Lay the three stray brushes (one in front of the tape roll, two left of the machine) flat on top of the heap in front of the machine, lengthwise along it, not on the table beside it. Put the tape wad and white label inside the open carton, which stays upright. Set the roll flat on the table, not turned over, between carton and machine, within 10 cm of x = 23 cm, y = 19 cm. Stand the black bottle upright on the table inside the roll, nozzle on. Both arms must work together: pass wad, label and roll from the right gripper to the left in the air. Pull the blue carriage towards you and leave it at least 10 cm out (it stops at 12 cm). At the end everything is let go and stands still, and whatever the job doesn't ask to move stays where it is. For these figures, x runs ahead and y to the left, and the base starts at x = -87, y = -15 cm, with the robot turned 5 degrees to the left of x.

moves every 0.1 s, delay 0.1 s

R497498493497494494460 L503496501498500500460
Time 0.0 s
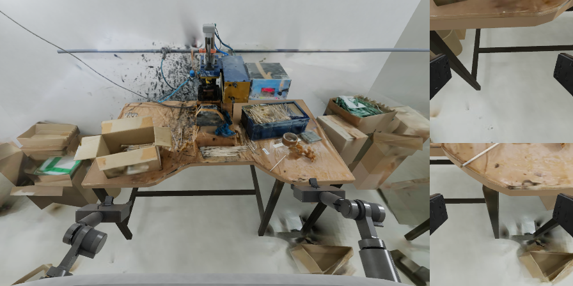C543 R605699390500567574600500500094e612658253 L395711376498568574600502500094e391660240 E500543

R497496485494489488460 L506488504497500500460
R494493477491483483472 L509484505495500499472
R492491472489479480488 L512481506494499499488
R493492471489477480495 L515477507492499499500
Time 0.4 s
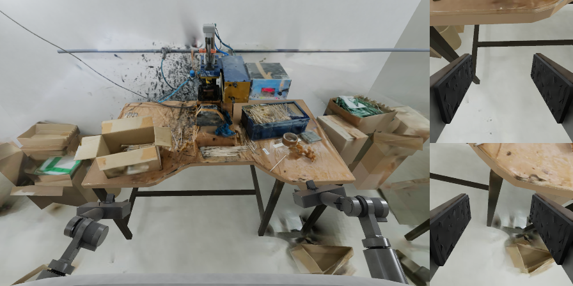C543 R601696380498576565595480526049e617656254 L398707376498574568600502501049e392660246 E500543

R493491471489476481500 L518473507491499498500
R493491470488475482500 L518470507490499499500
R493490471489474483500 L519469508490499499500
R494489471489474484500 L519469508489499499500
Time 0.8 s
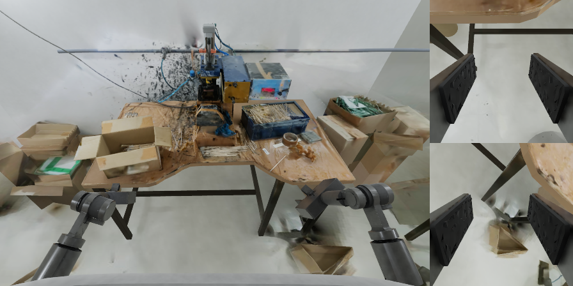C543 R596693369497585552573466560047e625653260 L404698377498583556600501503047e397657260 E500543

R493489472489474485500 L520469509489499498500
R493489472490473487500 L520468509490499498500
R493490472490472488500 L520468508490499499500
R494490472490472489500 L520468508490499499500
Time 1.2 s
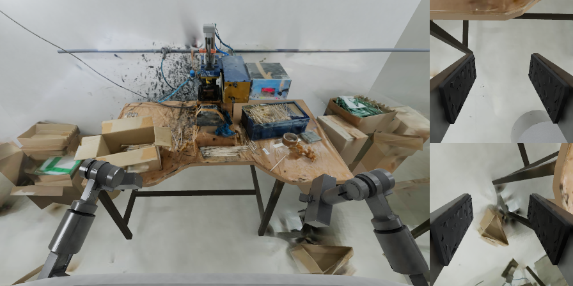C543 R590688354496594534527468591047e632648270 L414685379499592539600499504047e404649282 E500543

R493489472489471491500 L519468508489499499500e507471546
R493489472489471492500 L519469508489499499500e504468545
R493489472490471493500 L519468509490499500500
R493489472490470495500 L517471506491498500500
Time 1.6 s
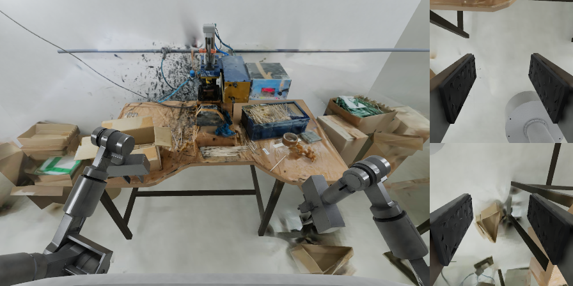C543 R585683341495598517480483596047e635643279 L422674381499598521600499506047e409637299 E500543

R493489472490470496500 L516472507492499499500
R493490473491471497500 L512478506493499499500e499472527
R493490474491472499500 L510482505494499500500e495476522
R495492481493479499500 L507484505496500500500
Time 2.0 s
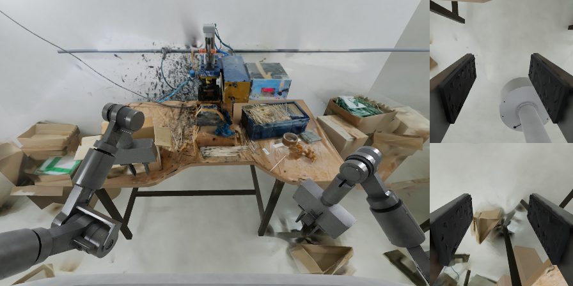C543 R581678329494600500438496578047e636639285 L429666382500600509600499508047e413626310 E500543

R497495487495486499500 L505488504
R500498494498494500500 L502492503
R503500500 L500496502e495496504
R504501501 L499497502e494496504
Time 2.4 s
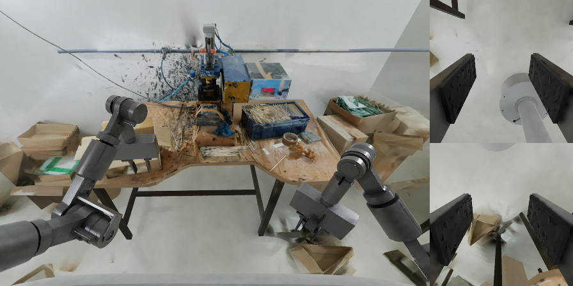C543 R580677325494600495428499570047e635637287 L430663383500600507600499508047e413622313 E500543

R503500501 L499497502
R503500501 L499497502
R503500501 L499497502
R503501501 L499497502
R503501501 L500498501
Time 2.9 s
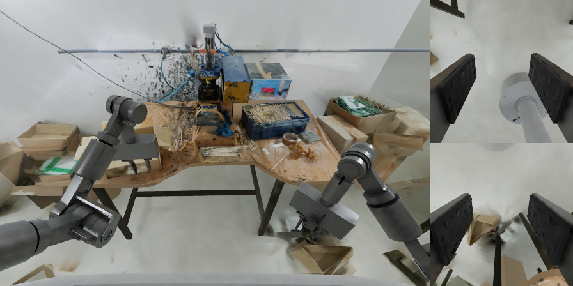C543 R580677325494600495428499570047e635637287 L430663383500600507600499508047e412622314 E500543

R502500500
R502500500
R502500501
R502500501
R502501501
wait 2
B505499499
B510499499
B515499499
B518498499
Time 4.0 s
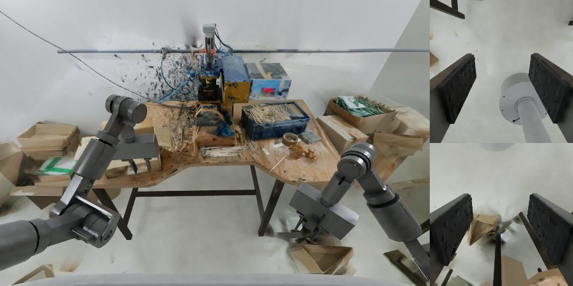C543 R580677326494600495428499570047e635637289 L430663384500600507600499508047e412622315 E500543

B519498500
B519497500
B519497500
B519497500
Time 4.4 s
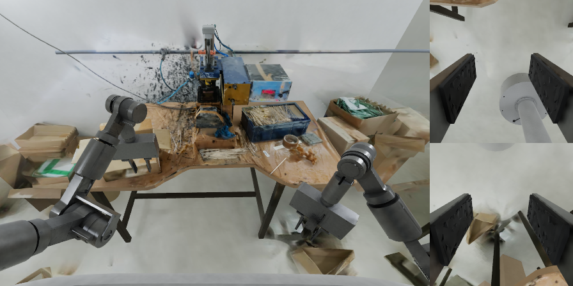C542 R577674331494600495429499570047e632635293 L428660390500600508600499508047e409619320 E500543

B519497499
B519498499
B519498499
B519498500
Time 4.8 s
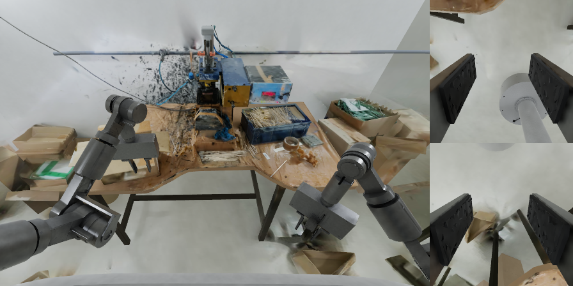C542 R574677331494600495427499569047e630637294 L424663386500600508600499510047e406622317 E500543

B519497500
B519497499
B519497499
B519497499
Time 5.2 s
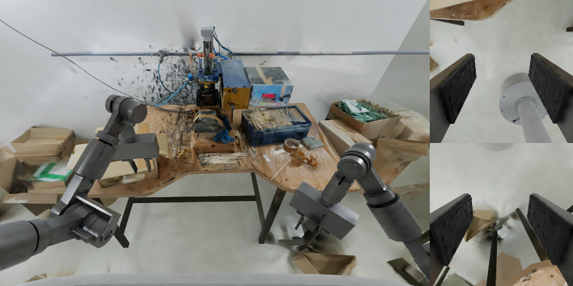C543 R582679326494600495428499569047e637639289 L432665384500600508600499509047e414624314 E500543

B519498500
B519498500
B519498499
B519497499
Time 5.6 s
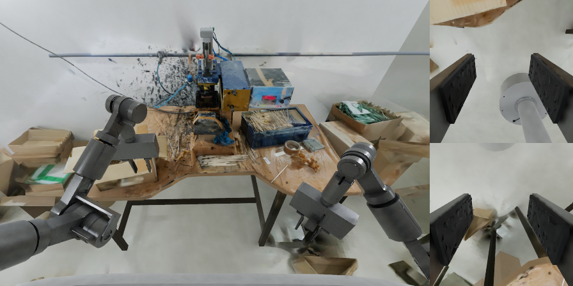C543 R578677326494600495428499570047e634638288 L429663384500600508600499508047e411622314 E500543

B519497500
B519497500
B520497499
B520497499
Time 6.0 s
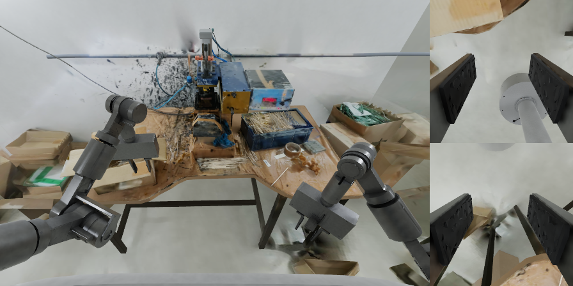C543 R579677327494600495427499569047e635637290 L429662382500600508600499510047e411622313 E500543

B520497500
B519498500
B519498499
B519498499
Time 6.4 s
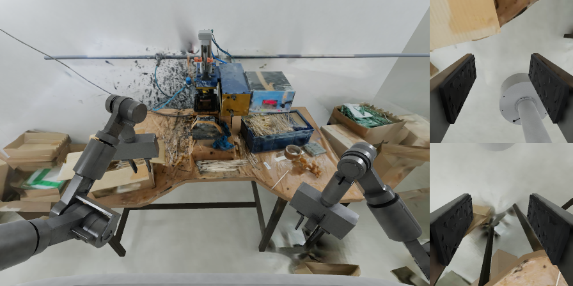C542 R578676328494600495429499570047e633636290 L428661387500600508600499508047e410621318 E500543

B519497499
B519497500
B519497500
B519497500
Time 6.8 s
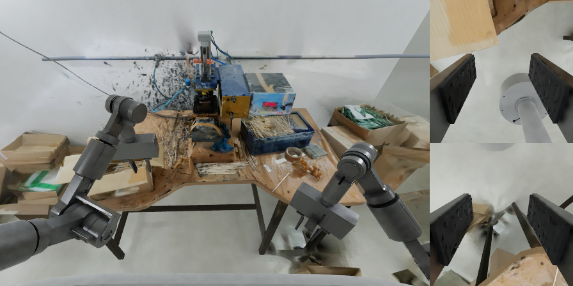C542 R578676331494600495426499568047e634637294 L427662384500600508599499511047e410621314 E500543

B519497500
B519497499
B519498499
B519498499
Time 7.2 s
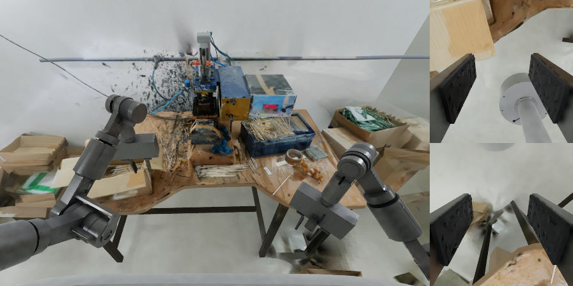C543 R580675327494600495428499569047e636636289 L430661384500600508600499509047e412620314 E500543

B519498499
B519497500
B519497500
B519497500
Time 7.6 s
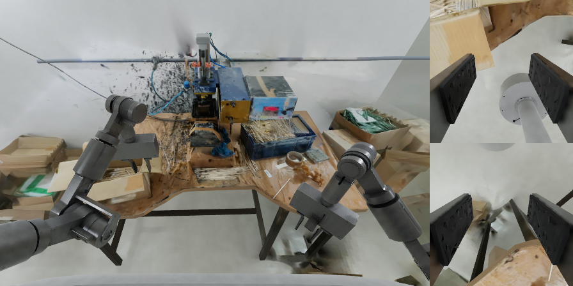C543 R580675326494600495428499569047e636636288 L430661383500600508600499509047e412621313 E500543

B519497499
B519498499
B519498499
B519498500
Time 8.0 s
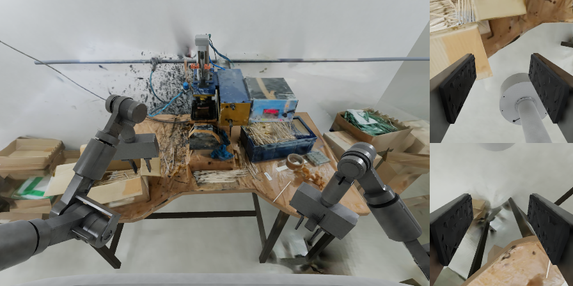C543 R580677328494600495427499569047e636637291 L430663384500600508600499509047e413622314 E500543

B519497500
B519497499
B519497499
B519497500
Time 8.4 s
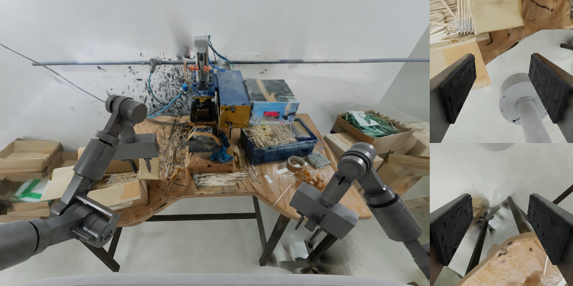C542 R577674329494600495427499568047e633635292 L427660384500600508600499510047e410619315 E500543

B519497500
B519497499
B519498499
B520498499
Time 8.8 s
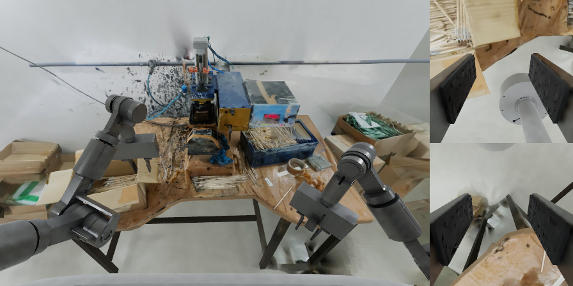C543 R582677327494600495428499569047e638637290 L432662384500600508600499509047e415622315 E500543

B520498500
B520497500
B519497499
B519497500
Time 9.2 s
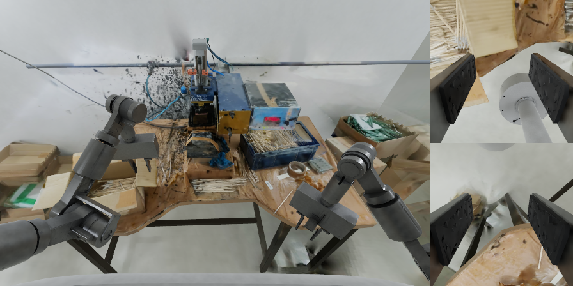C543 R575676329494600495428499569047e631636292 L425661386500600508600499509047e408621316 E500543

B519497500
B519497499
B519497499
B519498500
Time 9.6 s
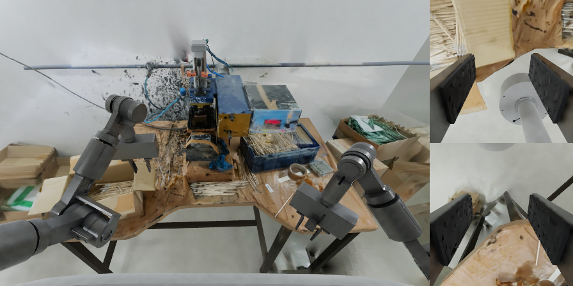C542 R577673330494600495427499569047e632633293 L426659385500600508600499510047e409618315 E500543

B519498500
B519498499
B519497499
B519497499
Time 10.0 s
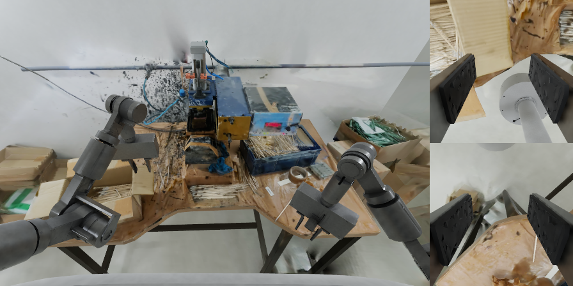C542 R579675329494600495427499569047e635635291 L429660385500600508600499509047e411620315 E500543

B519497499
B519497500
B519498500
B519498499
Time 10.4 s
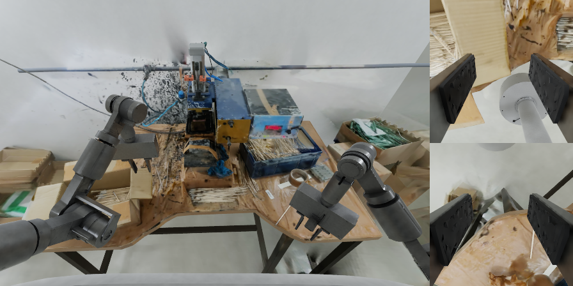C542 R577674335494600495427499569047e633635297 L427660390500600508600499510047e409619320 E500543

B519498499
B519497500
B519497500
B519497499
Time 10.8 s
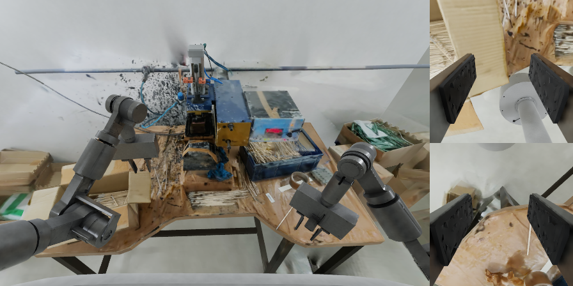C543 R579678328494600495427499569047e635638291 L429663384500600508600499509047e411623315 E500543

B519497499
B519497500
B519497500
B519498499
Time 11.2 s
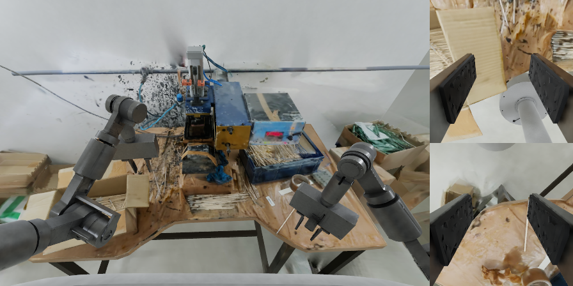C543 R579681326494600495430499571047e633642287 L430667387500600508600499506047e411626318 E500543

B519498499
B519498500
B520497500
B520497499
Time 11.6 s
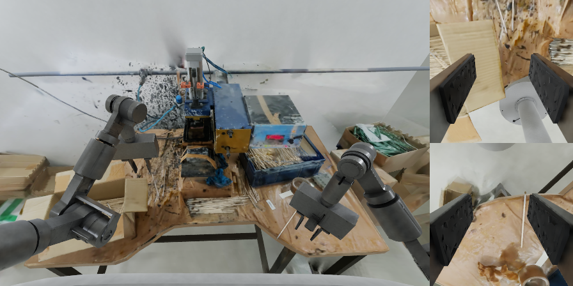C543 R578677328494600495428499569047e633637290 L428662384500600508600499509047e410622314 E500543

B520497499
B519497500
B519498500
B519498499
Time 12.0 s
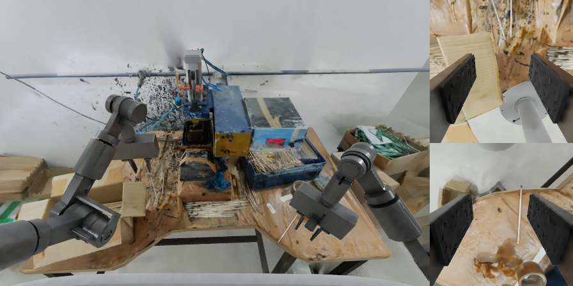C542 R577675329494600495428499569047e632636291 L427661386500600508600499509047e409620317 E500543

B519498499
B519497500
B519497500
B519497499
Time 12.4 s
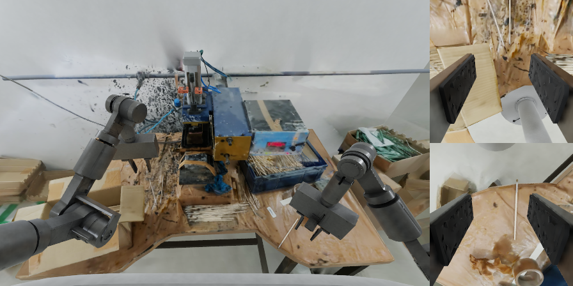C542 R582676328494600495428499569047e638636290 L432662385500600508600499509047e414621315 E500543

B519497499
B519497500
B519497500
B519498499
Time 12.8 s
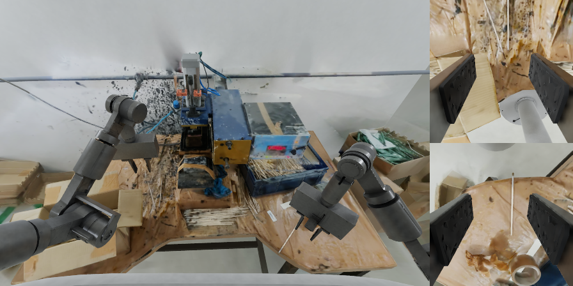C543 R579677329494600495427499569047e634637292 L428662385500600508600499509047e411622315 E500543

B519498499
B519498499
B519497500
B519497500
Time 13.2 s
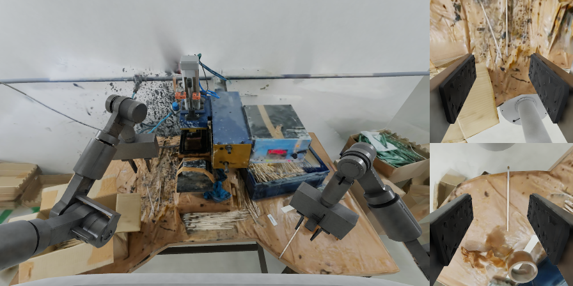C543 R581674325494600495427499569047e637635288 L431660381500600508600499509047e413619311 E500543

B519497499
B514498500
B509498500
B505499500
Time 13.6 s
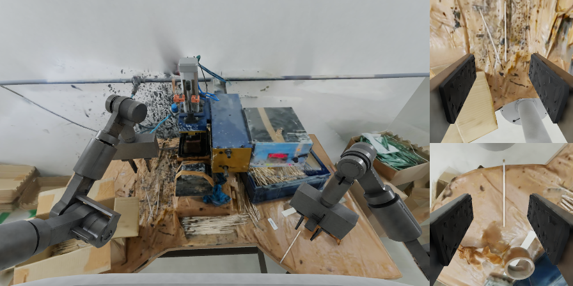C542 R579675328494600495428499569047e634635290 L429661385500600508600499509047e411620315 E500543

hold
hold
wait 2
R500507500e500507501 L500507501e500505502
R500514500e500514501 L500514500e500512502
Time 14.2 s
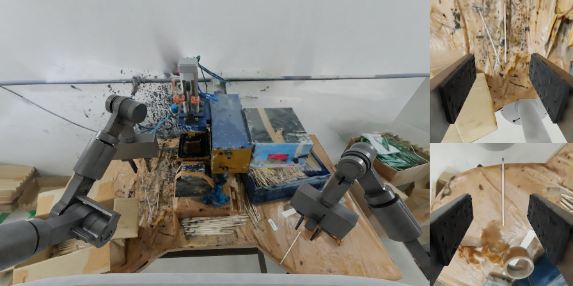C542 R579676328494600496428499569047e634637290 L429661385500600508600499509047e411621315 E500543

R500516499e500519504 L499516500e501517503
R500518500e500520504 L499519500e501519503
R500518500e499519502 L500518500e500517502
R500516500e500520505 L501516500e501518504
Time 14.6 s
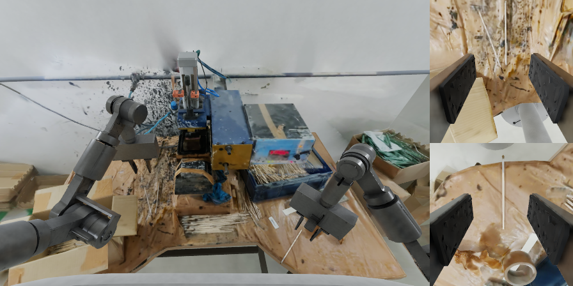C543 R579680330494600495428499569047e634640291 L429665386500600508600499509047e411624316 E500543

R500518500e500521505 L500518500e501519503
R500518500e500519503 L500518500e500518502
R500518500e499518501 L500518500e500516502
R500511500e500513504 L500511500e501512503
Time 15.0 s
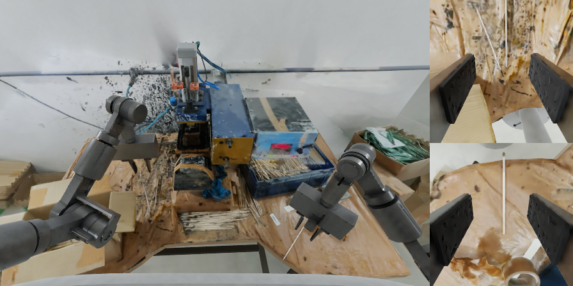C542 R580678328494600495427499569047e636638290 L430664384500600508600499509047e413622314 E500543

R500507500e500509504 L500506500e501507503
R500503500e499505504 L500502500e501503503
R500503500e500506505 L500503500e501504504
R500503500e500506505 L500503500e501505504
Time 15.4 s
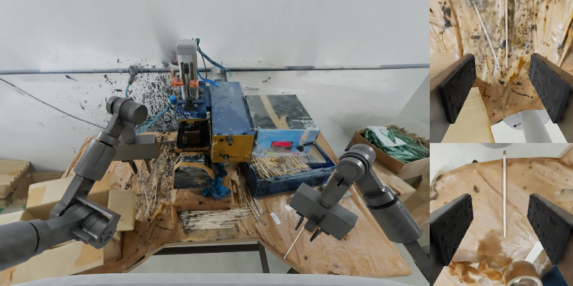C543 R575677324494600495428499569047e630637286 L424663380500600507600499509047e407621310 E500543

R500504500e499505502 L500504500e500503502
R500502500e499503501 L500503500e500501502
R500503500e499503502 L500503500e501501502
R500503500e500503503 L500502500e501502502
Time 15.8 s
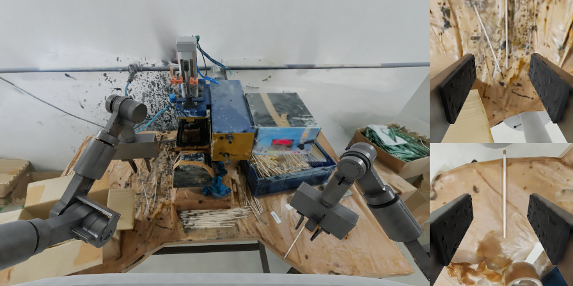C543 R582676330494600495427499568047e638636293 L431662385500600508599499510047e414621315 E500543

R500503500e500504503 L501503500e501503503
R500503500e499505504 L500503500e501503503
R500503500e500505504 L500503500e500504503
R500502500e500506505 L500503500e500504504
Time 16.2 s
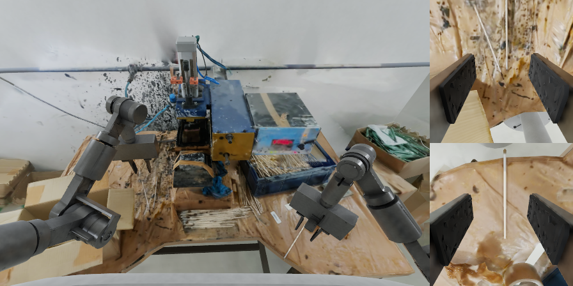C543 R582677330494600495427499568047e638637293 L431662385500600508599499510047e414622315 E500543

R500503500e500506505 L500503500e501505504
R500504500e500505502 L500505500e501504502
R500502500e499503502 L500503500e500501502
R500503500e499504502 L500503500e500502502
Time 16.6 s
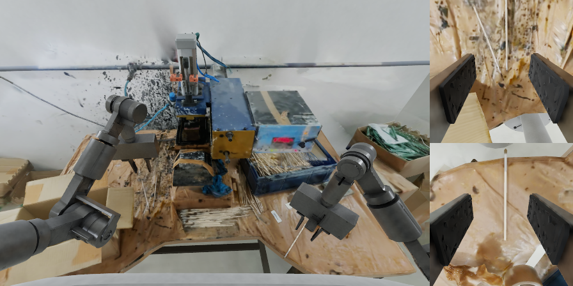C543 R582676330494600495427499568047e638636293 L431662385500600508599499510047e414621315 E500543

R500502500e500503502 Le501501503
Re500502503 Le501501503
Re500502503 Le501501503
Re500502503 Le501501503
Re500502503 Le501501503
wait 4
R502510504501499499495 L502515501500499500495
R504520508502499498495 L503530503500499500495
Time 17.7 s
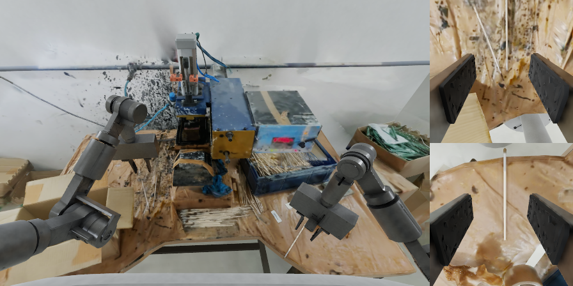C543 R582677331494600496427499568046e638636292 L431663385500600508599499510046e414622314 E500543

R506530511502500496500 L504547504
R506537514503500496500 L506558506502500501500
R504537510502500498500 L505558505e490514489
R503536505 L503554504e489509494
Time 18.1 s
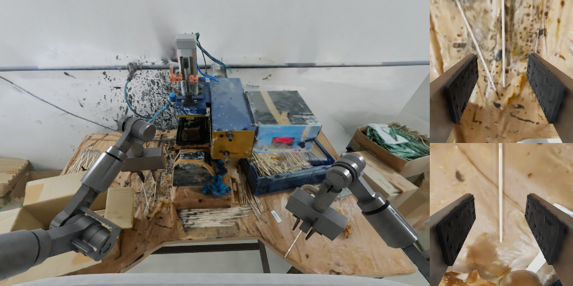C543 R584692336499600500426499568043e639639289 L434687387499600509599500511043e413627310 E500543

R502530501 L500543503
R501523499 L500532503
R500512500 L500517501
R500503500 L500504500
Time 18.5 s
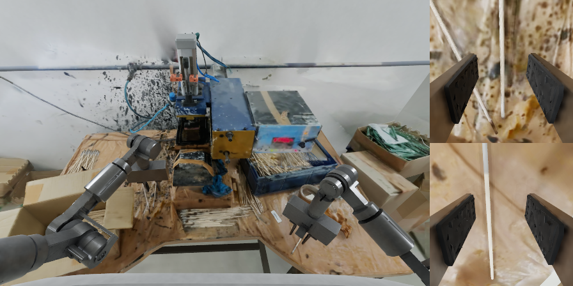C543 R585702336499600499427500568043e639641286 L433701388499600509599500511043e411629308 E500543

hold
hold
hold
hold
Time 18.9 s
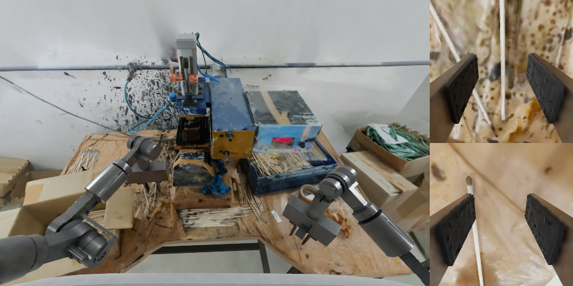C543 R585702336499600499427500568043e639641285 L433701388499600509599500511043e411629308 E500543

hold
R510498505
R521496510
R531498514
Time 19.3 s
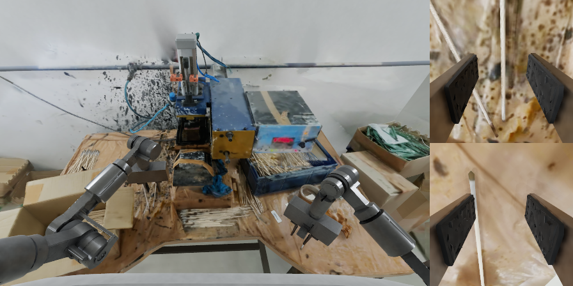C543 R589701338499600499426500568043e642639285 L433701388499600509599500511043e411629308 E500543

R537499518501501500500
R531501516
R523504511
R512503505
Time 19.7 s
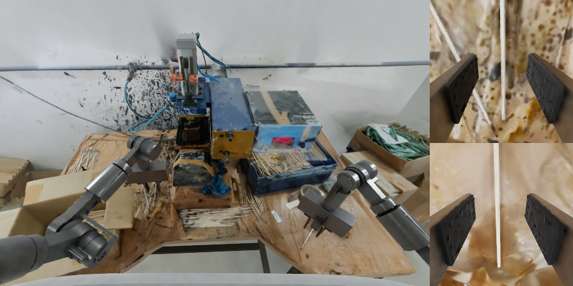C543 R601702344500600500427500568043e648637285 L433701388499600509599500511043e411629308 E500543

R504501501
hold
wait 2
R499506500500500500495 L500506503500500500495
R498511499500501500495 L500511505500500499495
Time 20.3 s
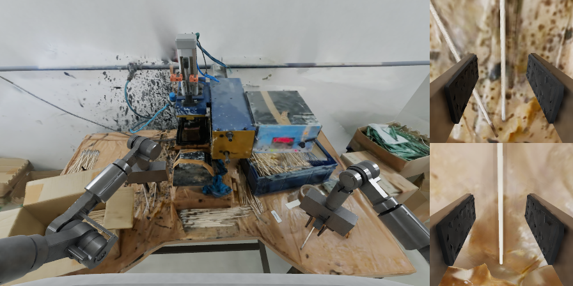C543 R603702345499600500427499568041e649636285 L433701389499600509599500511042e411629308 E500543

R498509499500501500492 L501509503500500499492
R500506499500500500492 L501506501500500500492
R500505500500500500493 L500505500500500500494
R500505500500500499495 L499505501e492500502
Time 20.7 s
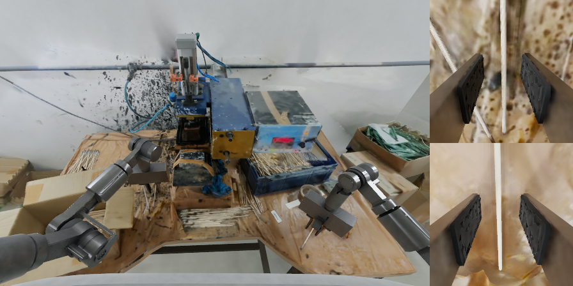C543 R603705346499600500428499569030e649637284 L433705390499600509599499511030e411629309 E500543

R500503500500500500492 L500503501500500500492e492499502
R500501500500500500492 L500501500500500500495
R500500500500500500492 L500500500500500500492
R500500500500500500492 L500500500500500500492
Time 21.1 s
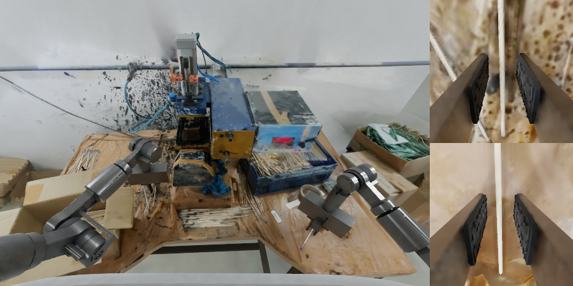C543 R603706346500600500428499569020e648637284 L433705390500600509599499511022e410628309 E500543

R500501500500500500492 L500500500500500500492
R500501500500500500493 L500501500500500500492
R500500500500500500494 L500501500500500500494
R500500500500500500495 L500500500500500500495
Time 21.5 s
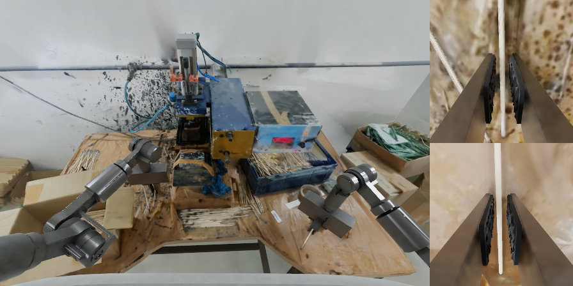C543 R603706346500600500428499569008e648637284 L433705390500600509599499511010e410628309 E500543

R500501500500500500495 L500500500500500500495
hold
hold
hold
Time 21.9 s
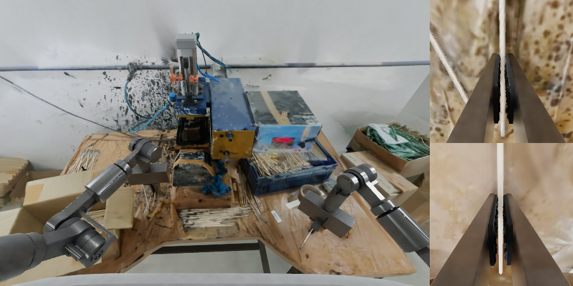C543 R603706346500600500428499569004e648637284 L433705390500600509599499511003e409628309 E500543

hold
R500500500500500500506 L500501500500500500506
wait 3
R492496491 L500495499
R484491483 L500489498
R480476481 L500484497501501500500
R478462483 L500481497501502500500
R463469493505506500500 L501479495501507498500
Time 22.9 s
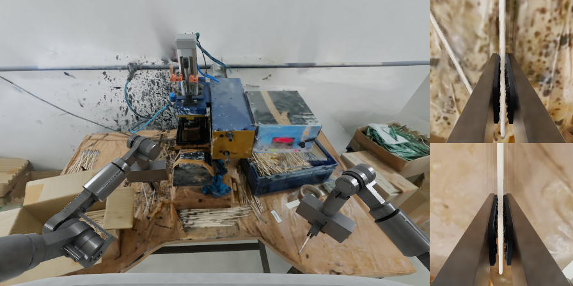C543 R596699338500600500427500569004e646638284 L434700390500599511599499510003e408629308 E500543

R448479503509511501500 L501477492503511497500
R441485508511512502500 L501476490504514497500e478509492
R439489509511513502500 L501478488504516498500e477507493
R438491509511513503500 L501478488505516498500
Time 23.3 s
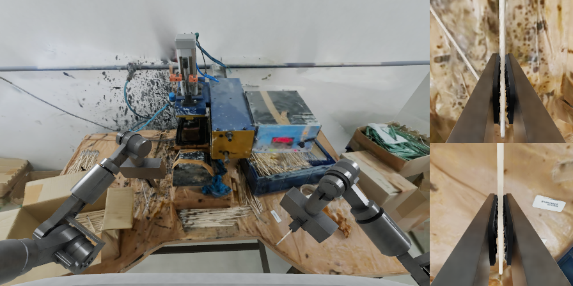C543 R574692337499599515443487581004e631646285 L437691384507599516599495488003e403636304 E500543

R438492509511512504500 L501480486505516497500
R438494509511512504500 L501485484504516498500
R437496508512513504500 L501489483504517500500
R436498507512513505500 L501493483502517501500
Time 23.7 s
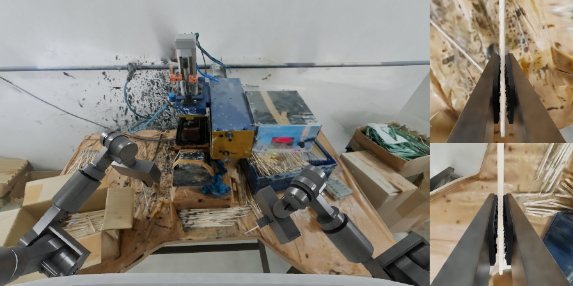C543 R551690341499595530460472587004e612649286 L438685379513597519594494466003e396639300 E500543

R437499506511512506500 L500497483501517502500
R436500506511512507500 L500498482501517502500
R437501506512512507500 L501500481501517502500
R439505507512512508500 L501501481501518502500
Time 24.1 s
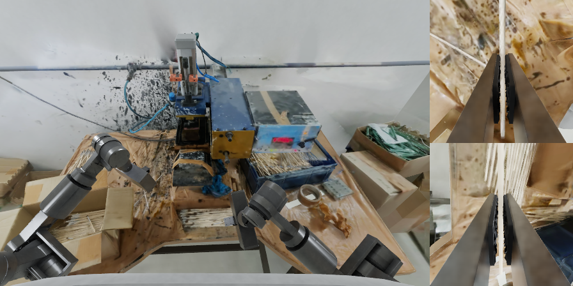C543 R524690345498588547481454587004e591651282 L438683371516597518581497442003e389640298 E500543

R443507510513512509500 L502501481501518502500
R461519515507507505500 L504501482501517502500
R478529519 L505501483501517501500
R491524518 L507500485502516501500
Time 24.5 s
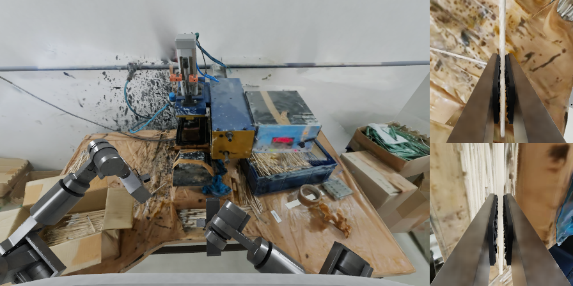C543 R503696349497581558497442581004e576651276 L439683363518597515563501422003e384640296 E500543

R497517514 L509499486502514502500
R500515511 L509499489501511501500
R499512509 L508499492501508501500
R499506504500500500514 L504500496501504501500
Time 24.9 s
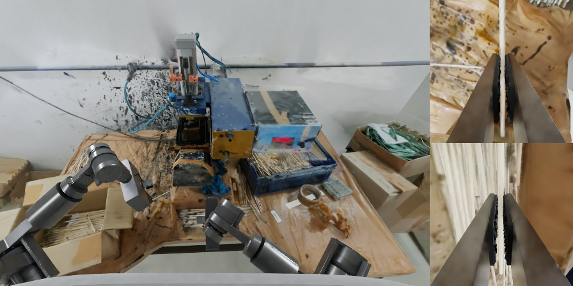C543 R503704356498581558497442581004e575650277 L443682358519597514546504411003e382640296 E500543

R500501501500500500510
hold
hold
hold
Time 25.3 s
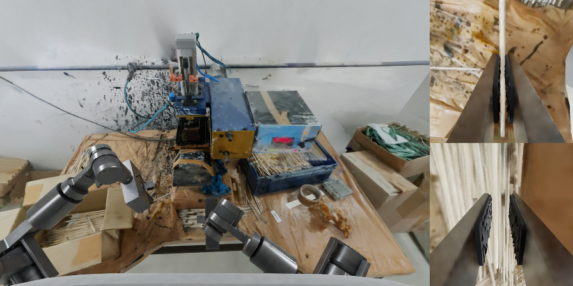C543 R503705357498581558497442581014e575650278 L444682357519597514544504410003e382640296 E500543

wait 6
R501490492 L514497496501502501500
R503480484 L528494492502505502500
R522479482497506504533 L545491491503507502500
R539482479493511507533 L556489493503507502500
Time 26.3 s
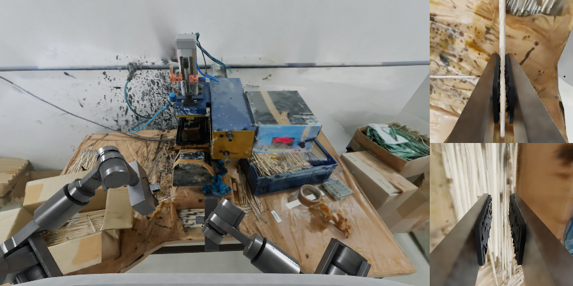C543 R503699352497582558500442582023e577651277 L452681354517597515539507408003e388640298 E500543

R551488482491514508514 L561493492507510505500
R555493486491515509500 L562497491510513507500
R558495491491516509500 L561504489514516509500e555509491
R559497494491517509500 L560510486518519512500e555513481
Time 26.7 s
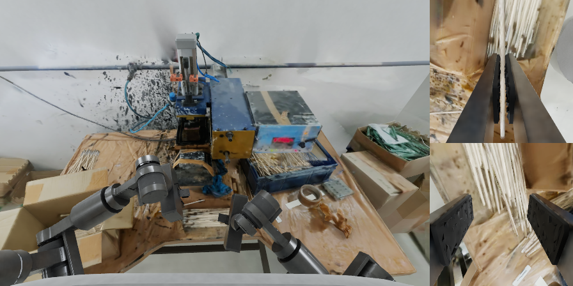C543 R529693345497589546527457586047e589655272 L481679351511595528518526405003e411641298 E500543

R556499500489522509500 L556517486519519514500
R552500504486525509500 L553522489519519515500
R549500508485527509500 L533534501514505504500e537530435
R548500512486528508500 L511547511509493492500e501525452
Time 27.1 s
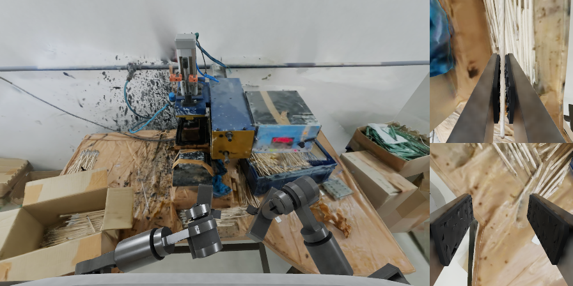C543 R551693346498596528562479576047e596655273 L503689347506586550491550414003e430649282 E500543

R549500515486529507500 L499539513505493492500
R548500516486529506500 L496527511503495494500
R538512513488523503500 L496518510501497497500e501506484
R529523511491518501500 L500513508e508504486
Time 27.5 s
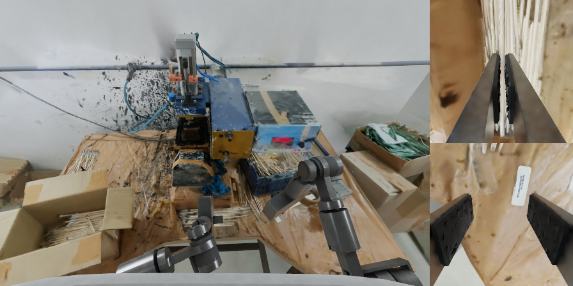C543 R569694351497599511587497550047e598652280 L501701352508583555503555417003e430655272 E500543

R515525507496509500500 L501508504
R504525503
R500515500 L500500500500500500514
R500504499 L500500500500500500510e502502494
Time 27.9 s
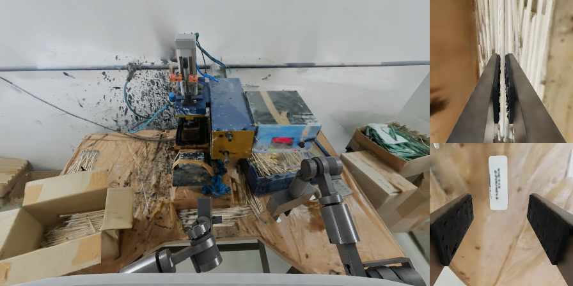C543 R574704354497600505592500539047e599651282 L501704354508583555504555416008e431655268 E500543

Le503502494
hold
hold
hold
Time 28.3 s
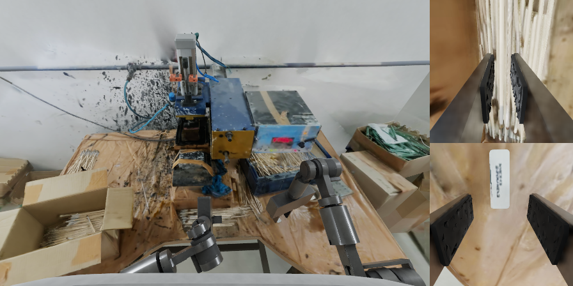C543 R574705353497600504592501539047e599652281 L501704354508583555503555416014e432656267 E500543

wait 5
R500508500500501501495 L499489492
R499515500500502501495 L498477484
R500512500500502500494 L487467482496498499529
R500507500500501500494 L477459482493496499529
R500506500500500500495 L465459491487493498510e511492513
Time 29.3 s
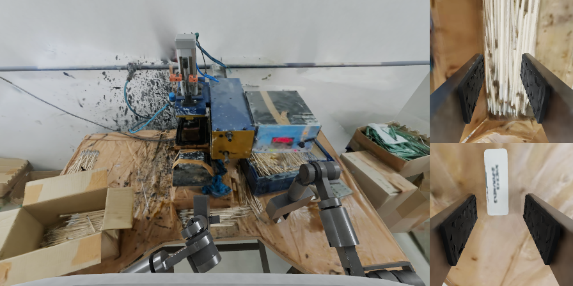C543 R574708354497600505593501537039e599652280 L497692348508585552505552415037e433655267 E500543

R500505500 L454463500482491498500
R500503500 L449469506481489499500
L448473510481488499500e493477550
R500501500500500500495 L447483515485485496500e476483545
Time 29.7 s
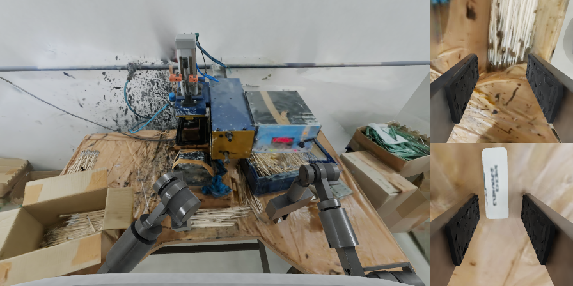C543 R574710354497600505593501537036e599652279 L477678347504596529519527406042e437650277 E500543

R499501499500500500495 L445492520489482494500
R500500500500500500494 L445501523490481494500
R500500500500500500494 L446507526490481495500e465490525
R500501500500500500494 L456510530492477496500e468488526
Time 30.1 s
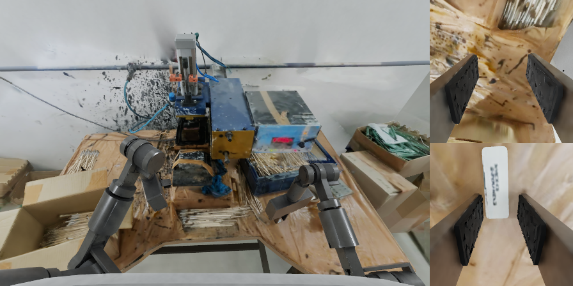C543 R574710354497600505593501537027e599652279 L451676357507599509548505413042e427643292 E500543

R500501500500500500494 L466512532493474498500
R500500500500500500494 L475514534494469500500
R500500500500500500494 L483514536496465501500e497480523
R500500500500500500494 L486514534496465502500e495479523
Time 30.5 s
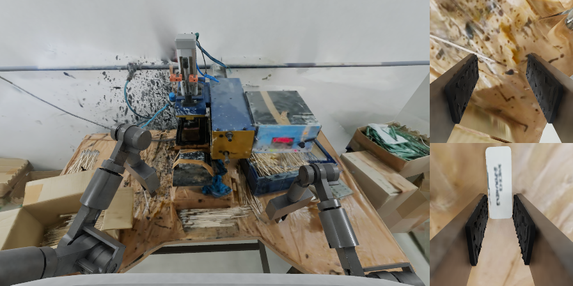C543 R575710354497600505593500537019e599652279 L440682372505600503583498445042e421636302 E500543

R500500500500500500494 L486515533496466502500
R500501500500500500495 L485515527498466502500
R500501500500500500495 L483513521499465501500
R500500499499500500507 L481513513499465500500e491493508
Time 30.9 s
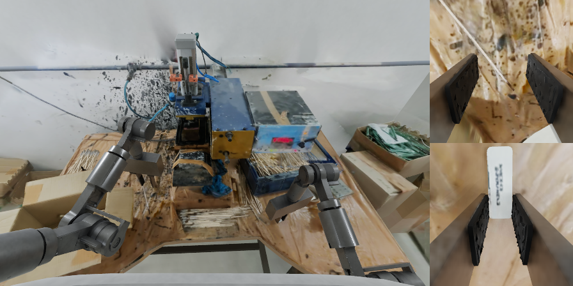C543 R575710354497600505593500537019e599652279 L433689383501600500600499496042e421629309 E500543

L480514506499465500500e487499504
L481521503500472500500
L485528502500479500500
L492529501500489500500
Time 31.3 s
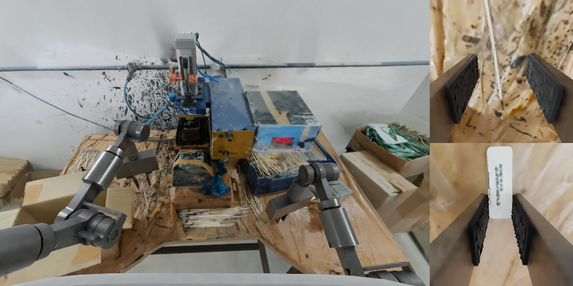C543 R575710354497600505593501537019e599652279 L427696386501600500593499536042e419628310 E500543

L497528500
L499516499e491502500
L500504499e492500502
hold
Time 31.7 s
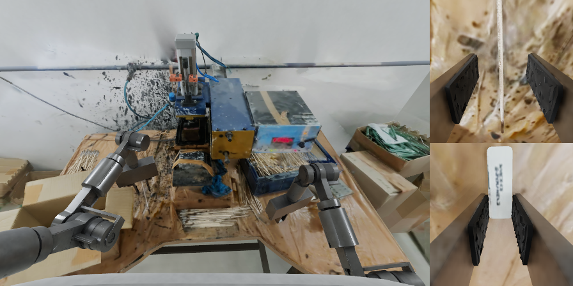C543 R575710354497600505593501537019e599652280 L425705385501600500591499541042e417630308 E500543

hold
hold
L499506500499500500495
L498511499499500500495
L499509499500500500492
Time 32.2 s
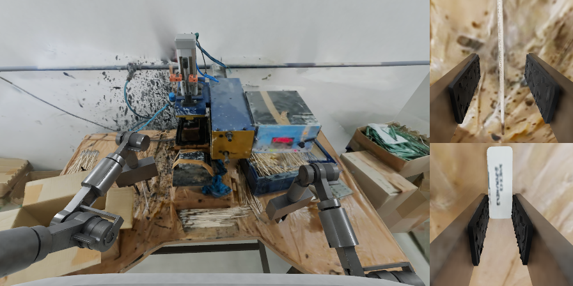C543 R575710354497600505593501537019e599652279 L425706385501600499591500541039e416630309 E500543

L500506500500500500492
L500505500500500500494
L500505500e490502500
L500503500500500500492e490502500
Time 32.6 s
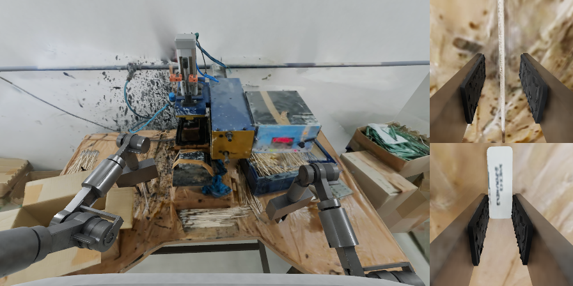C543 R575710354497600505593501537019e599652280 L425709385501600500591499541029e415630309 E500543

L499501500500501501495
L500500500500500500492
L500500500500500500495
L500501500500500500492
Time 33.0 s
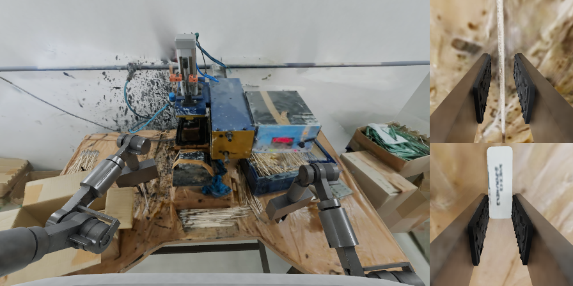C543 R575710354497600505593501537019e599652280 L425709385501600500591500541019e413630309 E500543

L500501500500500500492
L500500500500500500494
L500500500500500500495
L500500500500500500495
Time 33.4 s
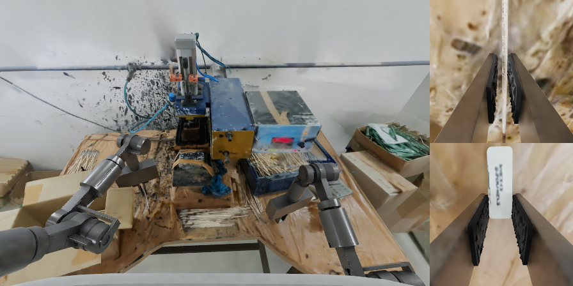C543 R575710354497600505593501537019e599652280 L425709385501600500591500541007e413630309 E500543

L500500500500500500495
hold
hold
hold
L500501500500500500506
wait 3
R500496500 L500487501
R500492500 L501474502
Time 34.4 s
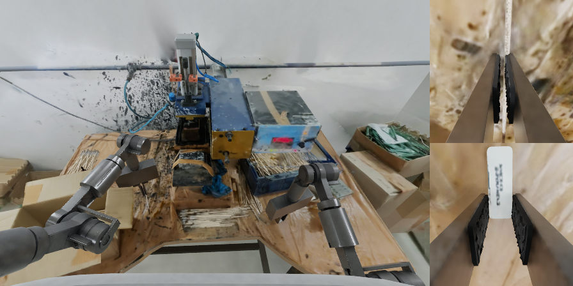C543 R575710354497600504593501537019e599652280 L425708385501600499591500541004e414629310 E500543

R500488500 L510465515503493500500
R500485499 L518461526505486500500
R500484497 L521463502503481498500e510499501
R499483496501499501500 L521466476501478496500e509518484
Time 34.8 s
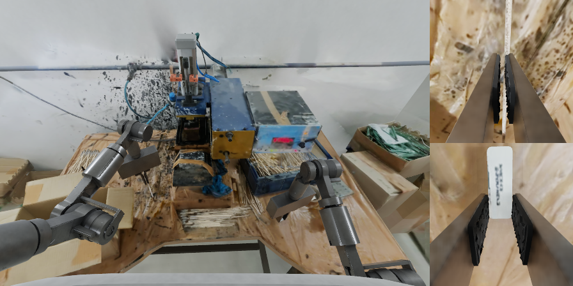C543 R575704352498600504593501537019e600652281 L431691391501600505581496558003e418628310 E500543

R498487496501494503500 L516479456499481495500
R497491496500489506500 L512488445498484495500
R499493495501488507500 L519492446498484496500
R499493495502488506500 L528493449498483496500e517524468
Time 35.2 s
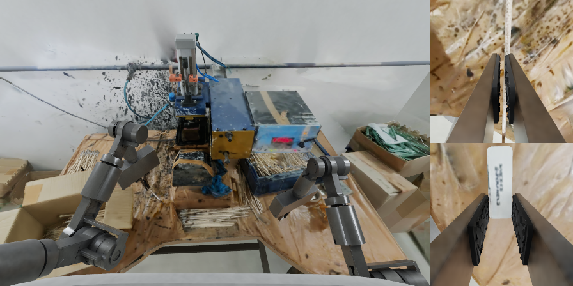C543 R573698351489599505587507549019e603652281 L437683370506600503562493578003e425637299 E500543

R498494494502488506500 L540495459502482497500e518521468
R498494494502488507500 L549495472506483497500
R498494493502488507500 L554496478506484497500
R498495493502488506500 L556497480506484497500
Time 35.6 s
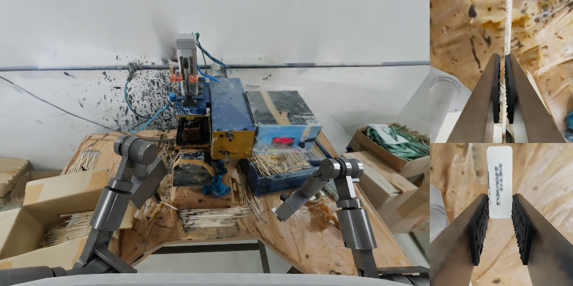C543 R572695349480598505576512563019e607653279 L454681357509599510540487591003e434645286 E500543

R498495493502488506500 L557498481507484496500e511512475
R498494493503488506500 L556501480508485496500e502513478
R498494493504488507500 L554506478514489501500
R498494494504489507500 L553509478520491505500
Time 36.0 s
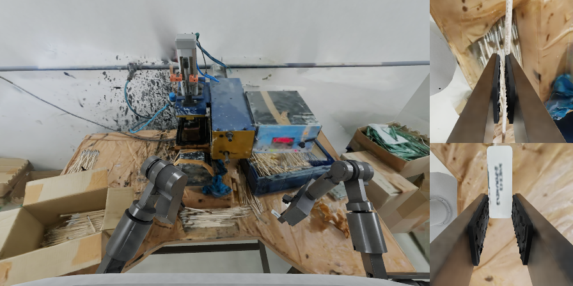C543 R571693346470595505561516577019e612654276 L478680349509596525516474595003e442649274 E500543

R498494494504489506500 L551513477522491505500e503516457
R497494493505489506500 L549515478523491504500e504512460
R497494493505489507500 L537522492515493502500
R498495493505489507500 L525529505506495499500
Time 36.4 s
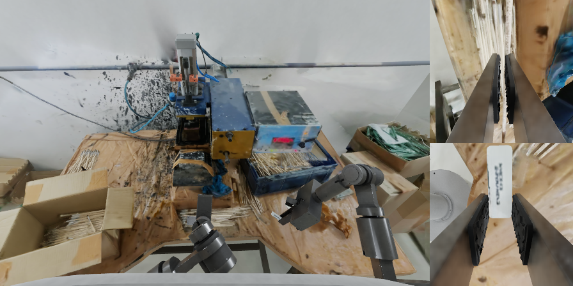C543 R570689343458591505543515589019e617655273 L501688341497583556505445583003e445654259 E500543

R499495494505489506500 L510530517498496497500
R498494494505490506500 L499530524493497497500
R498495495505492505500 L497522521494498498500
R498496495504493504500 L498516514496499498500
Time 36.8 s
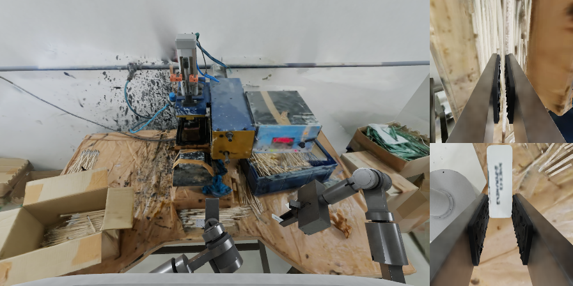C543 R569687340450587505529511595019e620655270 L503699348497586551499448586003e445653262 E500543

R499497496503494504500 L498513510
R499498497503496503500 L499511507
L500506504500500500514
L500502501500500500510
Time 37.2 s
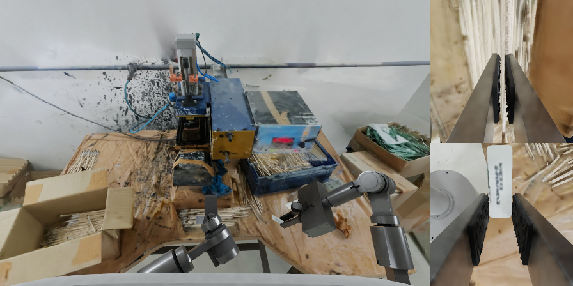C543 R568686339446584505521508597019e622656268 L503703352498587549497451587008e445652265 E500543

hold
hold
hold
hold
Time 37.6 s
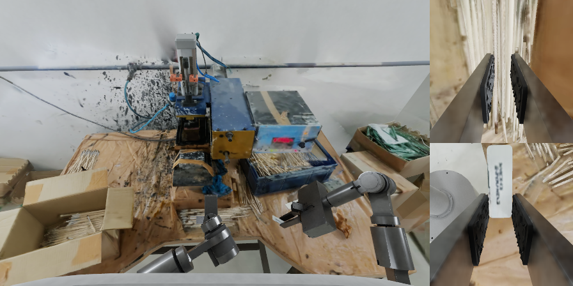C543 R568686339446584505521508597019e622656268 L503703352498587549497451587014e445652265 E500543

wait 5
R496500501500499501500 L500489494
R491499501501498501500 L501477487
R485499501502496502500 L501473484499507501522
R481499501503495503500 L502472483498514500522
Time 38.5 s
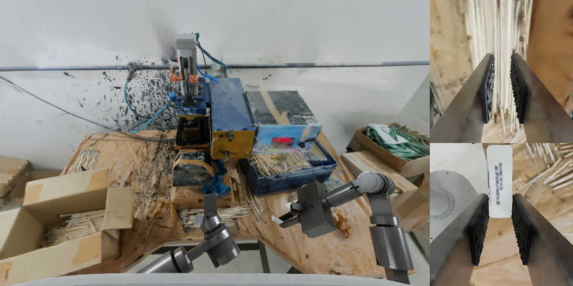C543 R566686339444583505518507598019e621656268 L503695348500587549501451587030e443653265 E500543

R477497502504495503500 L502476486498522499506
R474497502504495504500 L502480488498527498500
R472497502504494504500 L501483488499528498500
R470497502505493504500 L501483489500529498500
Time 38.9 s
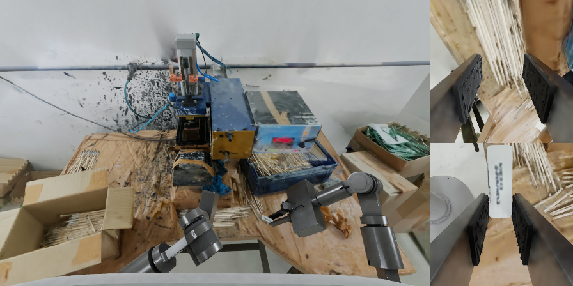C543 R557685340440580505511502599019e617656268 L504687343517588544528453584036e436654267 E500543

R469496503505493505500 L502482490502528497500
R469496503505494505500 L503482491504528496500
R469496502505494504500 L502484493506528496500
R470496502505494504500 L503486494507527495500e472502506
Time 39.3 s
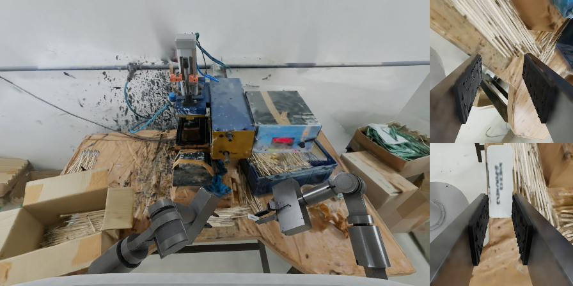C543 R542683341434575505500494600019e610657269 L506678337542584534562446558036e420655274 E500543

R473497502505494504500 L505486496509527495500e476502502
R475497502505495504500 L506485497510526494500
R479497502504496503500 L509487500511525493500
R483498501503497502500 L511488504512524493500
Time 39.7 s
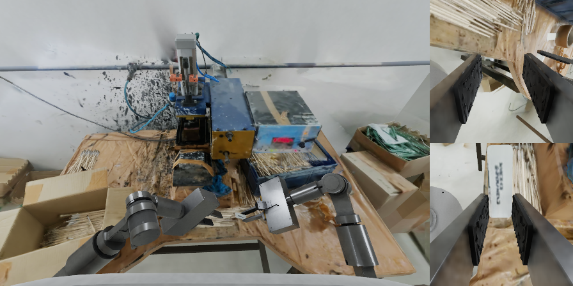C543 R531681342429571505493486599019e606657270 L509671336562574525572433520036e408655278 E500543

R487499501502498502500 L510490506511519493500e485497505
R490500501501498502500 L508493506509515494500e493500499
R495500500 L504498503504507497500
L502499500
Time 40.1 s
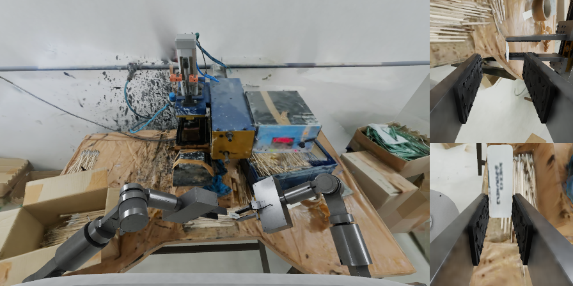C543 R527681342428569504491484598019e604657270 L512669338572566520568427495036e401653280 E500543

hold
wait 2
L511508502
L522514505
L521514505
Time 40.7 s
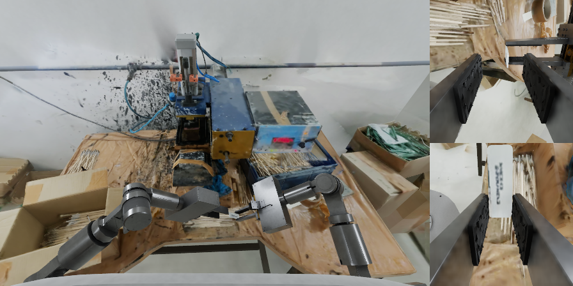C543 R527681342428569504490484598019e604657270 L515671340572566520568427496036e403653280 E500543

L517513503e520504493
L508508502500500500464e514504493
L502502500500500500464
L500500500500500500484
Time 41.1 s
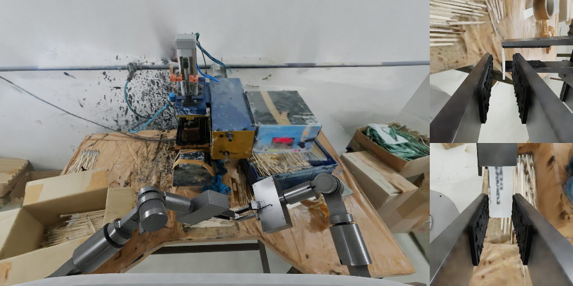C543 R527681342428569504490484598019e604657270 L521675340572566519568427495001e409654279 E500543

hold
hold
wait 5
R500500500500500500523
R500500500500500500523
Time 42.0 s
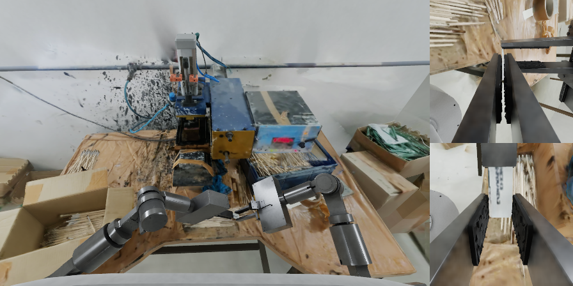C543 R527681342428569504490484598026e604657270 L521675340572566520568427495001e409654279 E500543

R500501500500500500508
hold
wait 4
R508493500 L490491497
R515485499 L479482495
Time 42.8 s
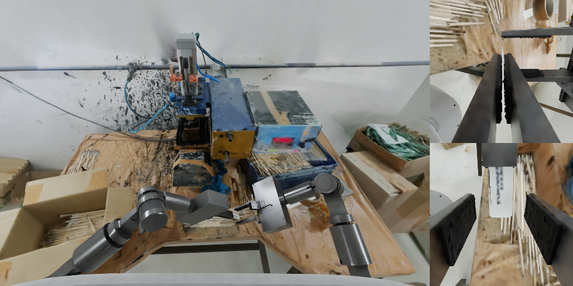C543 R527680341427568504489484598042e605656271 L520673340573566520568427495001e407654279 E500543

R526480498 L463478497499500502500
R535478497500501499500 L450477499497500503500
R543486495494509495500 L444481505496499504500
R548494492489517491500 L441486509495499505500e465487515
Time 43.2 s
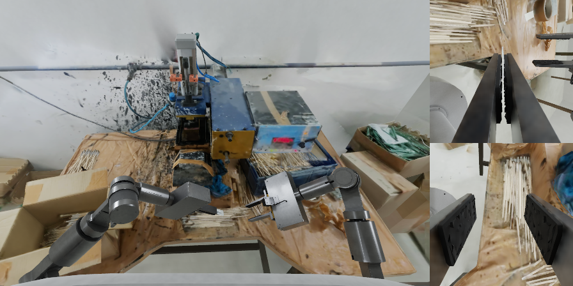C543 R539672340428570505492486599042e610656272 L503665339570569518570429497001e397652282 E500543

R550499491489518490500 L440487509495499505500e464484515
R550502490490518491500 L440487510495499506500
R550504492490519492500 L440488508495499506500
R550505493491519492500 L438489507495498506500e408436527
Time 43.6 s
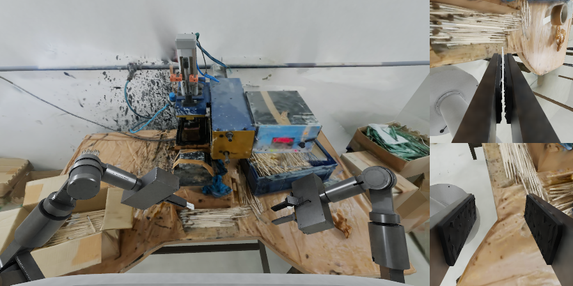C543 R560671337440580510519502598042e619655270 L478659343564575513576435504001e378642290 E500543

R551505495491520492540e520502496 L439488504495498505500e394417528
R551509499492520492540 L430491507497498506500
R550510502493521492532 L433494502498497506500
R550510504494523492512 L437495498498497505500e433419490
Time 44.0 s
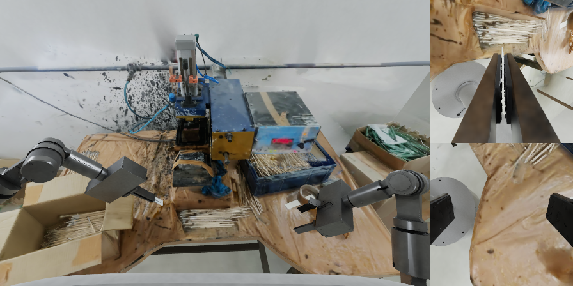C543 R584675336456589516552511584090e627655266 L448656344558581509581442511001e342612293 E500543

R550511505495523493500 L433497496498496506500
R549512507495523494500 L434498495499495506500
R549513508496523494500 L435498494499496505500e464450469
R548513509498522494500 L437498493499496505500
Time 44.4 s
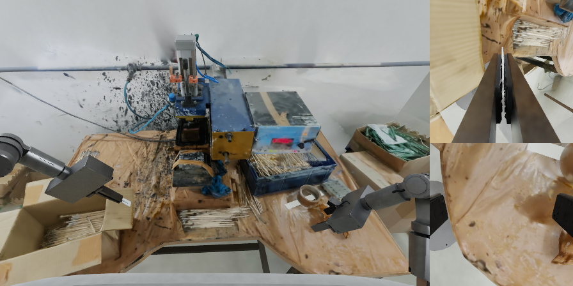C543 R603679338470593521577510563093e632654263 L424654343551585510584448516001e322587286 E500543

R548514509499523494500 L437500492498496505500
R549513509499523495500 L436499492498496505500
R543511507500520496500e510502494 L442499492499496504500e484474467
R537510507501518496500 L445499493499496504500e487475470
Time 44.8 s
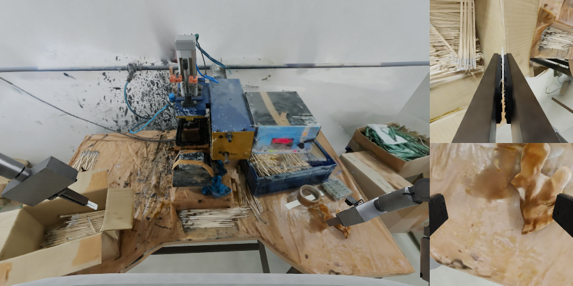C543 R624685343486595527594504533093e635654259 L398653339545589511586454521001e313572272 E500543

R527508505500512497500 L461501493499497503500
R518505503500508498500 L475501496499498502500
R509503501501504499500 L488500498
R502501500 L497500499
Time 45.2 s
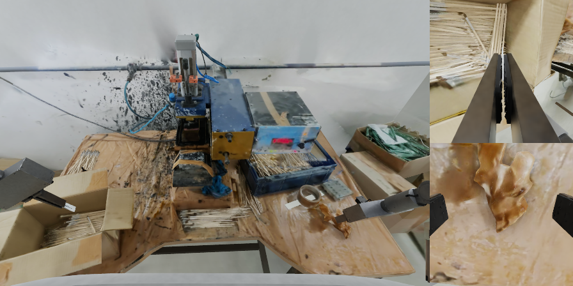C543 R635688345495596529599500517093e637654257 L383653337541590512587457524001e309564264 E500543

hold
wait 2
R500509500495502500500 L500515500500500500506
R500518500490503499500 L500528500
R500524501486503498500 L500541500
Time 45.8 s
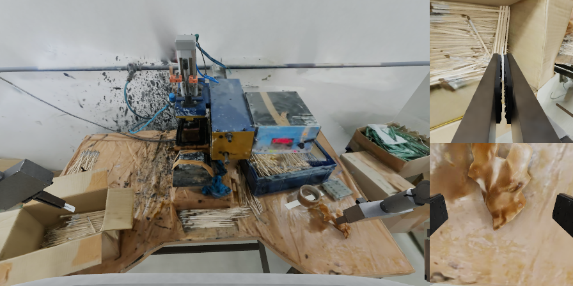C543 R636691344496597524599500514093e637654259 L382656338541590512587457525001e309565264 E500543

R500527501485504498500 L500550499
R499526502492503499500 L501551498
R499524503 L501550498
R500521502 L501540499
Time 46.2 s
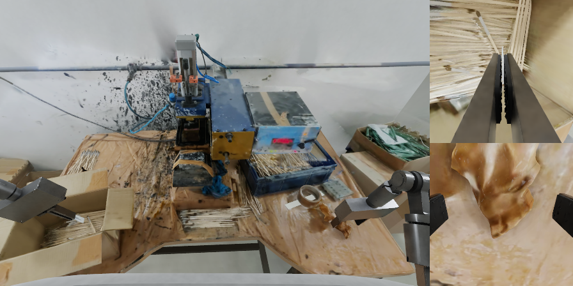C543 R636701345499600510600500510093e634652267 L382677338541590512587457525001e311575267 E500543

R500517500 L501530499
R500514501 L501524499e504521498
R500512501 L501520499e504520497
R500506500500499500495 L501512498500500500532
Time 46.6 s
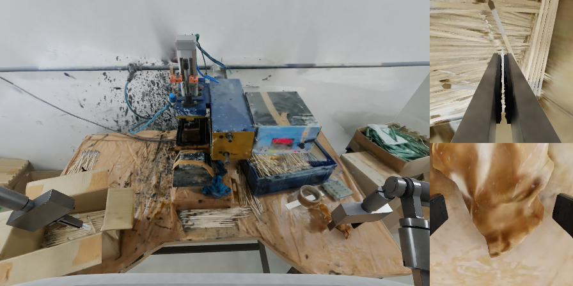C543 R636708346499600510600500509093e633654265 L382690337541590512587457525001e313584267 E500543

R500502500500499500495 L500503500500500500532
R500501500500500500491 L500501500500500500515
R500500500500500500491
R500500500500500500491
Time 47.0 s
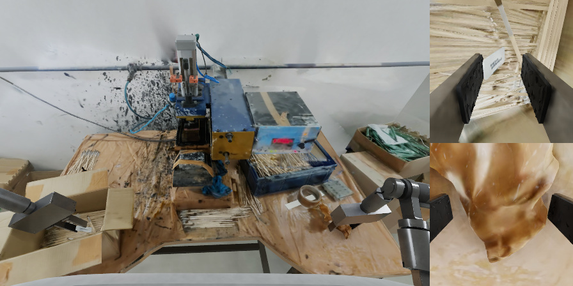C543 R636710345499600509600500510082e633654264 L382692337541591512587458525033e313586267 E500543

R500501500500500500491
R500501500500500500491
R500500500500500500491
R500500500500500500491
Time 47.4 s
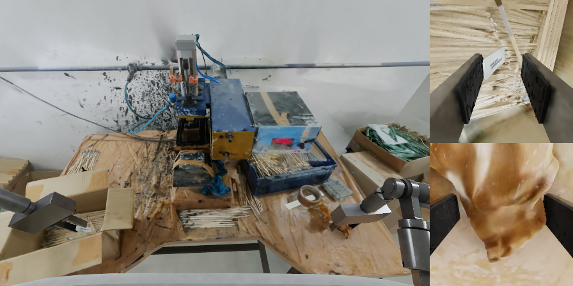C543 R636710345499600509600500510070e633654264 L382692337541591512587458525033e313586267 E500543

R500500500500500500491
R500500500500500500491
R500501500500500500491
R500501500500500500491
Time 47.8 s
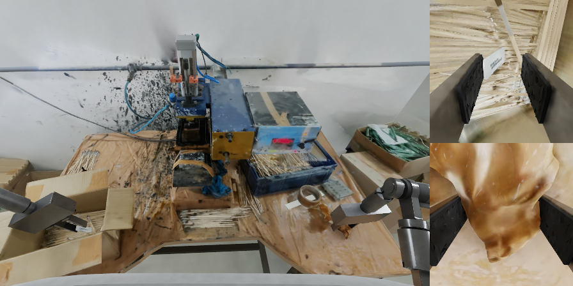C543 R636710345499600509600500510055e633654264 L382692337541591512587458525033e313586267 E500543

R500500500500500500491
R500500500500500500491
R500501500500500500491
R500500500500500500491
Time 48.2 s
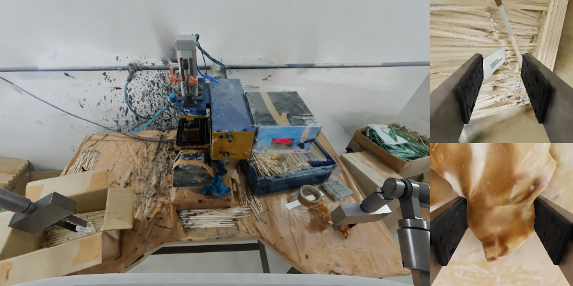C543 R636709346499600510600500510048e633654264 L382692337541591512587458525033e313586267 E500543

R500500500500500500491
R500501500500500500495
R500501500500500500495
R500500500500500500495
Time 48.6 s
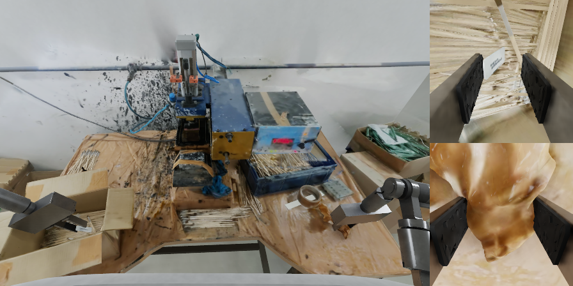C543 R636709346499600510600500510048e633654264 L382692337541591512587458525033e313586267 E500543

R500500500500500500506
hold
hold
R500492497 L495489499
R500483495 L491478498
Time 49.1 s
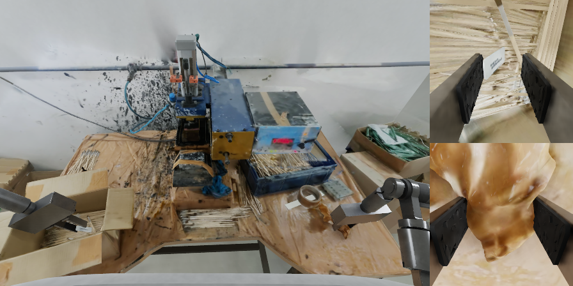C543 R636709345499600509600500510048e633654264 L382691337541591512587457525033e313585267 E500543

R498473492 L493467498
R495466490 L496459499
R482470491500493503500 L501450501
R470475494500485506500 L504444502500500499500
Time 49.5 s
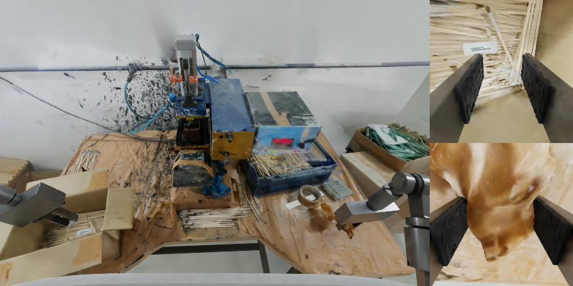C543 R633698341498600509599501512048e634653265 L380676336541590512587457524033e310575265 E500543

R462483496501481508500 L519449504501501497537
R456490498502479508500 L533456505502502497537
R454492499502479508500 L547474508502503495518
R454492499503480508500 L556490509502504494500
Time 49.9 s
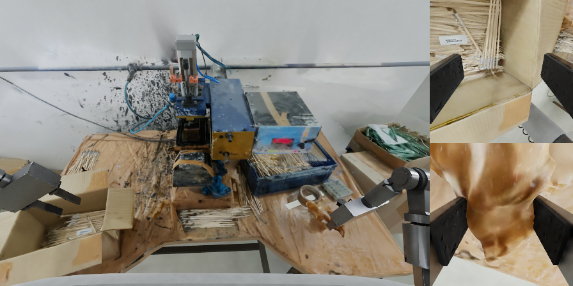C543 R617691339484598508591511540048e632653268 L390655338545588512585453522070e310570266 E500543

R454492499504480509500 L559497509503504494500
R454492499504479509500 L559499508503504494500
R455492499506480508500 L559499508503504494500
R454492499507480509500 L559498509503503494500
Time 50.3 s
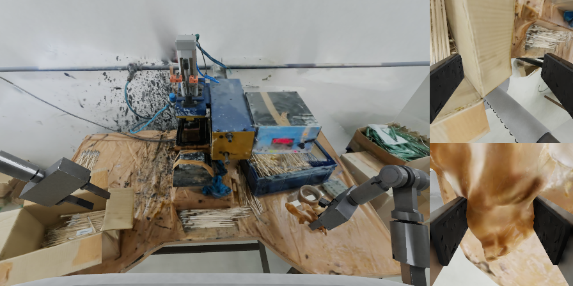C543 R594686339468594507569519570048e627654270 L418654342554583513582444515070e318582280 E500543

R454493499507480509500 L559499508503503495500
R454494500507481509500 L559501505503504495500
R453495501508481509500 L561502502503504494500
R454496501509482509500 L560503500503503495500
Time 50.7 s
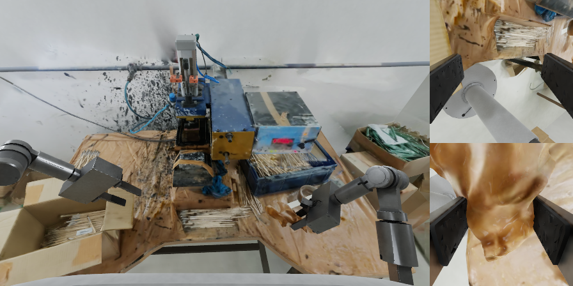C543 R576684339455589506546518587048e622654270 L440654344560579513578438510070e327589291 E500543

R454496501510482509500 L560504497504502496500e533525523
R454497502511482509500 L559505494504502496500
R453496502511483509500 L559504492505502496500
R453498502511484509500 L559506490505502496500
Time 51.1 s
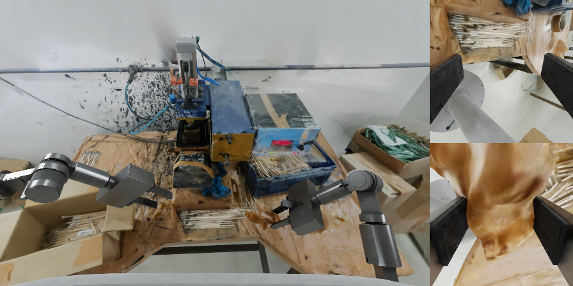C543 R557678342442581505517506598048e616650271 L467652345566574516574433504070e342599302 E500543

R454497502511485509500 L558506488504502496500
R454498503512485509500 L558506489504502496500
R460499503511487508500 L556505489503502496500e557553491
R466499503510489507500e492502503 L551505490503501497500e556550486
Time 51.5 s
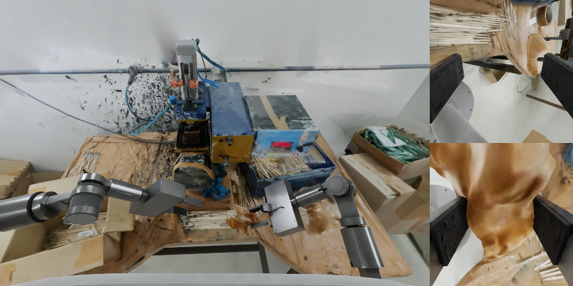C543 R537680343431572504494489599048e610651270 L491657340570569519570429498070e362619302 E500543

R475499502508492505500e495502502 L537504492502501498500
R482499501506495503500 L527501494502501498500
R491499501503497501500 L512501498e519518489
R498499500 L503500499e511514491
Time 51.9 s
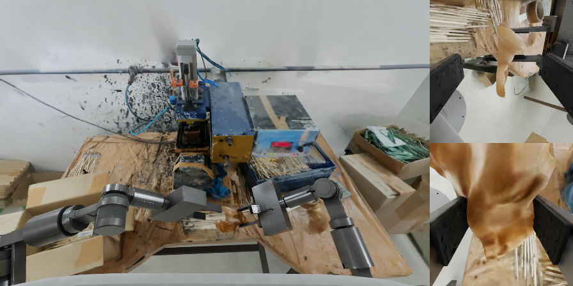C543 R527680344426567503484478596048e607651270 L505658338572566520568427494070e378632298 E500543

hold
hold
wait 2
L510505502
L520511504
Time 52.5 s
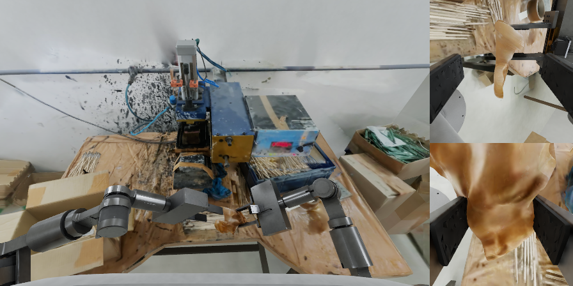C543 R527680344426567503484478596048e607651271 L507660337572566520568427495070e383636294 E500543

L524516505e534519485
L524519505e539523478
L524519503
L522519504
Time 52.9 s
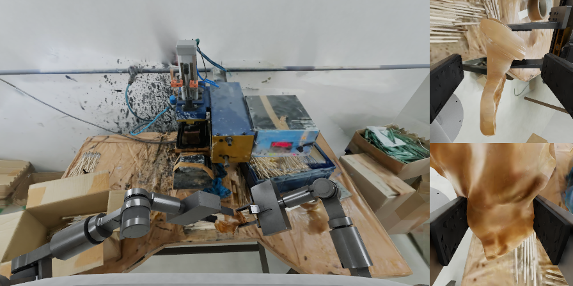C543 R527680344426567503484478596048e607651271 L516666339572566520568427494070e394642290 E500543

L517514505e529513483
L512511503e530514478
L507506500499500499460
L503500500499500500460
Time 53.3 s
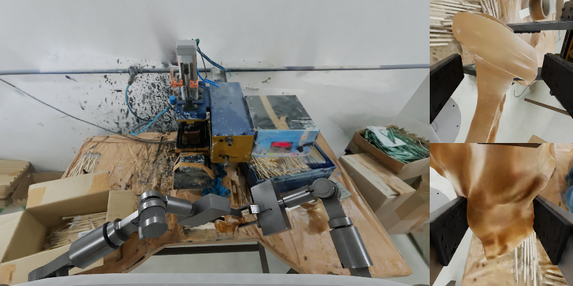C543 R527680344426567503484478596048e607651271 L523672341572566520568427494061e404646285 E500543

L500500500499500500460
L500500500500500500465
L500500500500500500480
R500500500500501500506 L500499500500500500488
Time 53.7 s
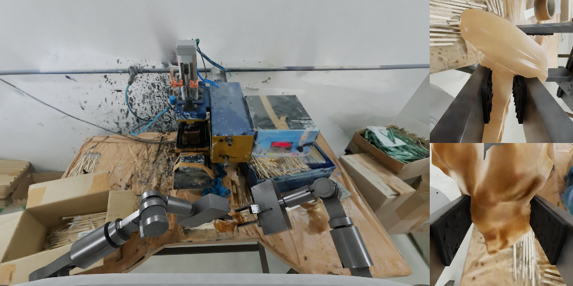C543 R527679344426567503483477596045e607651271 L522674342571567520569428496014e404646284 E500543

L501498500500500500487
R500499501499500500506 L501499500500500500487
hold
hold
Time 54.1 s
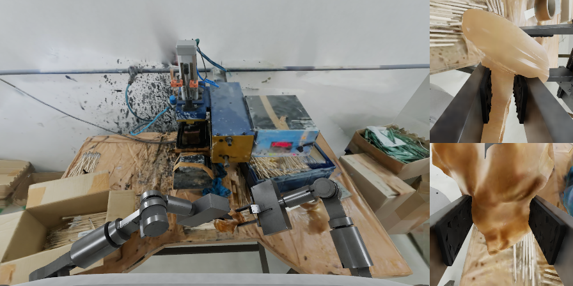C543 R527679344425567503483477596044e607651271 L522674342571567520569428496014e404646285 E500543

hold
hold
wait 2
R500500500500500500536
R500500500500500500536
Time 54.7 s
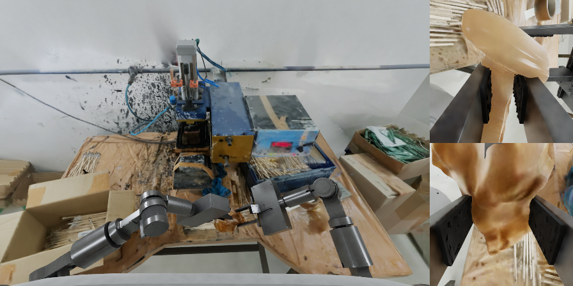C543 R527679344425567503484478596052e607651271 L522674342571567520569428496014e404646284 E500543

R499499500501500501518 L501499499
hold
hold
hold
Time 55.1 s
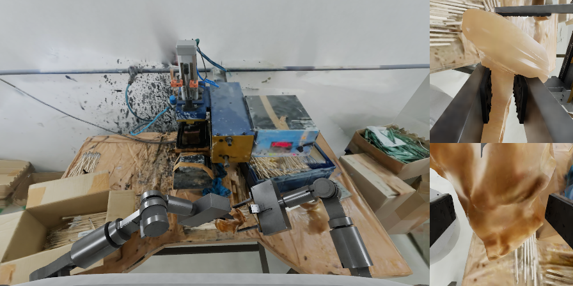C543 R527679344425566503485478596079e607651271 L523673342572567520569427496014e405646284 E500543

hold
hold
R508493500 L489490497
R515487500 L478480495
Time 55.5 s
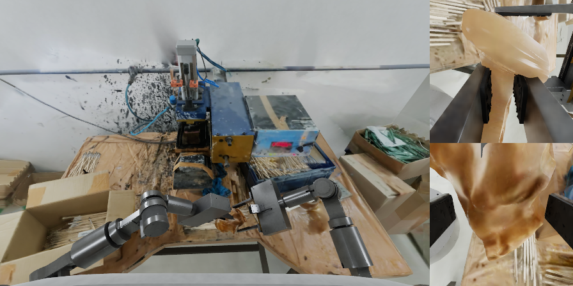C543 R527679344425566503484478596079e607651271 L522672341572566520568427495014e404646284 E500543

R525481499 L463475498499500500490e482501495
R534479497 L451472500497499501490e476498497
R542485495498502498500 L445474505495498501490
R546491492497504496500 L442480509495499503490
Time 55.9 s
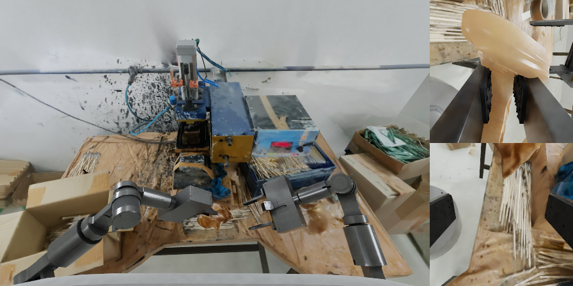C543 R541670342425567503485479596079e615650271 L503660340572567517569427498014e392643286 E500543

R547497490497505496500 L442479511495498503490
R548501489496505496500 L442479511495498502490
R549503492496505496500 L440481510495498503490
R549504496496505496500 L440481510495498503490
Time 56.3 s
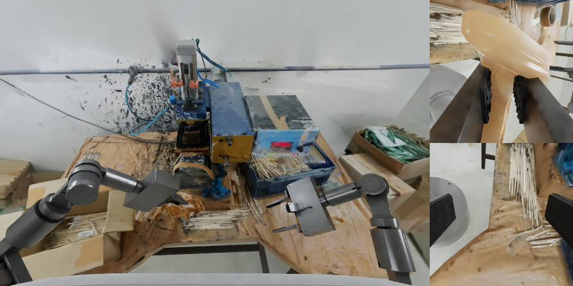C543 R562670339430571505491484598079e627649268 L478651345569571513571430506014e369631292 E500543

R548506503496505496463 L436482510495498503490e439448503
R547508509497505496463 L436486506495498503490e453463490
R546509514497506496482 L437489502497497504490
R544510519496506495495 L438490500498497504490
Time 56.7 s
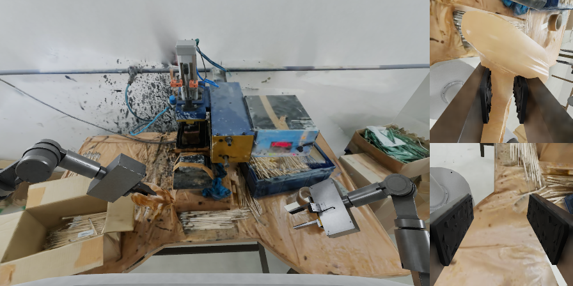C543 R579673340434575506497490599046e636647267 L455646347566575510574433512014e343610294 E500543

R541512524496506495500 L434493500499496504490e449443474
R539512527497506496500 L435496496499496504490
R537513529497505497500 L436497495500497504490
R536513530497505496500 L436499493499497504490
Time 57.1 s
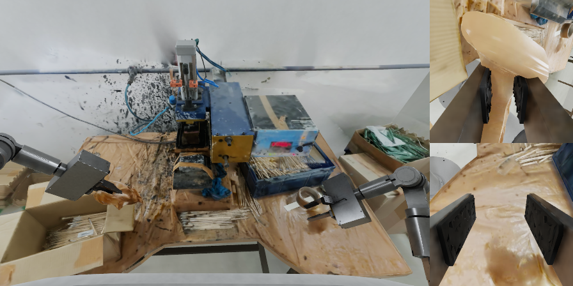C543 R597679351439579507506496600042e643642273 L427643346561579512577438516014e323587283 E500543

R536512530497506496500 L436499492499496504490
R536512530497506497500 L435498493499496504490
R532511526498505497500 L439499493499496504490
R527509523498504497500 L445499494499496503490
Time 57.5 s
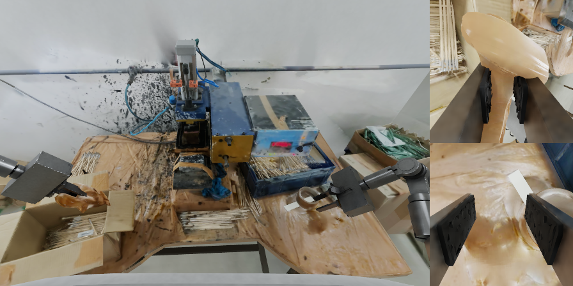C543 R613685365445583508514500599042e647635283 L397642343555582515579443520014e312569268 E500543

R519506517499503498500 L459499495499497503490
R513503512500503499500 L473499497
R506501506 L487499498
R502500501 L497500500
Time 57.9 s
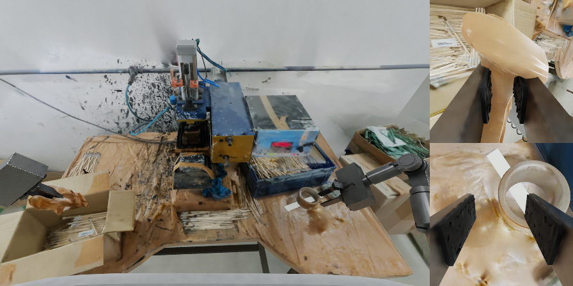C543 R620687370447584509518501598042e648632287 L384642341553584515580445523014e309559262 E500543

hold
hold
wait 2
R498505501 L500511499
R495510502 L500523499
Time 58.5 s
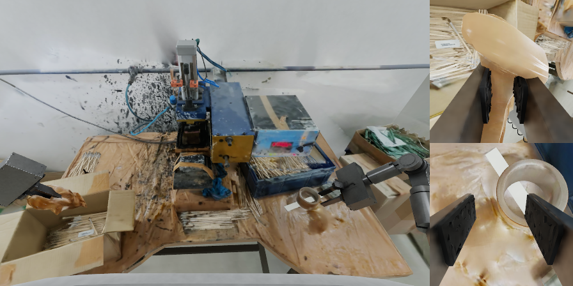C543 R620688371447584510519500598042e648632288 L385643342553583516580445523014e309560262 E500543

R492514502 L500535500
R490516502500499499500 L501543500
R490516502 L501545499
R490516502 L501546499
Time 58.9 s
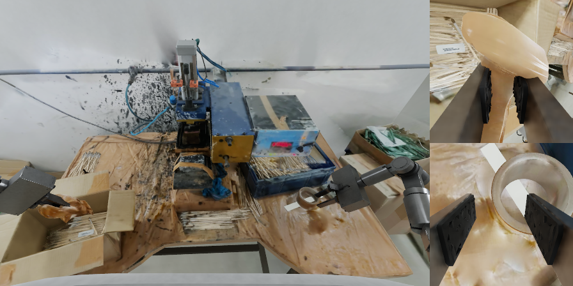C543 R617693372448585510518500598042e646632288 L385658342553583516580445523014e310567263 E500543

R491514501 L501544499
R491513501 L501541499
R493510501 L500532499
R495507501 L500523499
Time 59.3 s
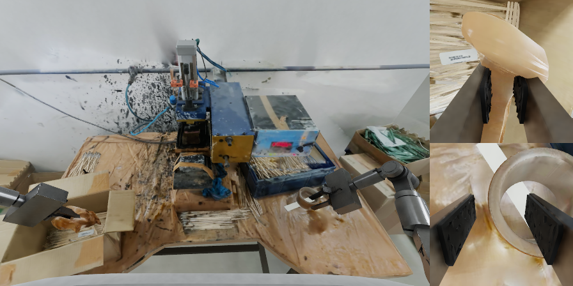C543 R614699373448585510518500598042e643634288 L385676341553583516580445523014e312578264 E500543

R496507501 L500518500
R495507500 L501517500
R497503500499500500460 L501509500500500500540
R499501500499500500460 L500503499500500500540
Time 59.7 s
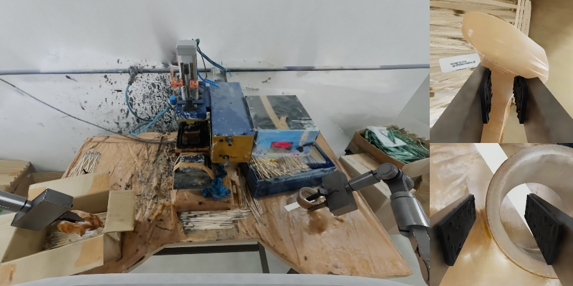C543 R612703372448585509518501598022e641634288 L385684342553583517580445523028e314584265 E500543

R500501499500500500477 L500501498500500500528
R500500500500500500485 L500499500500500500505
R500500500500500500485
R500499500500500500485
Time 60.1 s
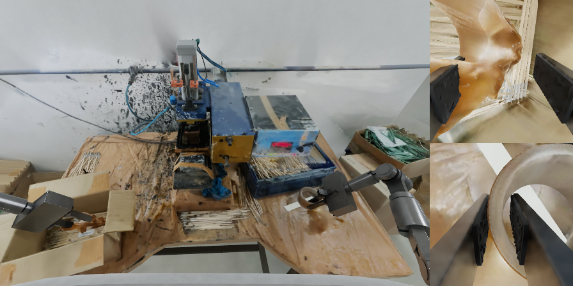C543 R612703372448585509518501598016e641634288 L385685341553583516580445523056e314584265 E500543

hold
hold
hold
hold
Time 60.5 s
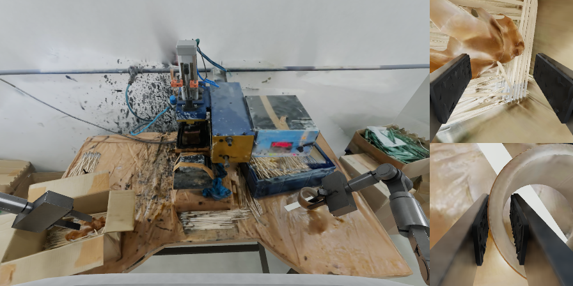C543 R612703372448585509518501598016e641635288 L385685341553583516580445523056e313583264 E500543

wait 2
R500492497 L494489498
R500483495 L488479496
R499475491 L491467498
R497468489 L496459499
R487469484502499500490 L502450500
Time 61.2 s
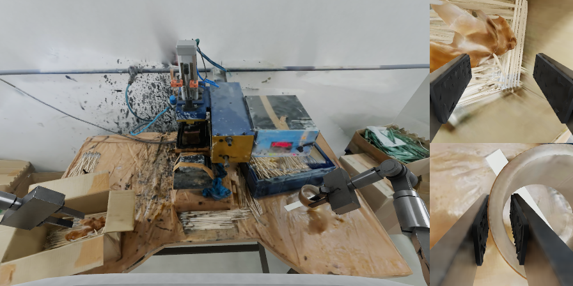C543 R610694370448585509517500599016e642635286 L382674340553583515580445523056e311576263 E500543

R478474478503498500490 L508444501500501501500
R470483476504496500490 L525455505506510502487
R466491475505496501490 L540468508512518503487
R464494474504496500490 L551484510515522503495
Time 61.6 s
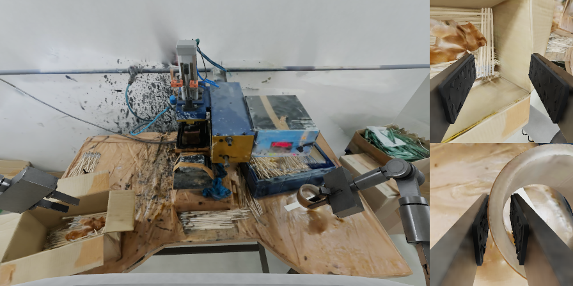C543 R601685361448584512514495599016e642640278 L389654342553583516583445512046e311569264 E500543

R464494475504496500490 L557497511516524503500
R463495476505497500490 L559501512517524503500
R463495476505497500490 L560501511517524502500
R462497478504496500490 L559502510516524503500
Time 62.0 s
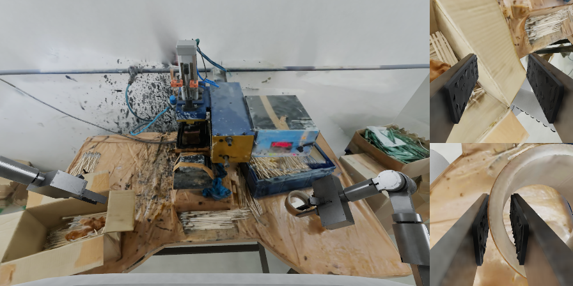C543 R585682350447583515509488599016e636646269 L413652346554582516582452470043e318584275 E500543

R461498479504496500490 L559502510516524503500
R460498481504497500490 L560501508517524503500
R459499482504497500490 L562503505517524503500
R459501484503497500490 L561505501516522504500e544538529
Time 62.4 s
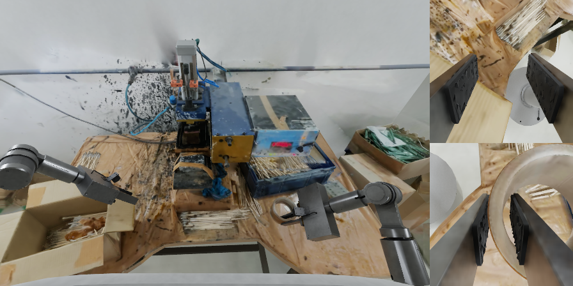C543 R568681342446582517504482598016e629651262 L439654349556581516565468431043e332596291 E500543

R458502485502498500490 L560505500515518504500e550543523
R458502487503498500490 L560506497514516504500
R457503488503498500490 L560507494513515504500
R457504489502498500490 L559508492513515505500
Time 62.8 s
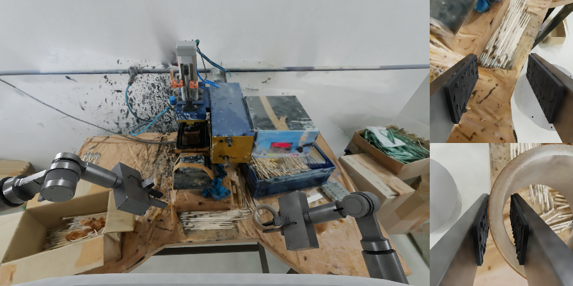C542 R541686334446582520501477597016e610657255 L461661348556581519542493409043e348616302 E500543

R457505489503498500490 L559508491513515505500e564542507
R458504490503498499490 L559507491514515505500e568545500
R458504489502498499490e479504498 L560509489513514505500
R464503491502498500490e483503498 L556507489511513505500
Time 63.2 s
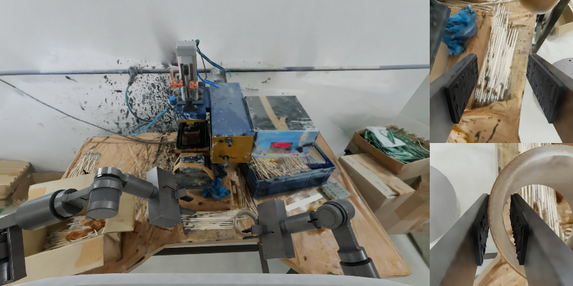C542 R525688329446582521498474597016e601659253 L483664344554581523523513403043e371628305 E500543

R470503492502498500490 L550506491511512505500e564532485
R478502494 L538505493508509503500e550527482
R484501496501499500490 L528503493504505501500
R492500498 L512501497502503501500
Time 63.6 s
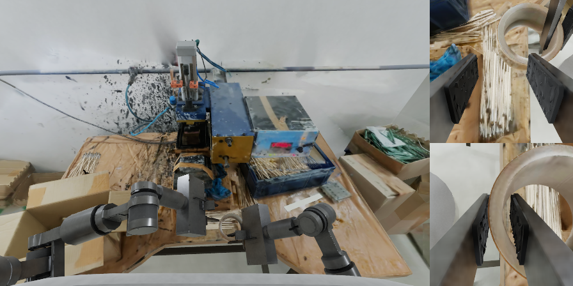C542 R512689327446581522496471596016e595659252 L502668341552581527506528404043e393638301 E500543

R498500500 L503499499e506505497
Le505506496
hold
hold
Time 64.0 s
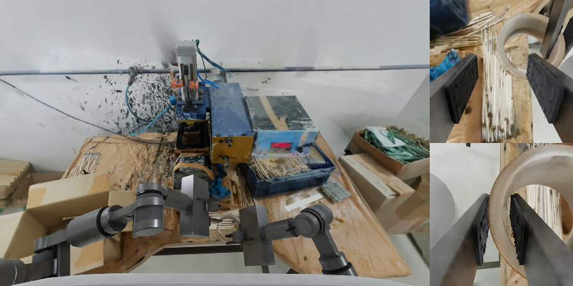C542 R512689327446581522496471596016e594659251 L503668340552581526504528404043e396639300 E500543

hold
L507508503
L515515505
L517519506e524516478
L517522507e528520472
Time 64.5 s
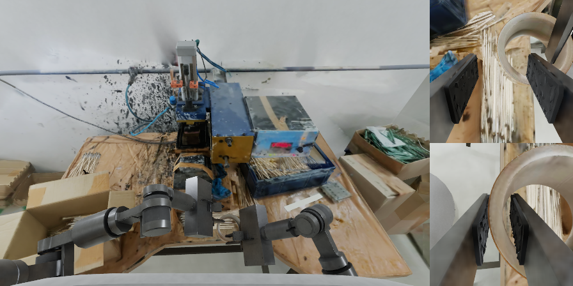C542 R512689327446581522496471596016e594659251 L508673343552581527503529404043e400641297 E500543

L516522505
L514521506
L511516506e520510480
L509512504e522511477
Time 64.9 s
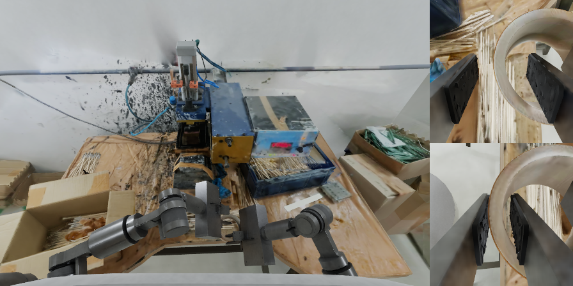C542 R512689327446581522496471596016e594659251 L514682346552581527503529404043e408645290 E500543

L506507500499499499460
L502501499500499499460
L500499500500500500477
L500499500500500500485
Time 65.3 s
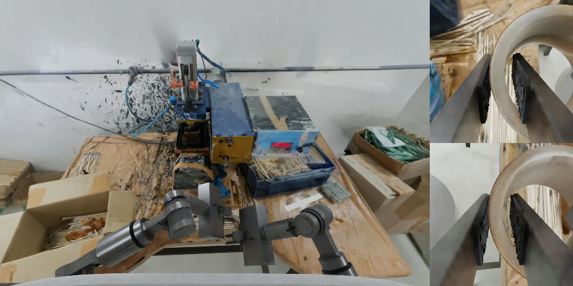C542 R512689327446581522496472596016e594659251 L515684346552581527504528404016e412648286 E500543

L500500500500500500485
L500500500500500500485
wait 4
R500499500500500500527
R500499500500500500527
R500500500500500500516
hold
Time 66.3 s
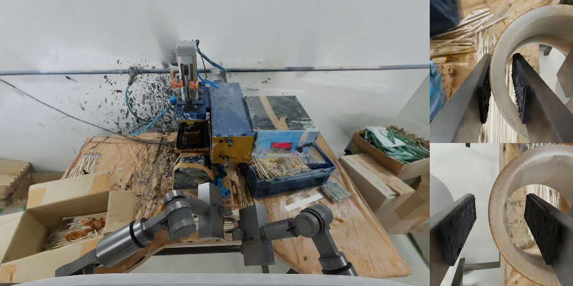C542 R512689327446581522496472596042e594659251 L515684346552581527504529404016e412648286 E500543

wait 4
R507489497
R514479494
R527473497499501499500 Le508503491
R539471500497501497500 Le510504489
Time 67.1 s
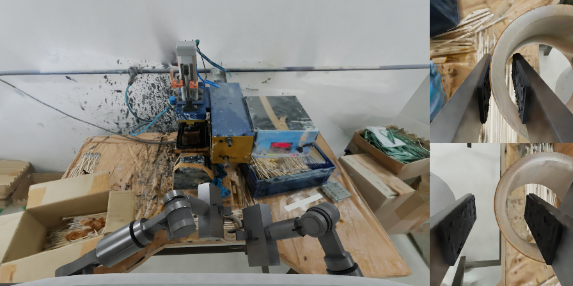C542 R518682325446582521496472596042e596658255 L515684346552581527504529404016e412648285 E500543

R548481510493502493500 L490494499498498499490
R553494517490503490500 L478488499496496499490
R554497520490504489500 L463481500494494498490
R553498521490504489500 L452476500493493498490
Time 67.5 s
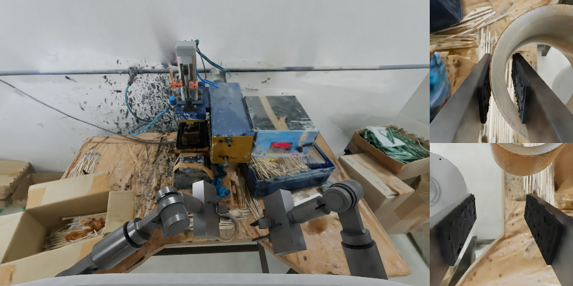C542 R537678329456589513496484599042e602655266 L509680345553581525508525403016e411649283 E500543

R550498520491503490500 L447474500493492498490
R547498519492503490500 L446473500492491498490
R535499514494503493500 L445473502492491498490
R524499510496502495500 L445474504492491498490
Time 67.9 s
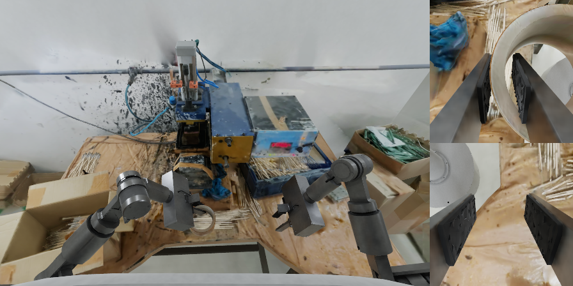C542 R558677338471596502501498600042e609648281 L483667346552582522523511403016e398648285 E500543

R511498504498500497500 L445476509492491498490
R502499501 L445477514492491499490
L445480522494488500490
R500498500 L447482527495486501490
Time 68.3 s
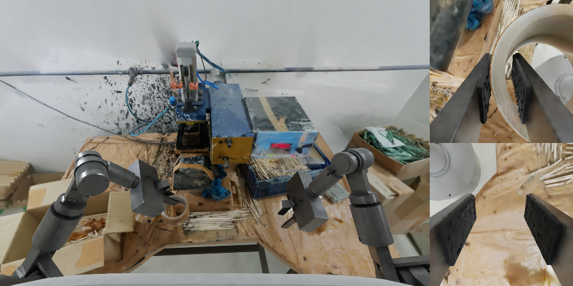C542 R561678339473596500501500600042e611646284 L462660351551584520536501407016e389645289 E500543

L449487532496486502490
L451488537497486502490
L453491540497485501490
L455493541498485501490
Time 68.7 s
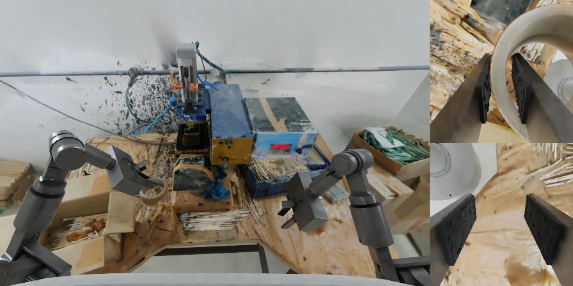C542 R561679339473596500501500600042e611647283 L438655367543586526557496418016e380639296 E500543

L459501544498485501490
L462508548497485501490
L473519549500491500490
L483529549502497499490
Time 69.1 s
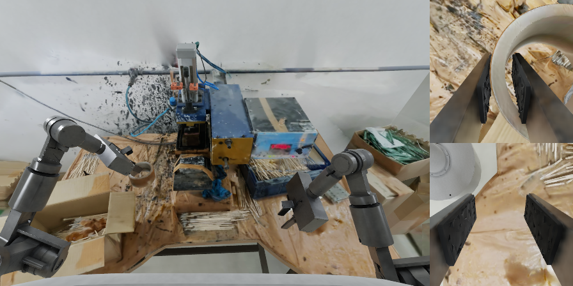C542 R561679339473596500501500600042e611647283 L423659388537587532572495431016e377633301 E500543

L494537545502499499490
L501542542502500499490
L504545535502500499490
L503548528502499500490
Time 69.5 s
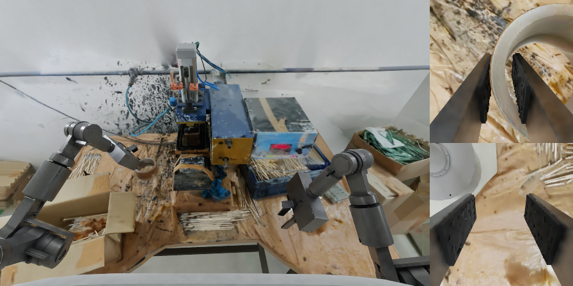C542 R561679339473596500501500600042e611647283 L421678406538586534573495431016e379631304 E500543

L503548517
L502549508502500500490
L502543503
L502538500502500501490
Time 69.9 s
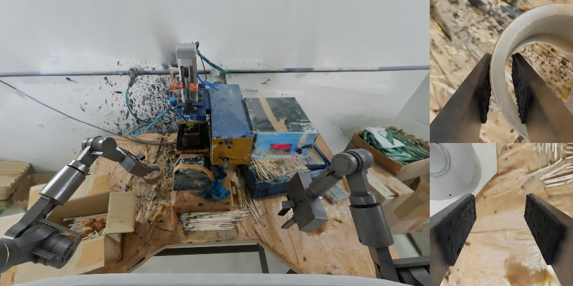C542 R561679339473596500501500600042e611647283 L422698411537585537573497432016e383632304 E500543

L501526500
L500515499
L500509500
L500509500
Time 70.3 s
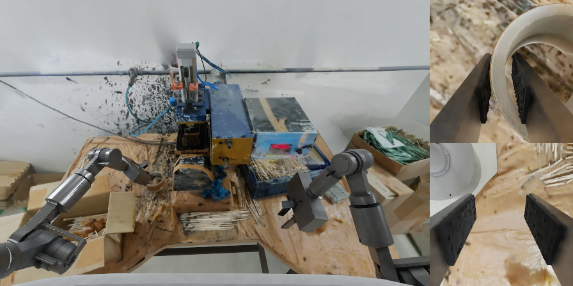C542 R561679339473596500501500600042e611647283 L422707411537585538573500432016e384634303 E500543

L500505500500500500525
L500500500500500500525
L501499500500500500513
hold
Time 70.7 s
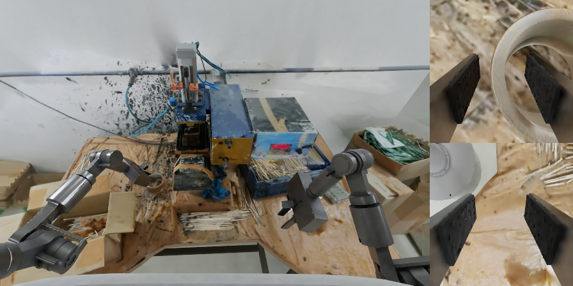C542 R561679339473596500501500600042e611647283 L422708410536585538573499432040e384634302 E500543

hold
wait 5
L495487495
L489475489
L489466493499501500500
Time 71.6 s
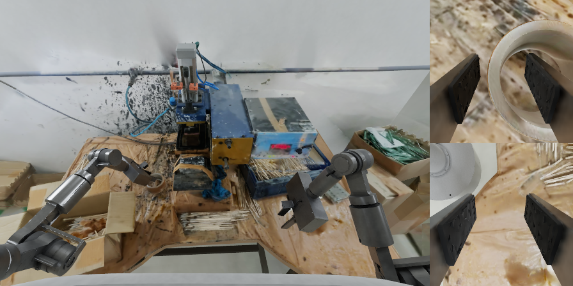C542 R561679339473596500501500600042e611647283 L421702409537584539572500431040e383633303 E500543

L490459499498501500500
L493450511496502501500
L496443522495504501500
L489447514493496502536
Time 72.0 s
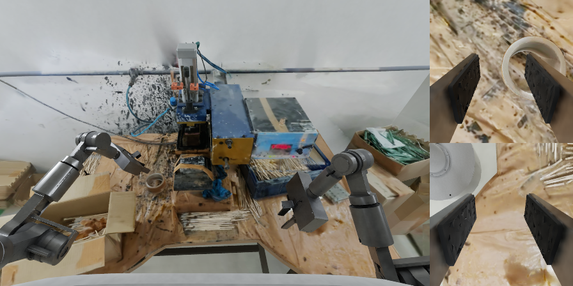C542 R561679339473596500501500600042e611647283 L418686411537587533571497429040e379628307 E500543

L483451504492487503536
L476462491491478503516
L471467483490471504500
L467472480491469505500
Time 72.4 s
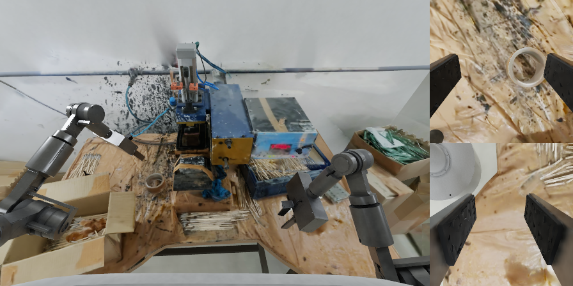C542 R561679339473596500501500600042e611647283 L408666409523593528589491456075e379618315 E500543

L463476478493468506500
L457485477494471505500
L452493479495474504500
L446502481496480503500
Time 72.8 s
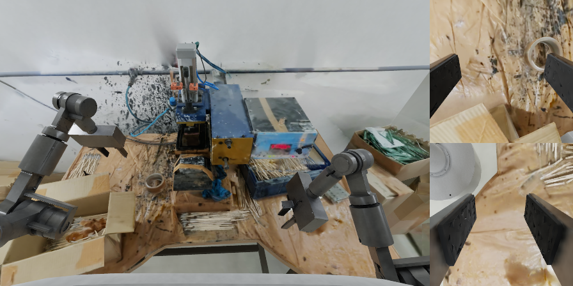C542 R561679339473596500501500600042e611647283 L393659401506596526600495495075e378619314 E500543

L442509482497486502500
L442514484498488501500
L446518487498489501500
L460514490498491501500
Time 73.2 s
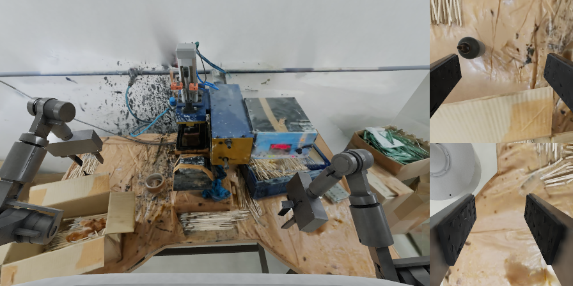C542 R561679339473596500501500600042e611647283 L369663394498598522598498517075e370621310 E500543

L472510493499494501500
L485505497
L496501499
hold
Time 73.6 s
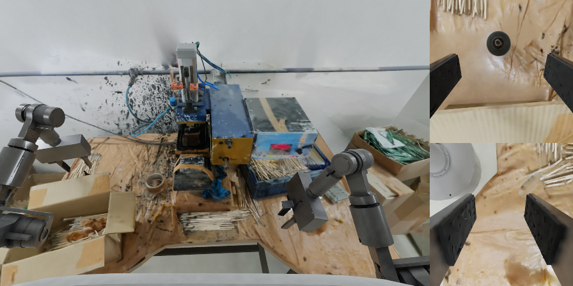C542 R561679339473596500501500600042e611647283 L358667392495598520597500525075e365622307 E500543

hold
L498511502
L495523505
L495530505
L496532506
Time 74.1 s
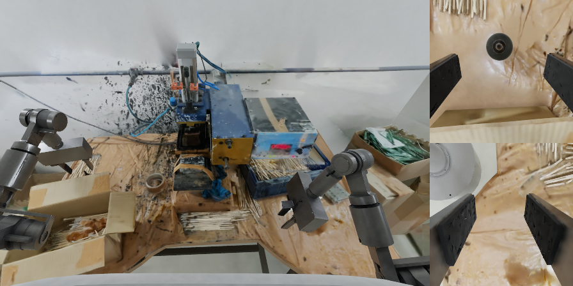C542 R561679339473596500501500600042e611647283 L357673393495598520597499525075e365623306 E500543

L497533506
L498532506
L498529505
L499527505
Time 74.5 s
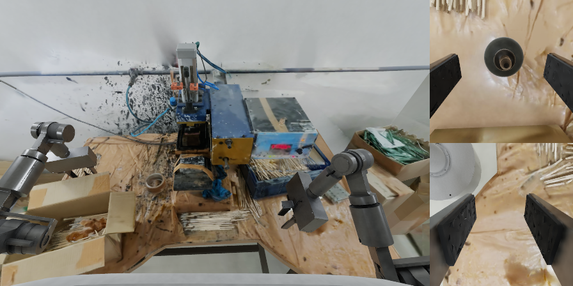C542 R561679339473596500501500600042e611647283 L355687396496598520597499526075e366625305 E500543

L499520504
L499515503
L500508502500500500495
L501501501500500500495
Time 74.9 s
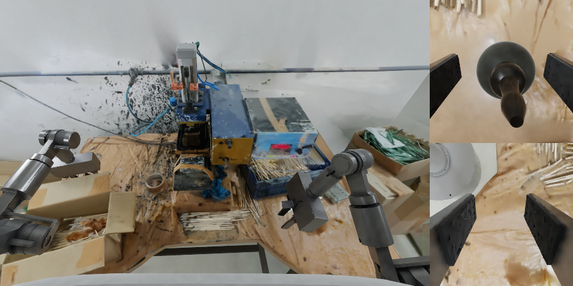C542 R561679339473596500501500600042e611647283 L355696397495598520597499526072e367625305 E500543

L500499500500500500490
L500499500500500500490
L500500500500500500490
L500500500500500500490
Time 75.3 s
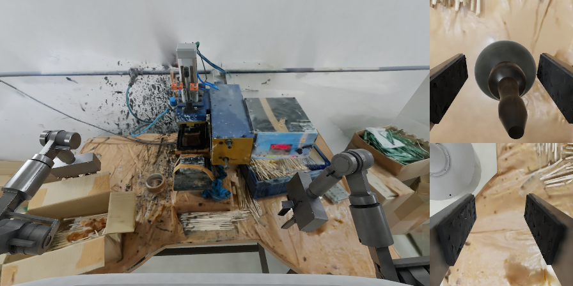C542 R561679339473596500501500600042e611647283 L355696397495598520597499526059e367625305 E500543

L500499500500500500490
L500499500500500500490
L500500500500500500490
L500500500500500500490
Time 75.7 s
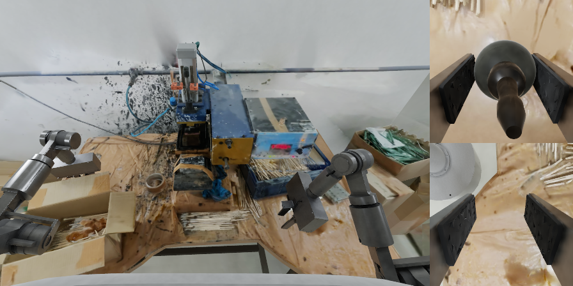C542 R561679339473596500501500600042e611647283 L355696397495598520597499526046e367625305 E500543

L500499500500500500490
L500499500500500500495
L500500500500500500495
L500500500500500500495
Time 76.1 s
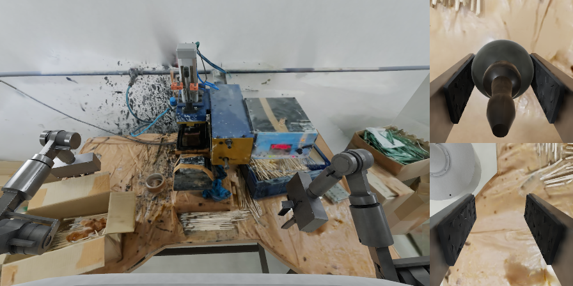C542 R561679339473596500501500600042e611647283 L355696397495598520597499526044e367625305 E500543

L500499500500500500505
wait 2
L500486502
L500473504
L513463511500502500500
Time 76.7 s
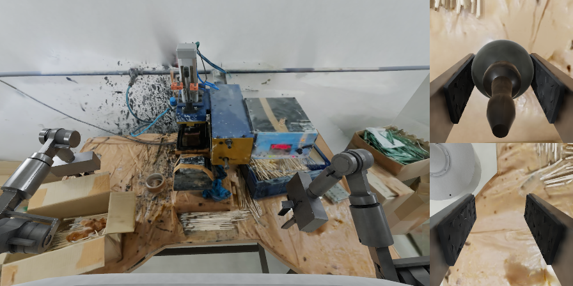C542 R561679339473596500501500600042e611647283 L355693398495598520597499526044e368624306 E500543

L525458517500504500500
L540469522500507500500
L551482523500509500500
L557488518500509500500
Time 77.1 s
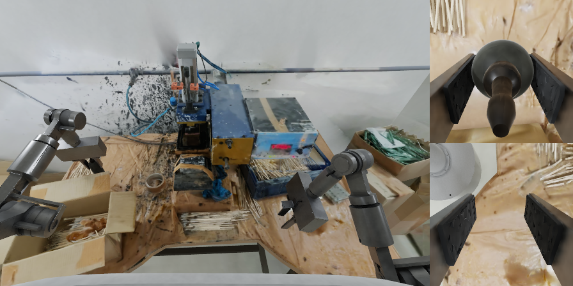C542 R561679339473596500501500600042e611647283 L371678406497598520599499517044e374617314 E500543

L559493512500508500500
L560496505500508500500
L560499499500508500500
L560503494500508499500
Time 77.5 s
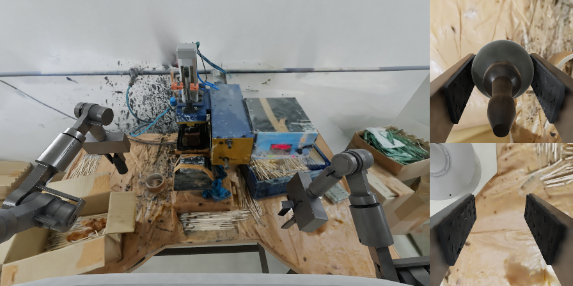C542 R561679339473596500501500600042e611647283 L393676409499598520600499505044e385616318 E500543

L560505490500507499500
L556505488500506500500
L552505488500507500500
L539504491500505500500
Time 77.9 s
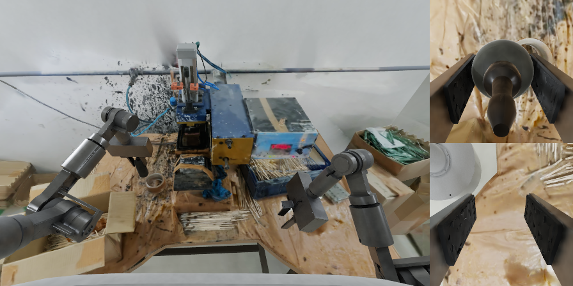C542 R561679339473596500501500600042e611647283 L421678405503598521600499493044e397620317 E500543

L527503494500503500500
L514501497
L503500499
hold
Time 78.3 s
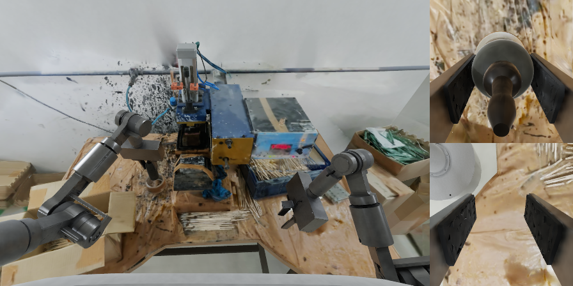C542 R561679339473596500501500600042e611647283 L428679403503598520600499490044e402621316 E500543

hold
L500511498
L500522496
L500528497
L499530498
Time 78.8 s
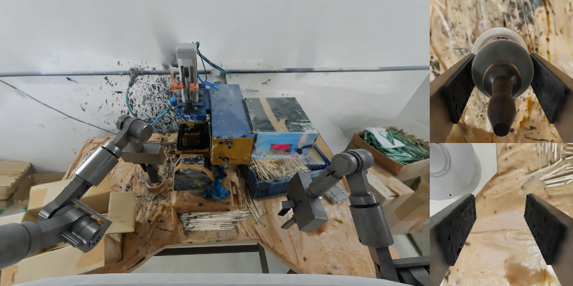C542 R561679339473596500501500600042e611647283 L428686402503598520600499491044e402624314 E500543

L499523499
L500515500
L500510500
L500509500
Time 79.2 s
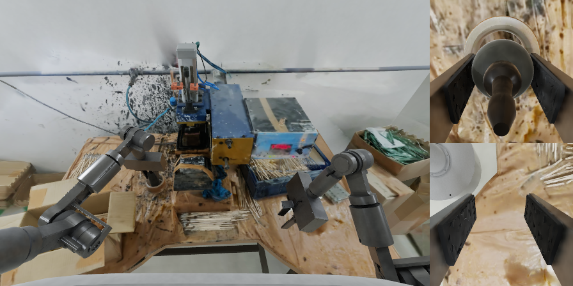C542 R561679339473596500501500600042e611647283 L428694401503598520600499491044e402626312 E500543

L500505500500500500527
L501501500500500500527e495498502
L501499500500500500511e495498502
hold
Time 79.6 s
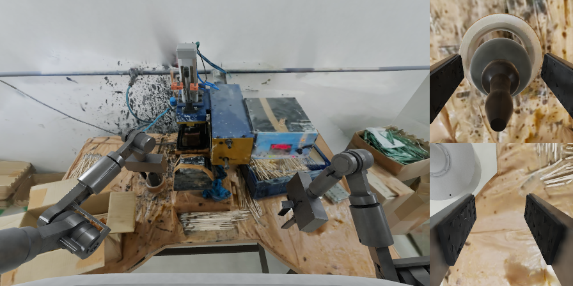C542 R561679339473596500501500600042e611647283 L428696401503598520600499491070e401626312 E500543

hold
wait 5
L500486498
L499473496
L499458495
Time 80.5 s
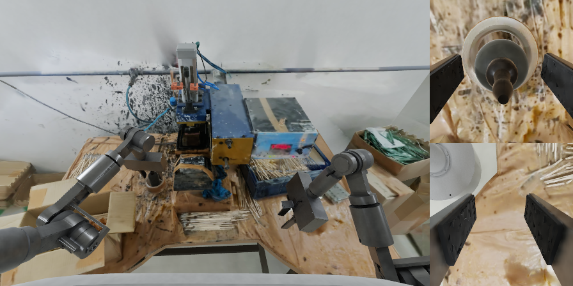C542 R561679339473596500501500600042e611647283 L428692401503598520600499491070e400625313 E500543

L500445494
L501440493502500500524
L500440491502500501524
L503439492505499500506
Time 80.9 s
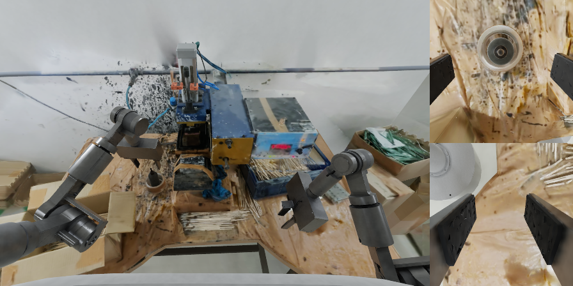C542 R561679339473596500501500600042e611647283 L428669398502598522600500490091e400622315 E500543

L505439492508499500500
L505439492508499500500
L505440492508499500500
L506439492508499500500
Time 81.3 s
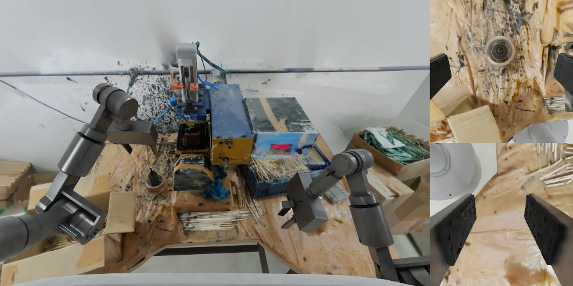C542 R561679339473596500501500600042e611647283 L429643394502595532600500493094e401618319 E500543

L506439492508499500500
L507439494509499500500e504474516
L509439495509499500500e504470517
L512438497509499500500
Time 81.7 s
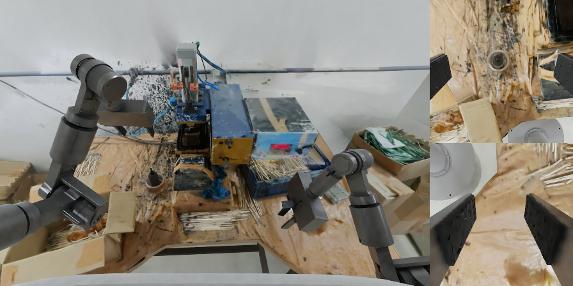C542 R561679339473596500501500600042e611647283 L432616391501590543600501495094e405608324 E500543

L512439499510499500500
L515439501511500500500
L517440503512500500500
L520441506513500500500e507464511
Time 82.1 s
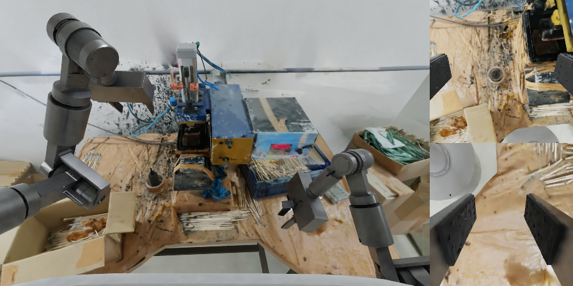C542 R561679339473596500501500600042e611647283 L438590391501582557600502496094e410594330 E500543

L522442508513500500500e506463510
L526443509514500500500
L529444510514500500500
L536451510514499500500
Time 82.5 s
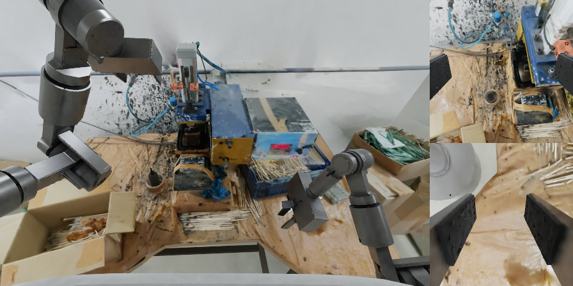C542 R561679339473596500501500600042e611647283 L448566395501569572600502497094e415580334 E500543

L543457509514498500500
L548467508513498499500
L550476507511498498500e525485496
L540485505508499499500e518488497
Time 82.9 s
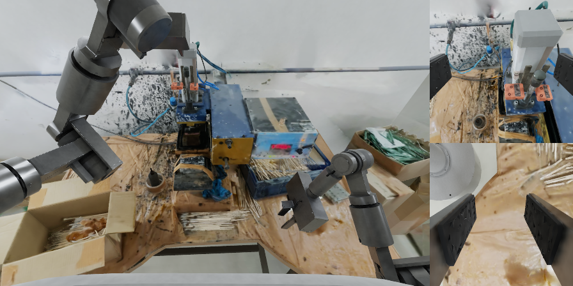C542 R561679339473596500501500600042e611647283 L469549399499552585600500501094e426571333 E500543

L529490503506499500500
L515495501503499500500
L503499500
hold
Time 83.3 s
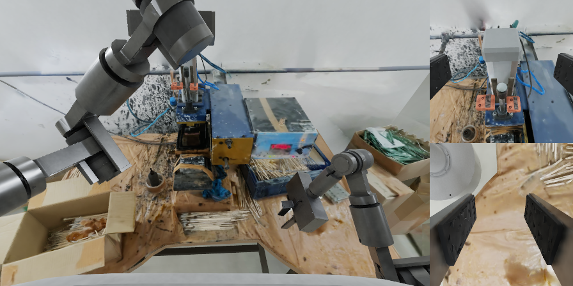C542 R561679339473596500501500600042e611647283 L478546399498547588600501502094e431568332 E500543

hold
L501505512
L501512524
L500515530
L499517532
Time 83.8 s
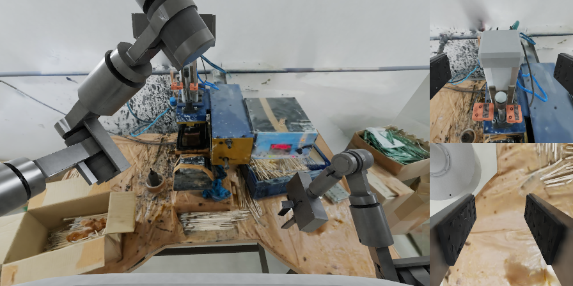C542 R561679339473596500501500600042e611647283 L478549406498547588600501502094e429569333 E500543

L499517530
L498515528
L498511521
L499508515
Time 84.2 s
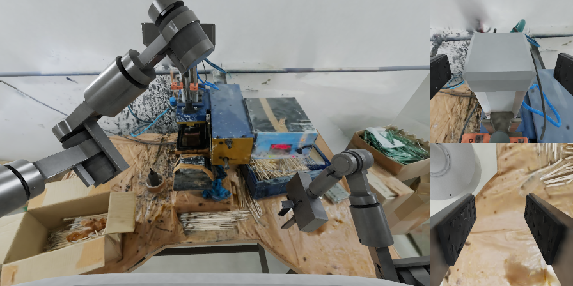C542 R561679339473596500501500600042e611647283 L478556419498547588600501502094e426572333 E500543

L500504508500500500460
L500500501500501500460e495498501
L500500500500500499460e496498501
L500501500500500500460
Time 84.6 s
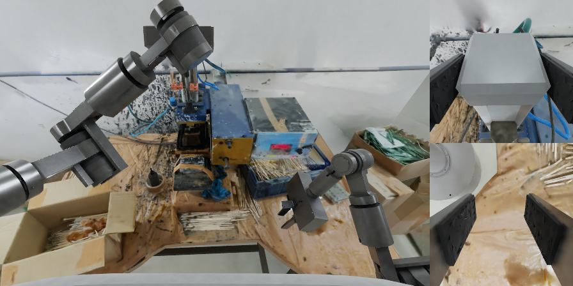C542 R561679339473596500501500600042e611647283 L477558422498547588600500502062e425572333 E500543

L500500500500500500460
L500500500500500500460
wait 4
L500500490
L501499479
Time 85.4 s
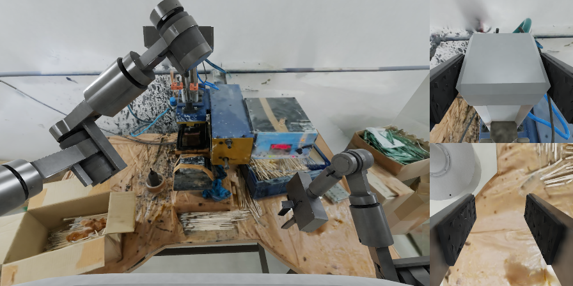C542 R562679339473596500501500600042e611647283 L477558420498547588600500502062e425573333 E500543

L501500474
L501500472
L501500472
L501500472
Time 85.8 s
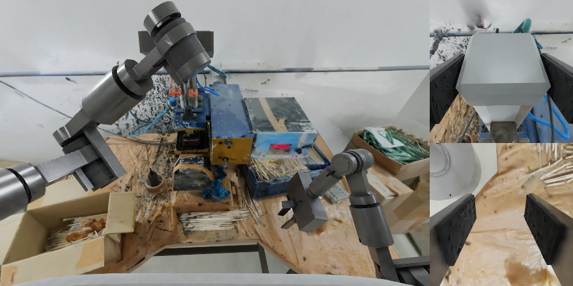C542 R561679339473596500501500600042e611647283 L477558410498547588600500502062e426575333 E500543

L501500472
L501500473
L501500475
L501500477
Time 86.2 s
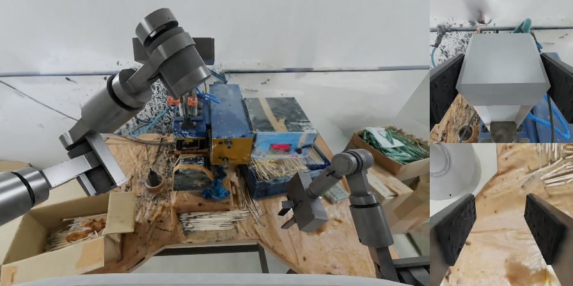C542 R561679339473596500501500600042e611647283 L477558397498547588600500502062e428577332 E500543

L501500487
L500500497
hold
hold
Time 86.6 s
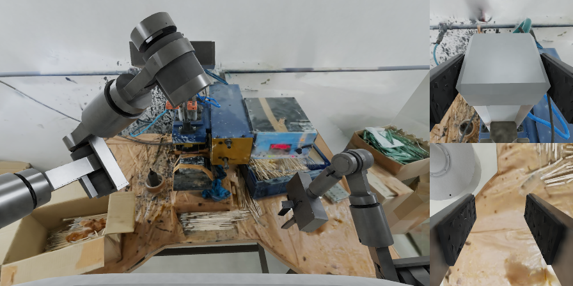C542 R561679339473596500501500600042e611647283 L478558393498547588600500502062e429578331 E500543

L501499500500500500533
L501499500500500500533
L500500500500500500522
hold
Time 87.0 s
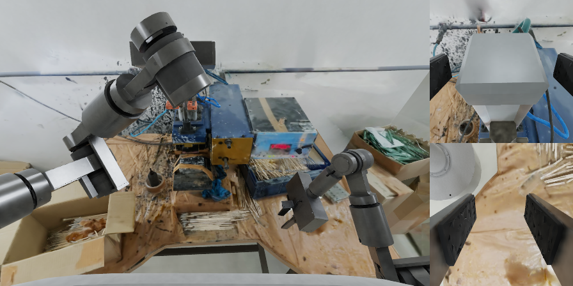C542 R561679339473596500501500600042e611647283 L478558393498547588600500502094e430578331 E500543

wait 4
L500495491
L500490483
L501486476
L502484472
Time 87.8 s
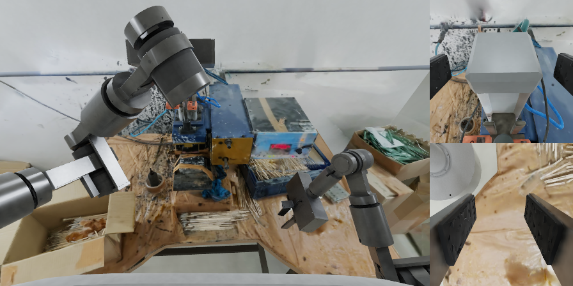C542 R561679339473596500501500600042e611647283 L477554387498547588600499503094e432576331 E500543

L502486476
L501489482
L501495491
L500498498
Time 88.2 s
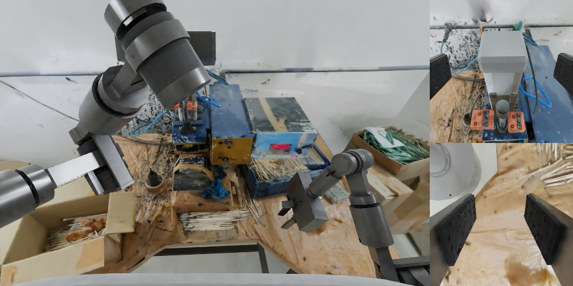C542 R561679339473596500501500600042e611647283 L478550379499547588600499502094e436572330 E500543

hold
hold
hold
hold
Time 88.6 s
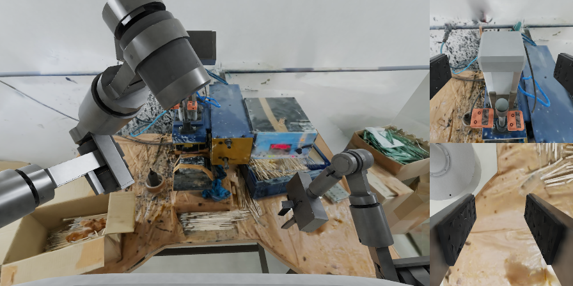C542 R561679339473596500501500600042e611647283 L478550379498547588600499502094e436572330 E500543

hold
hold
hold
hold
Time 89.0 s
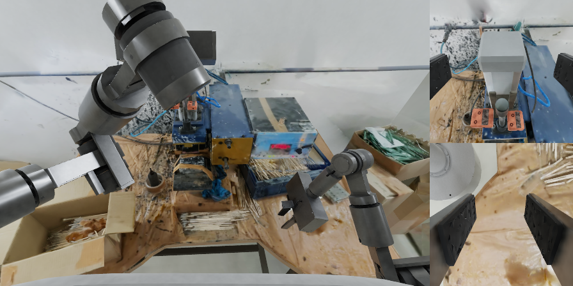C542 R561679339473596500501500600042e611647283 L478550379498547588600500502094e436572330 E500543

hold
hold
hold
hold
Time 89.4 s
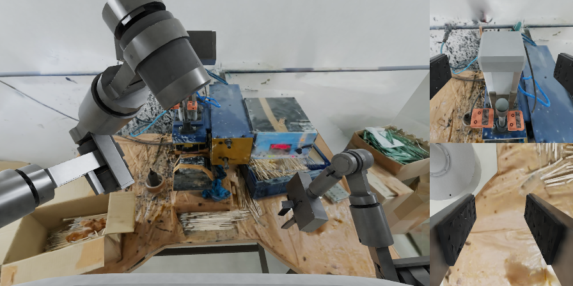C542 R561679339473596500501500600042e611647283 L478550379498547588600500502094e436572330 E500543

done
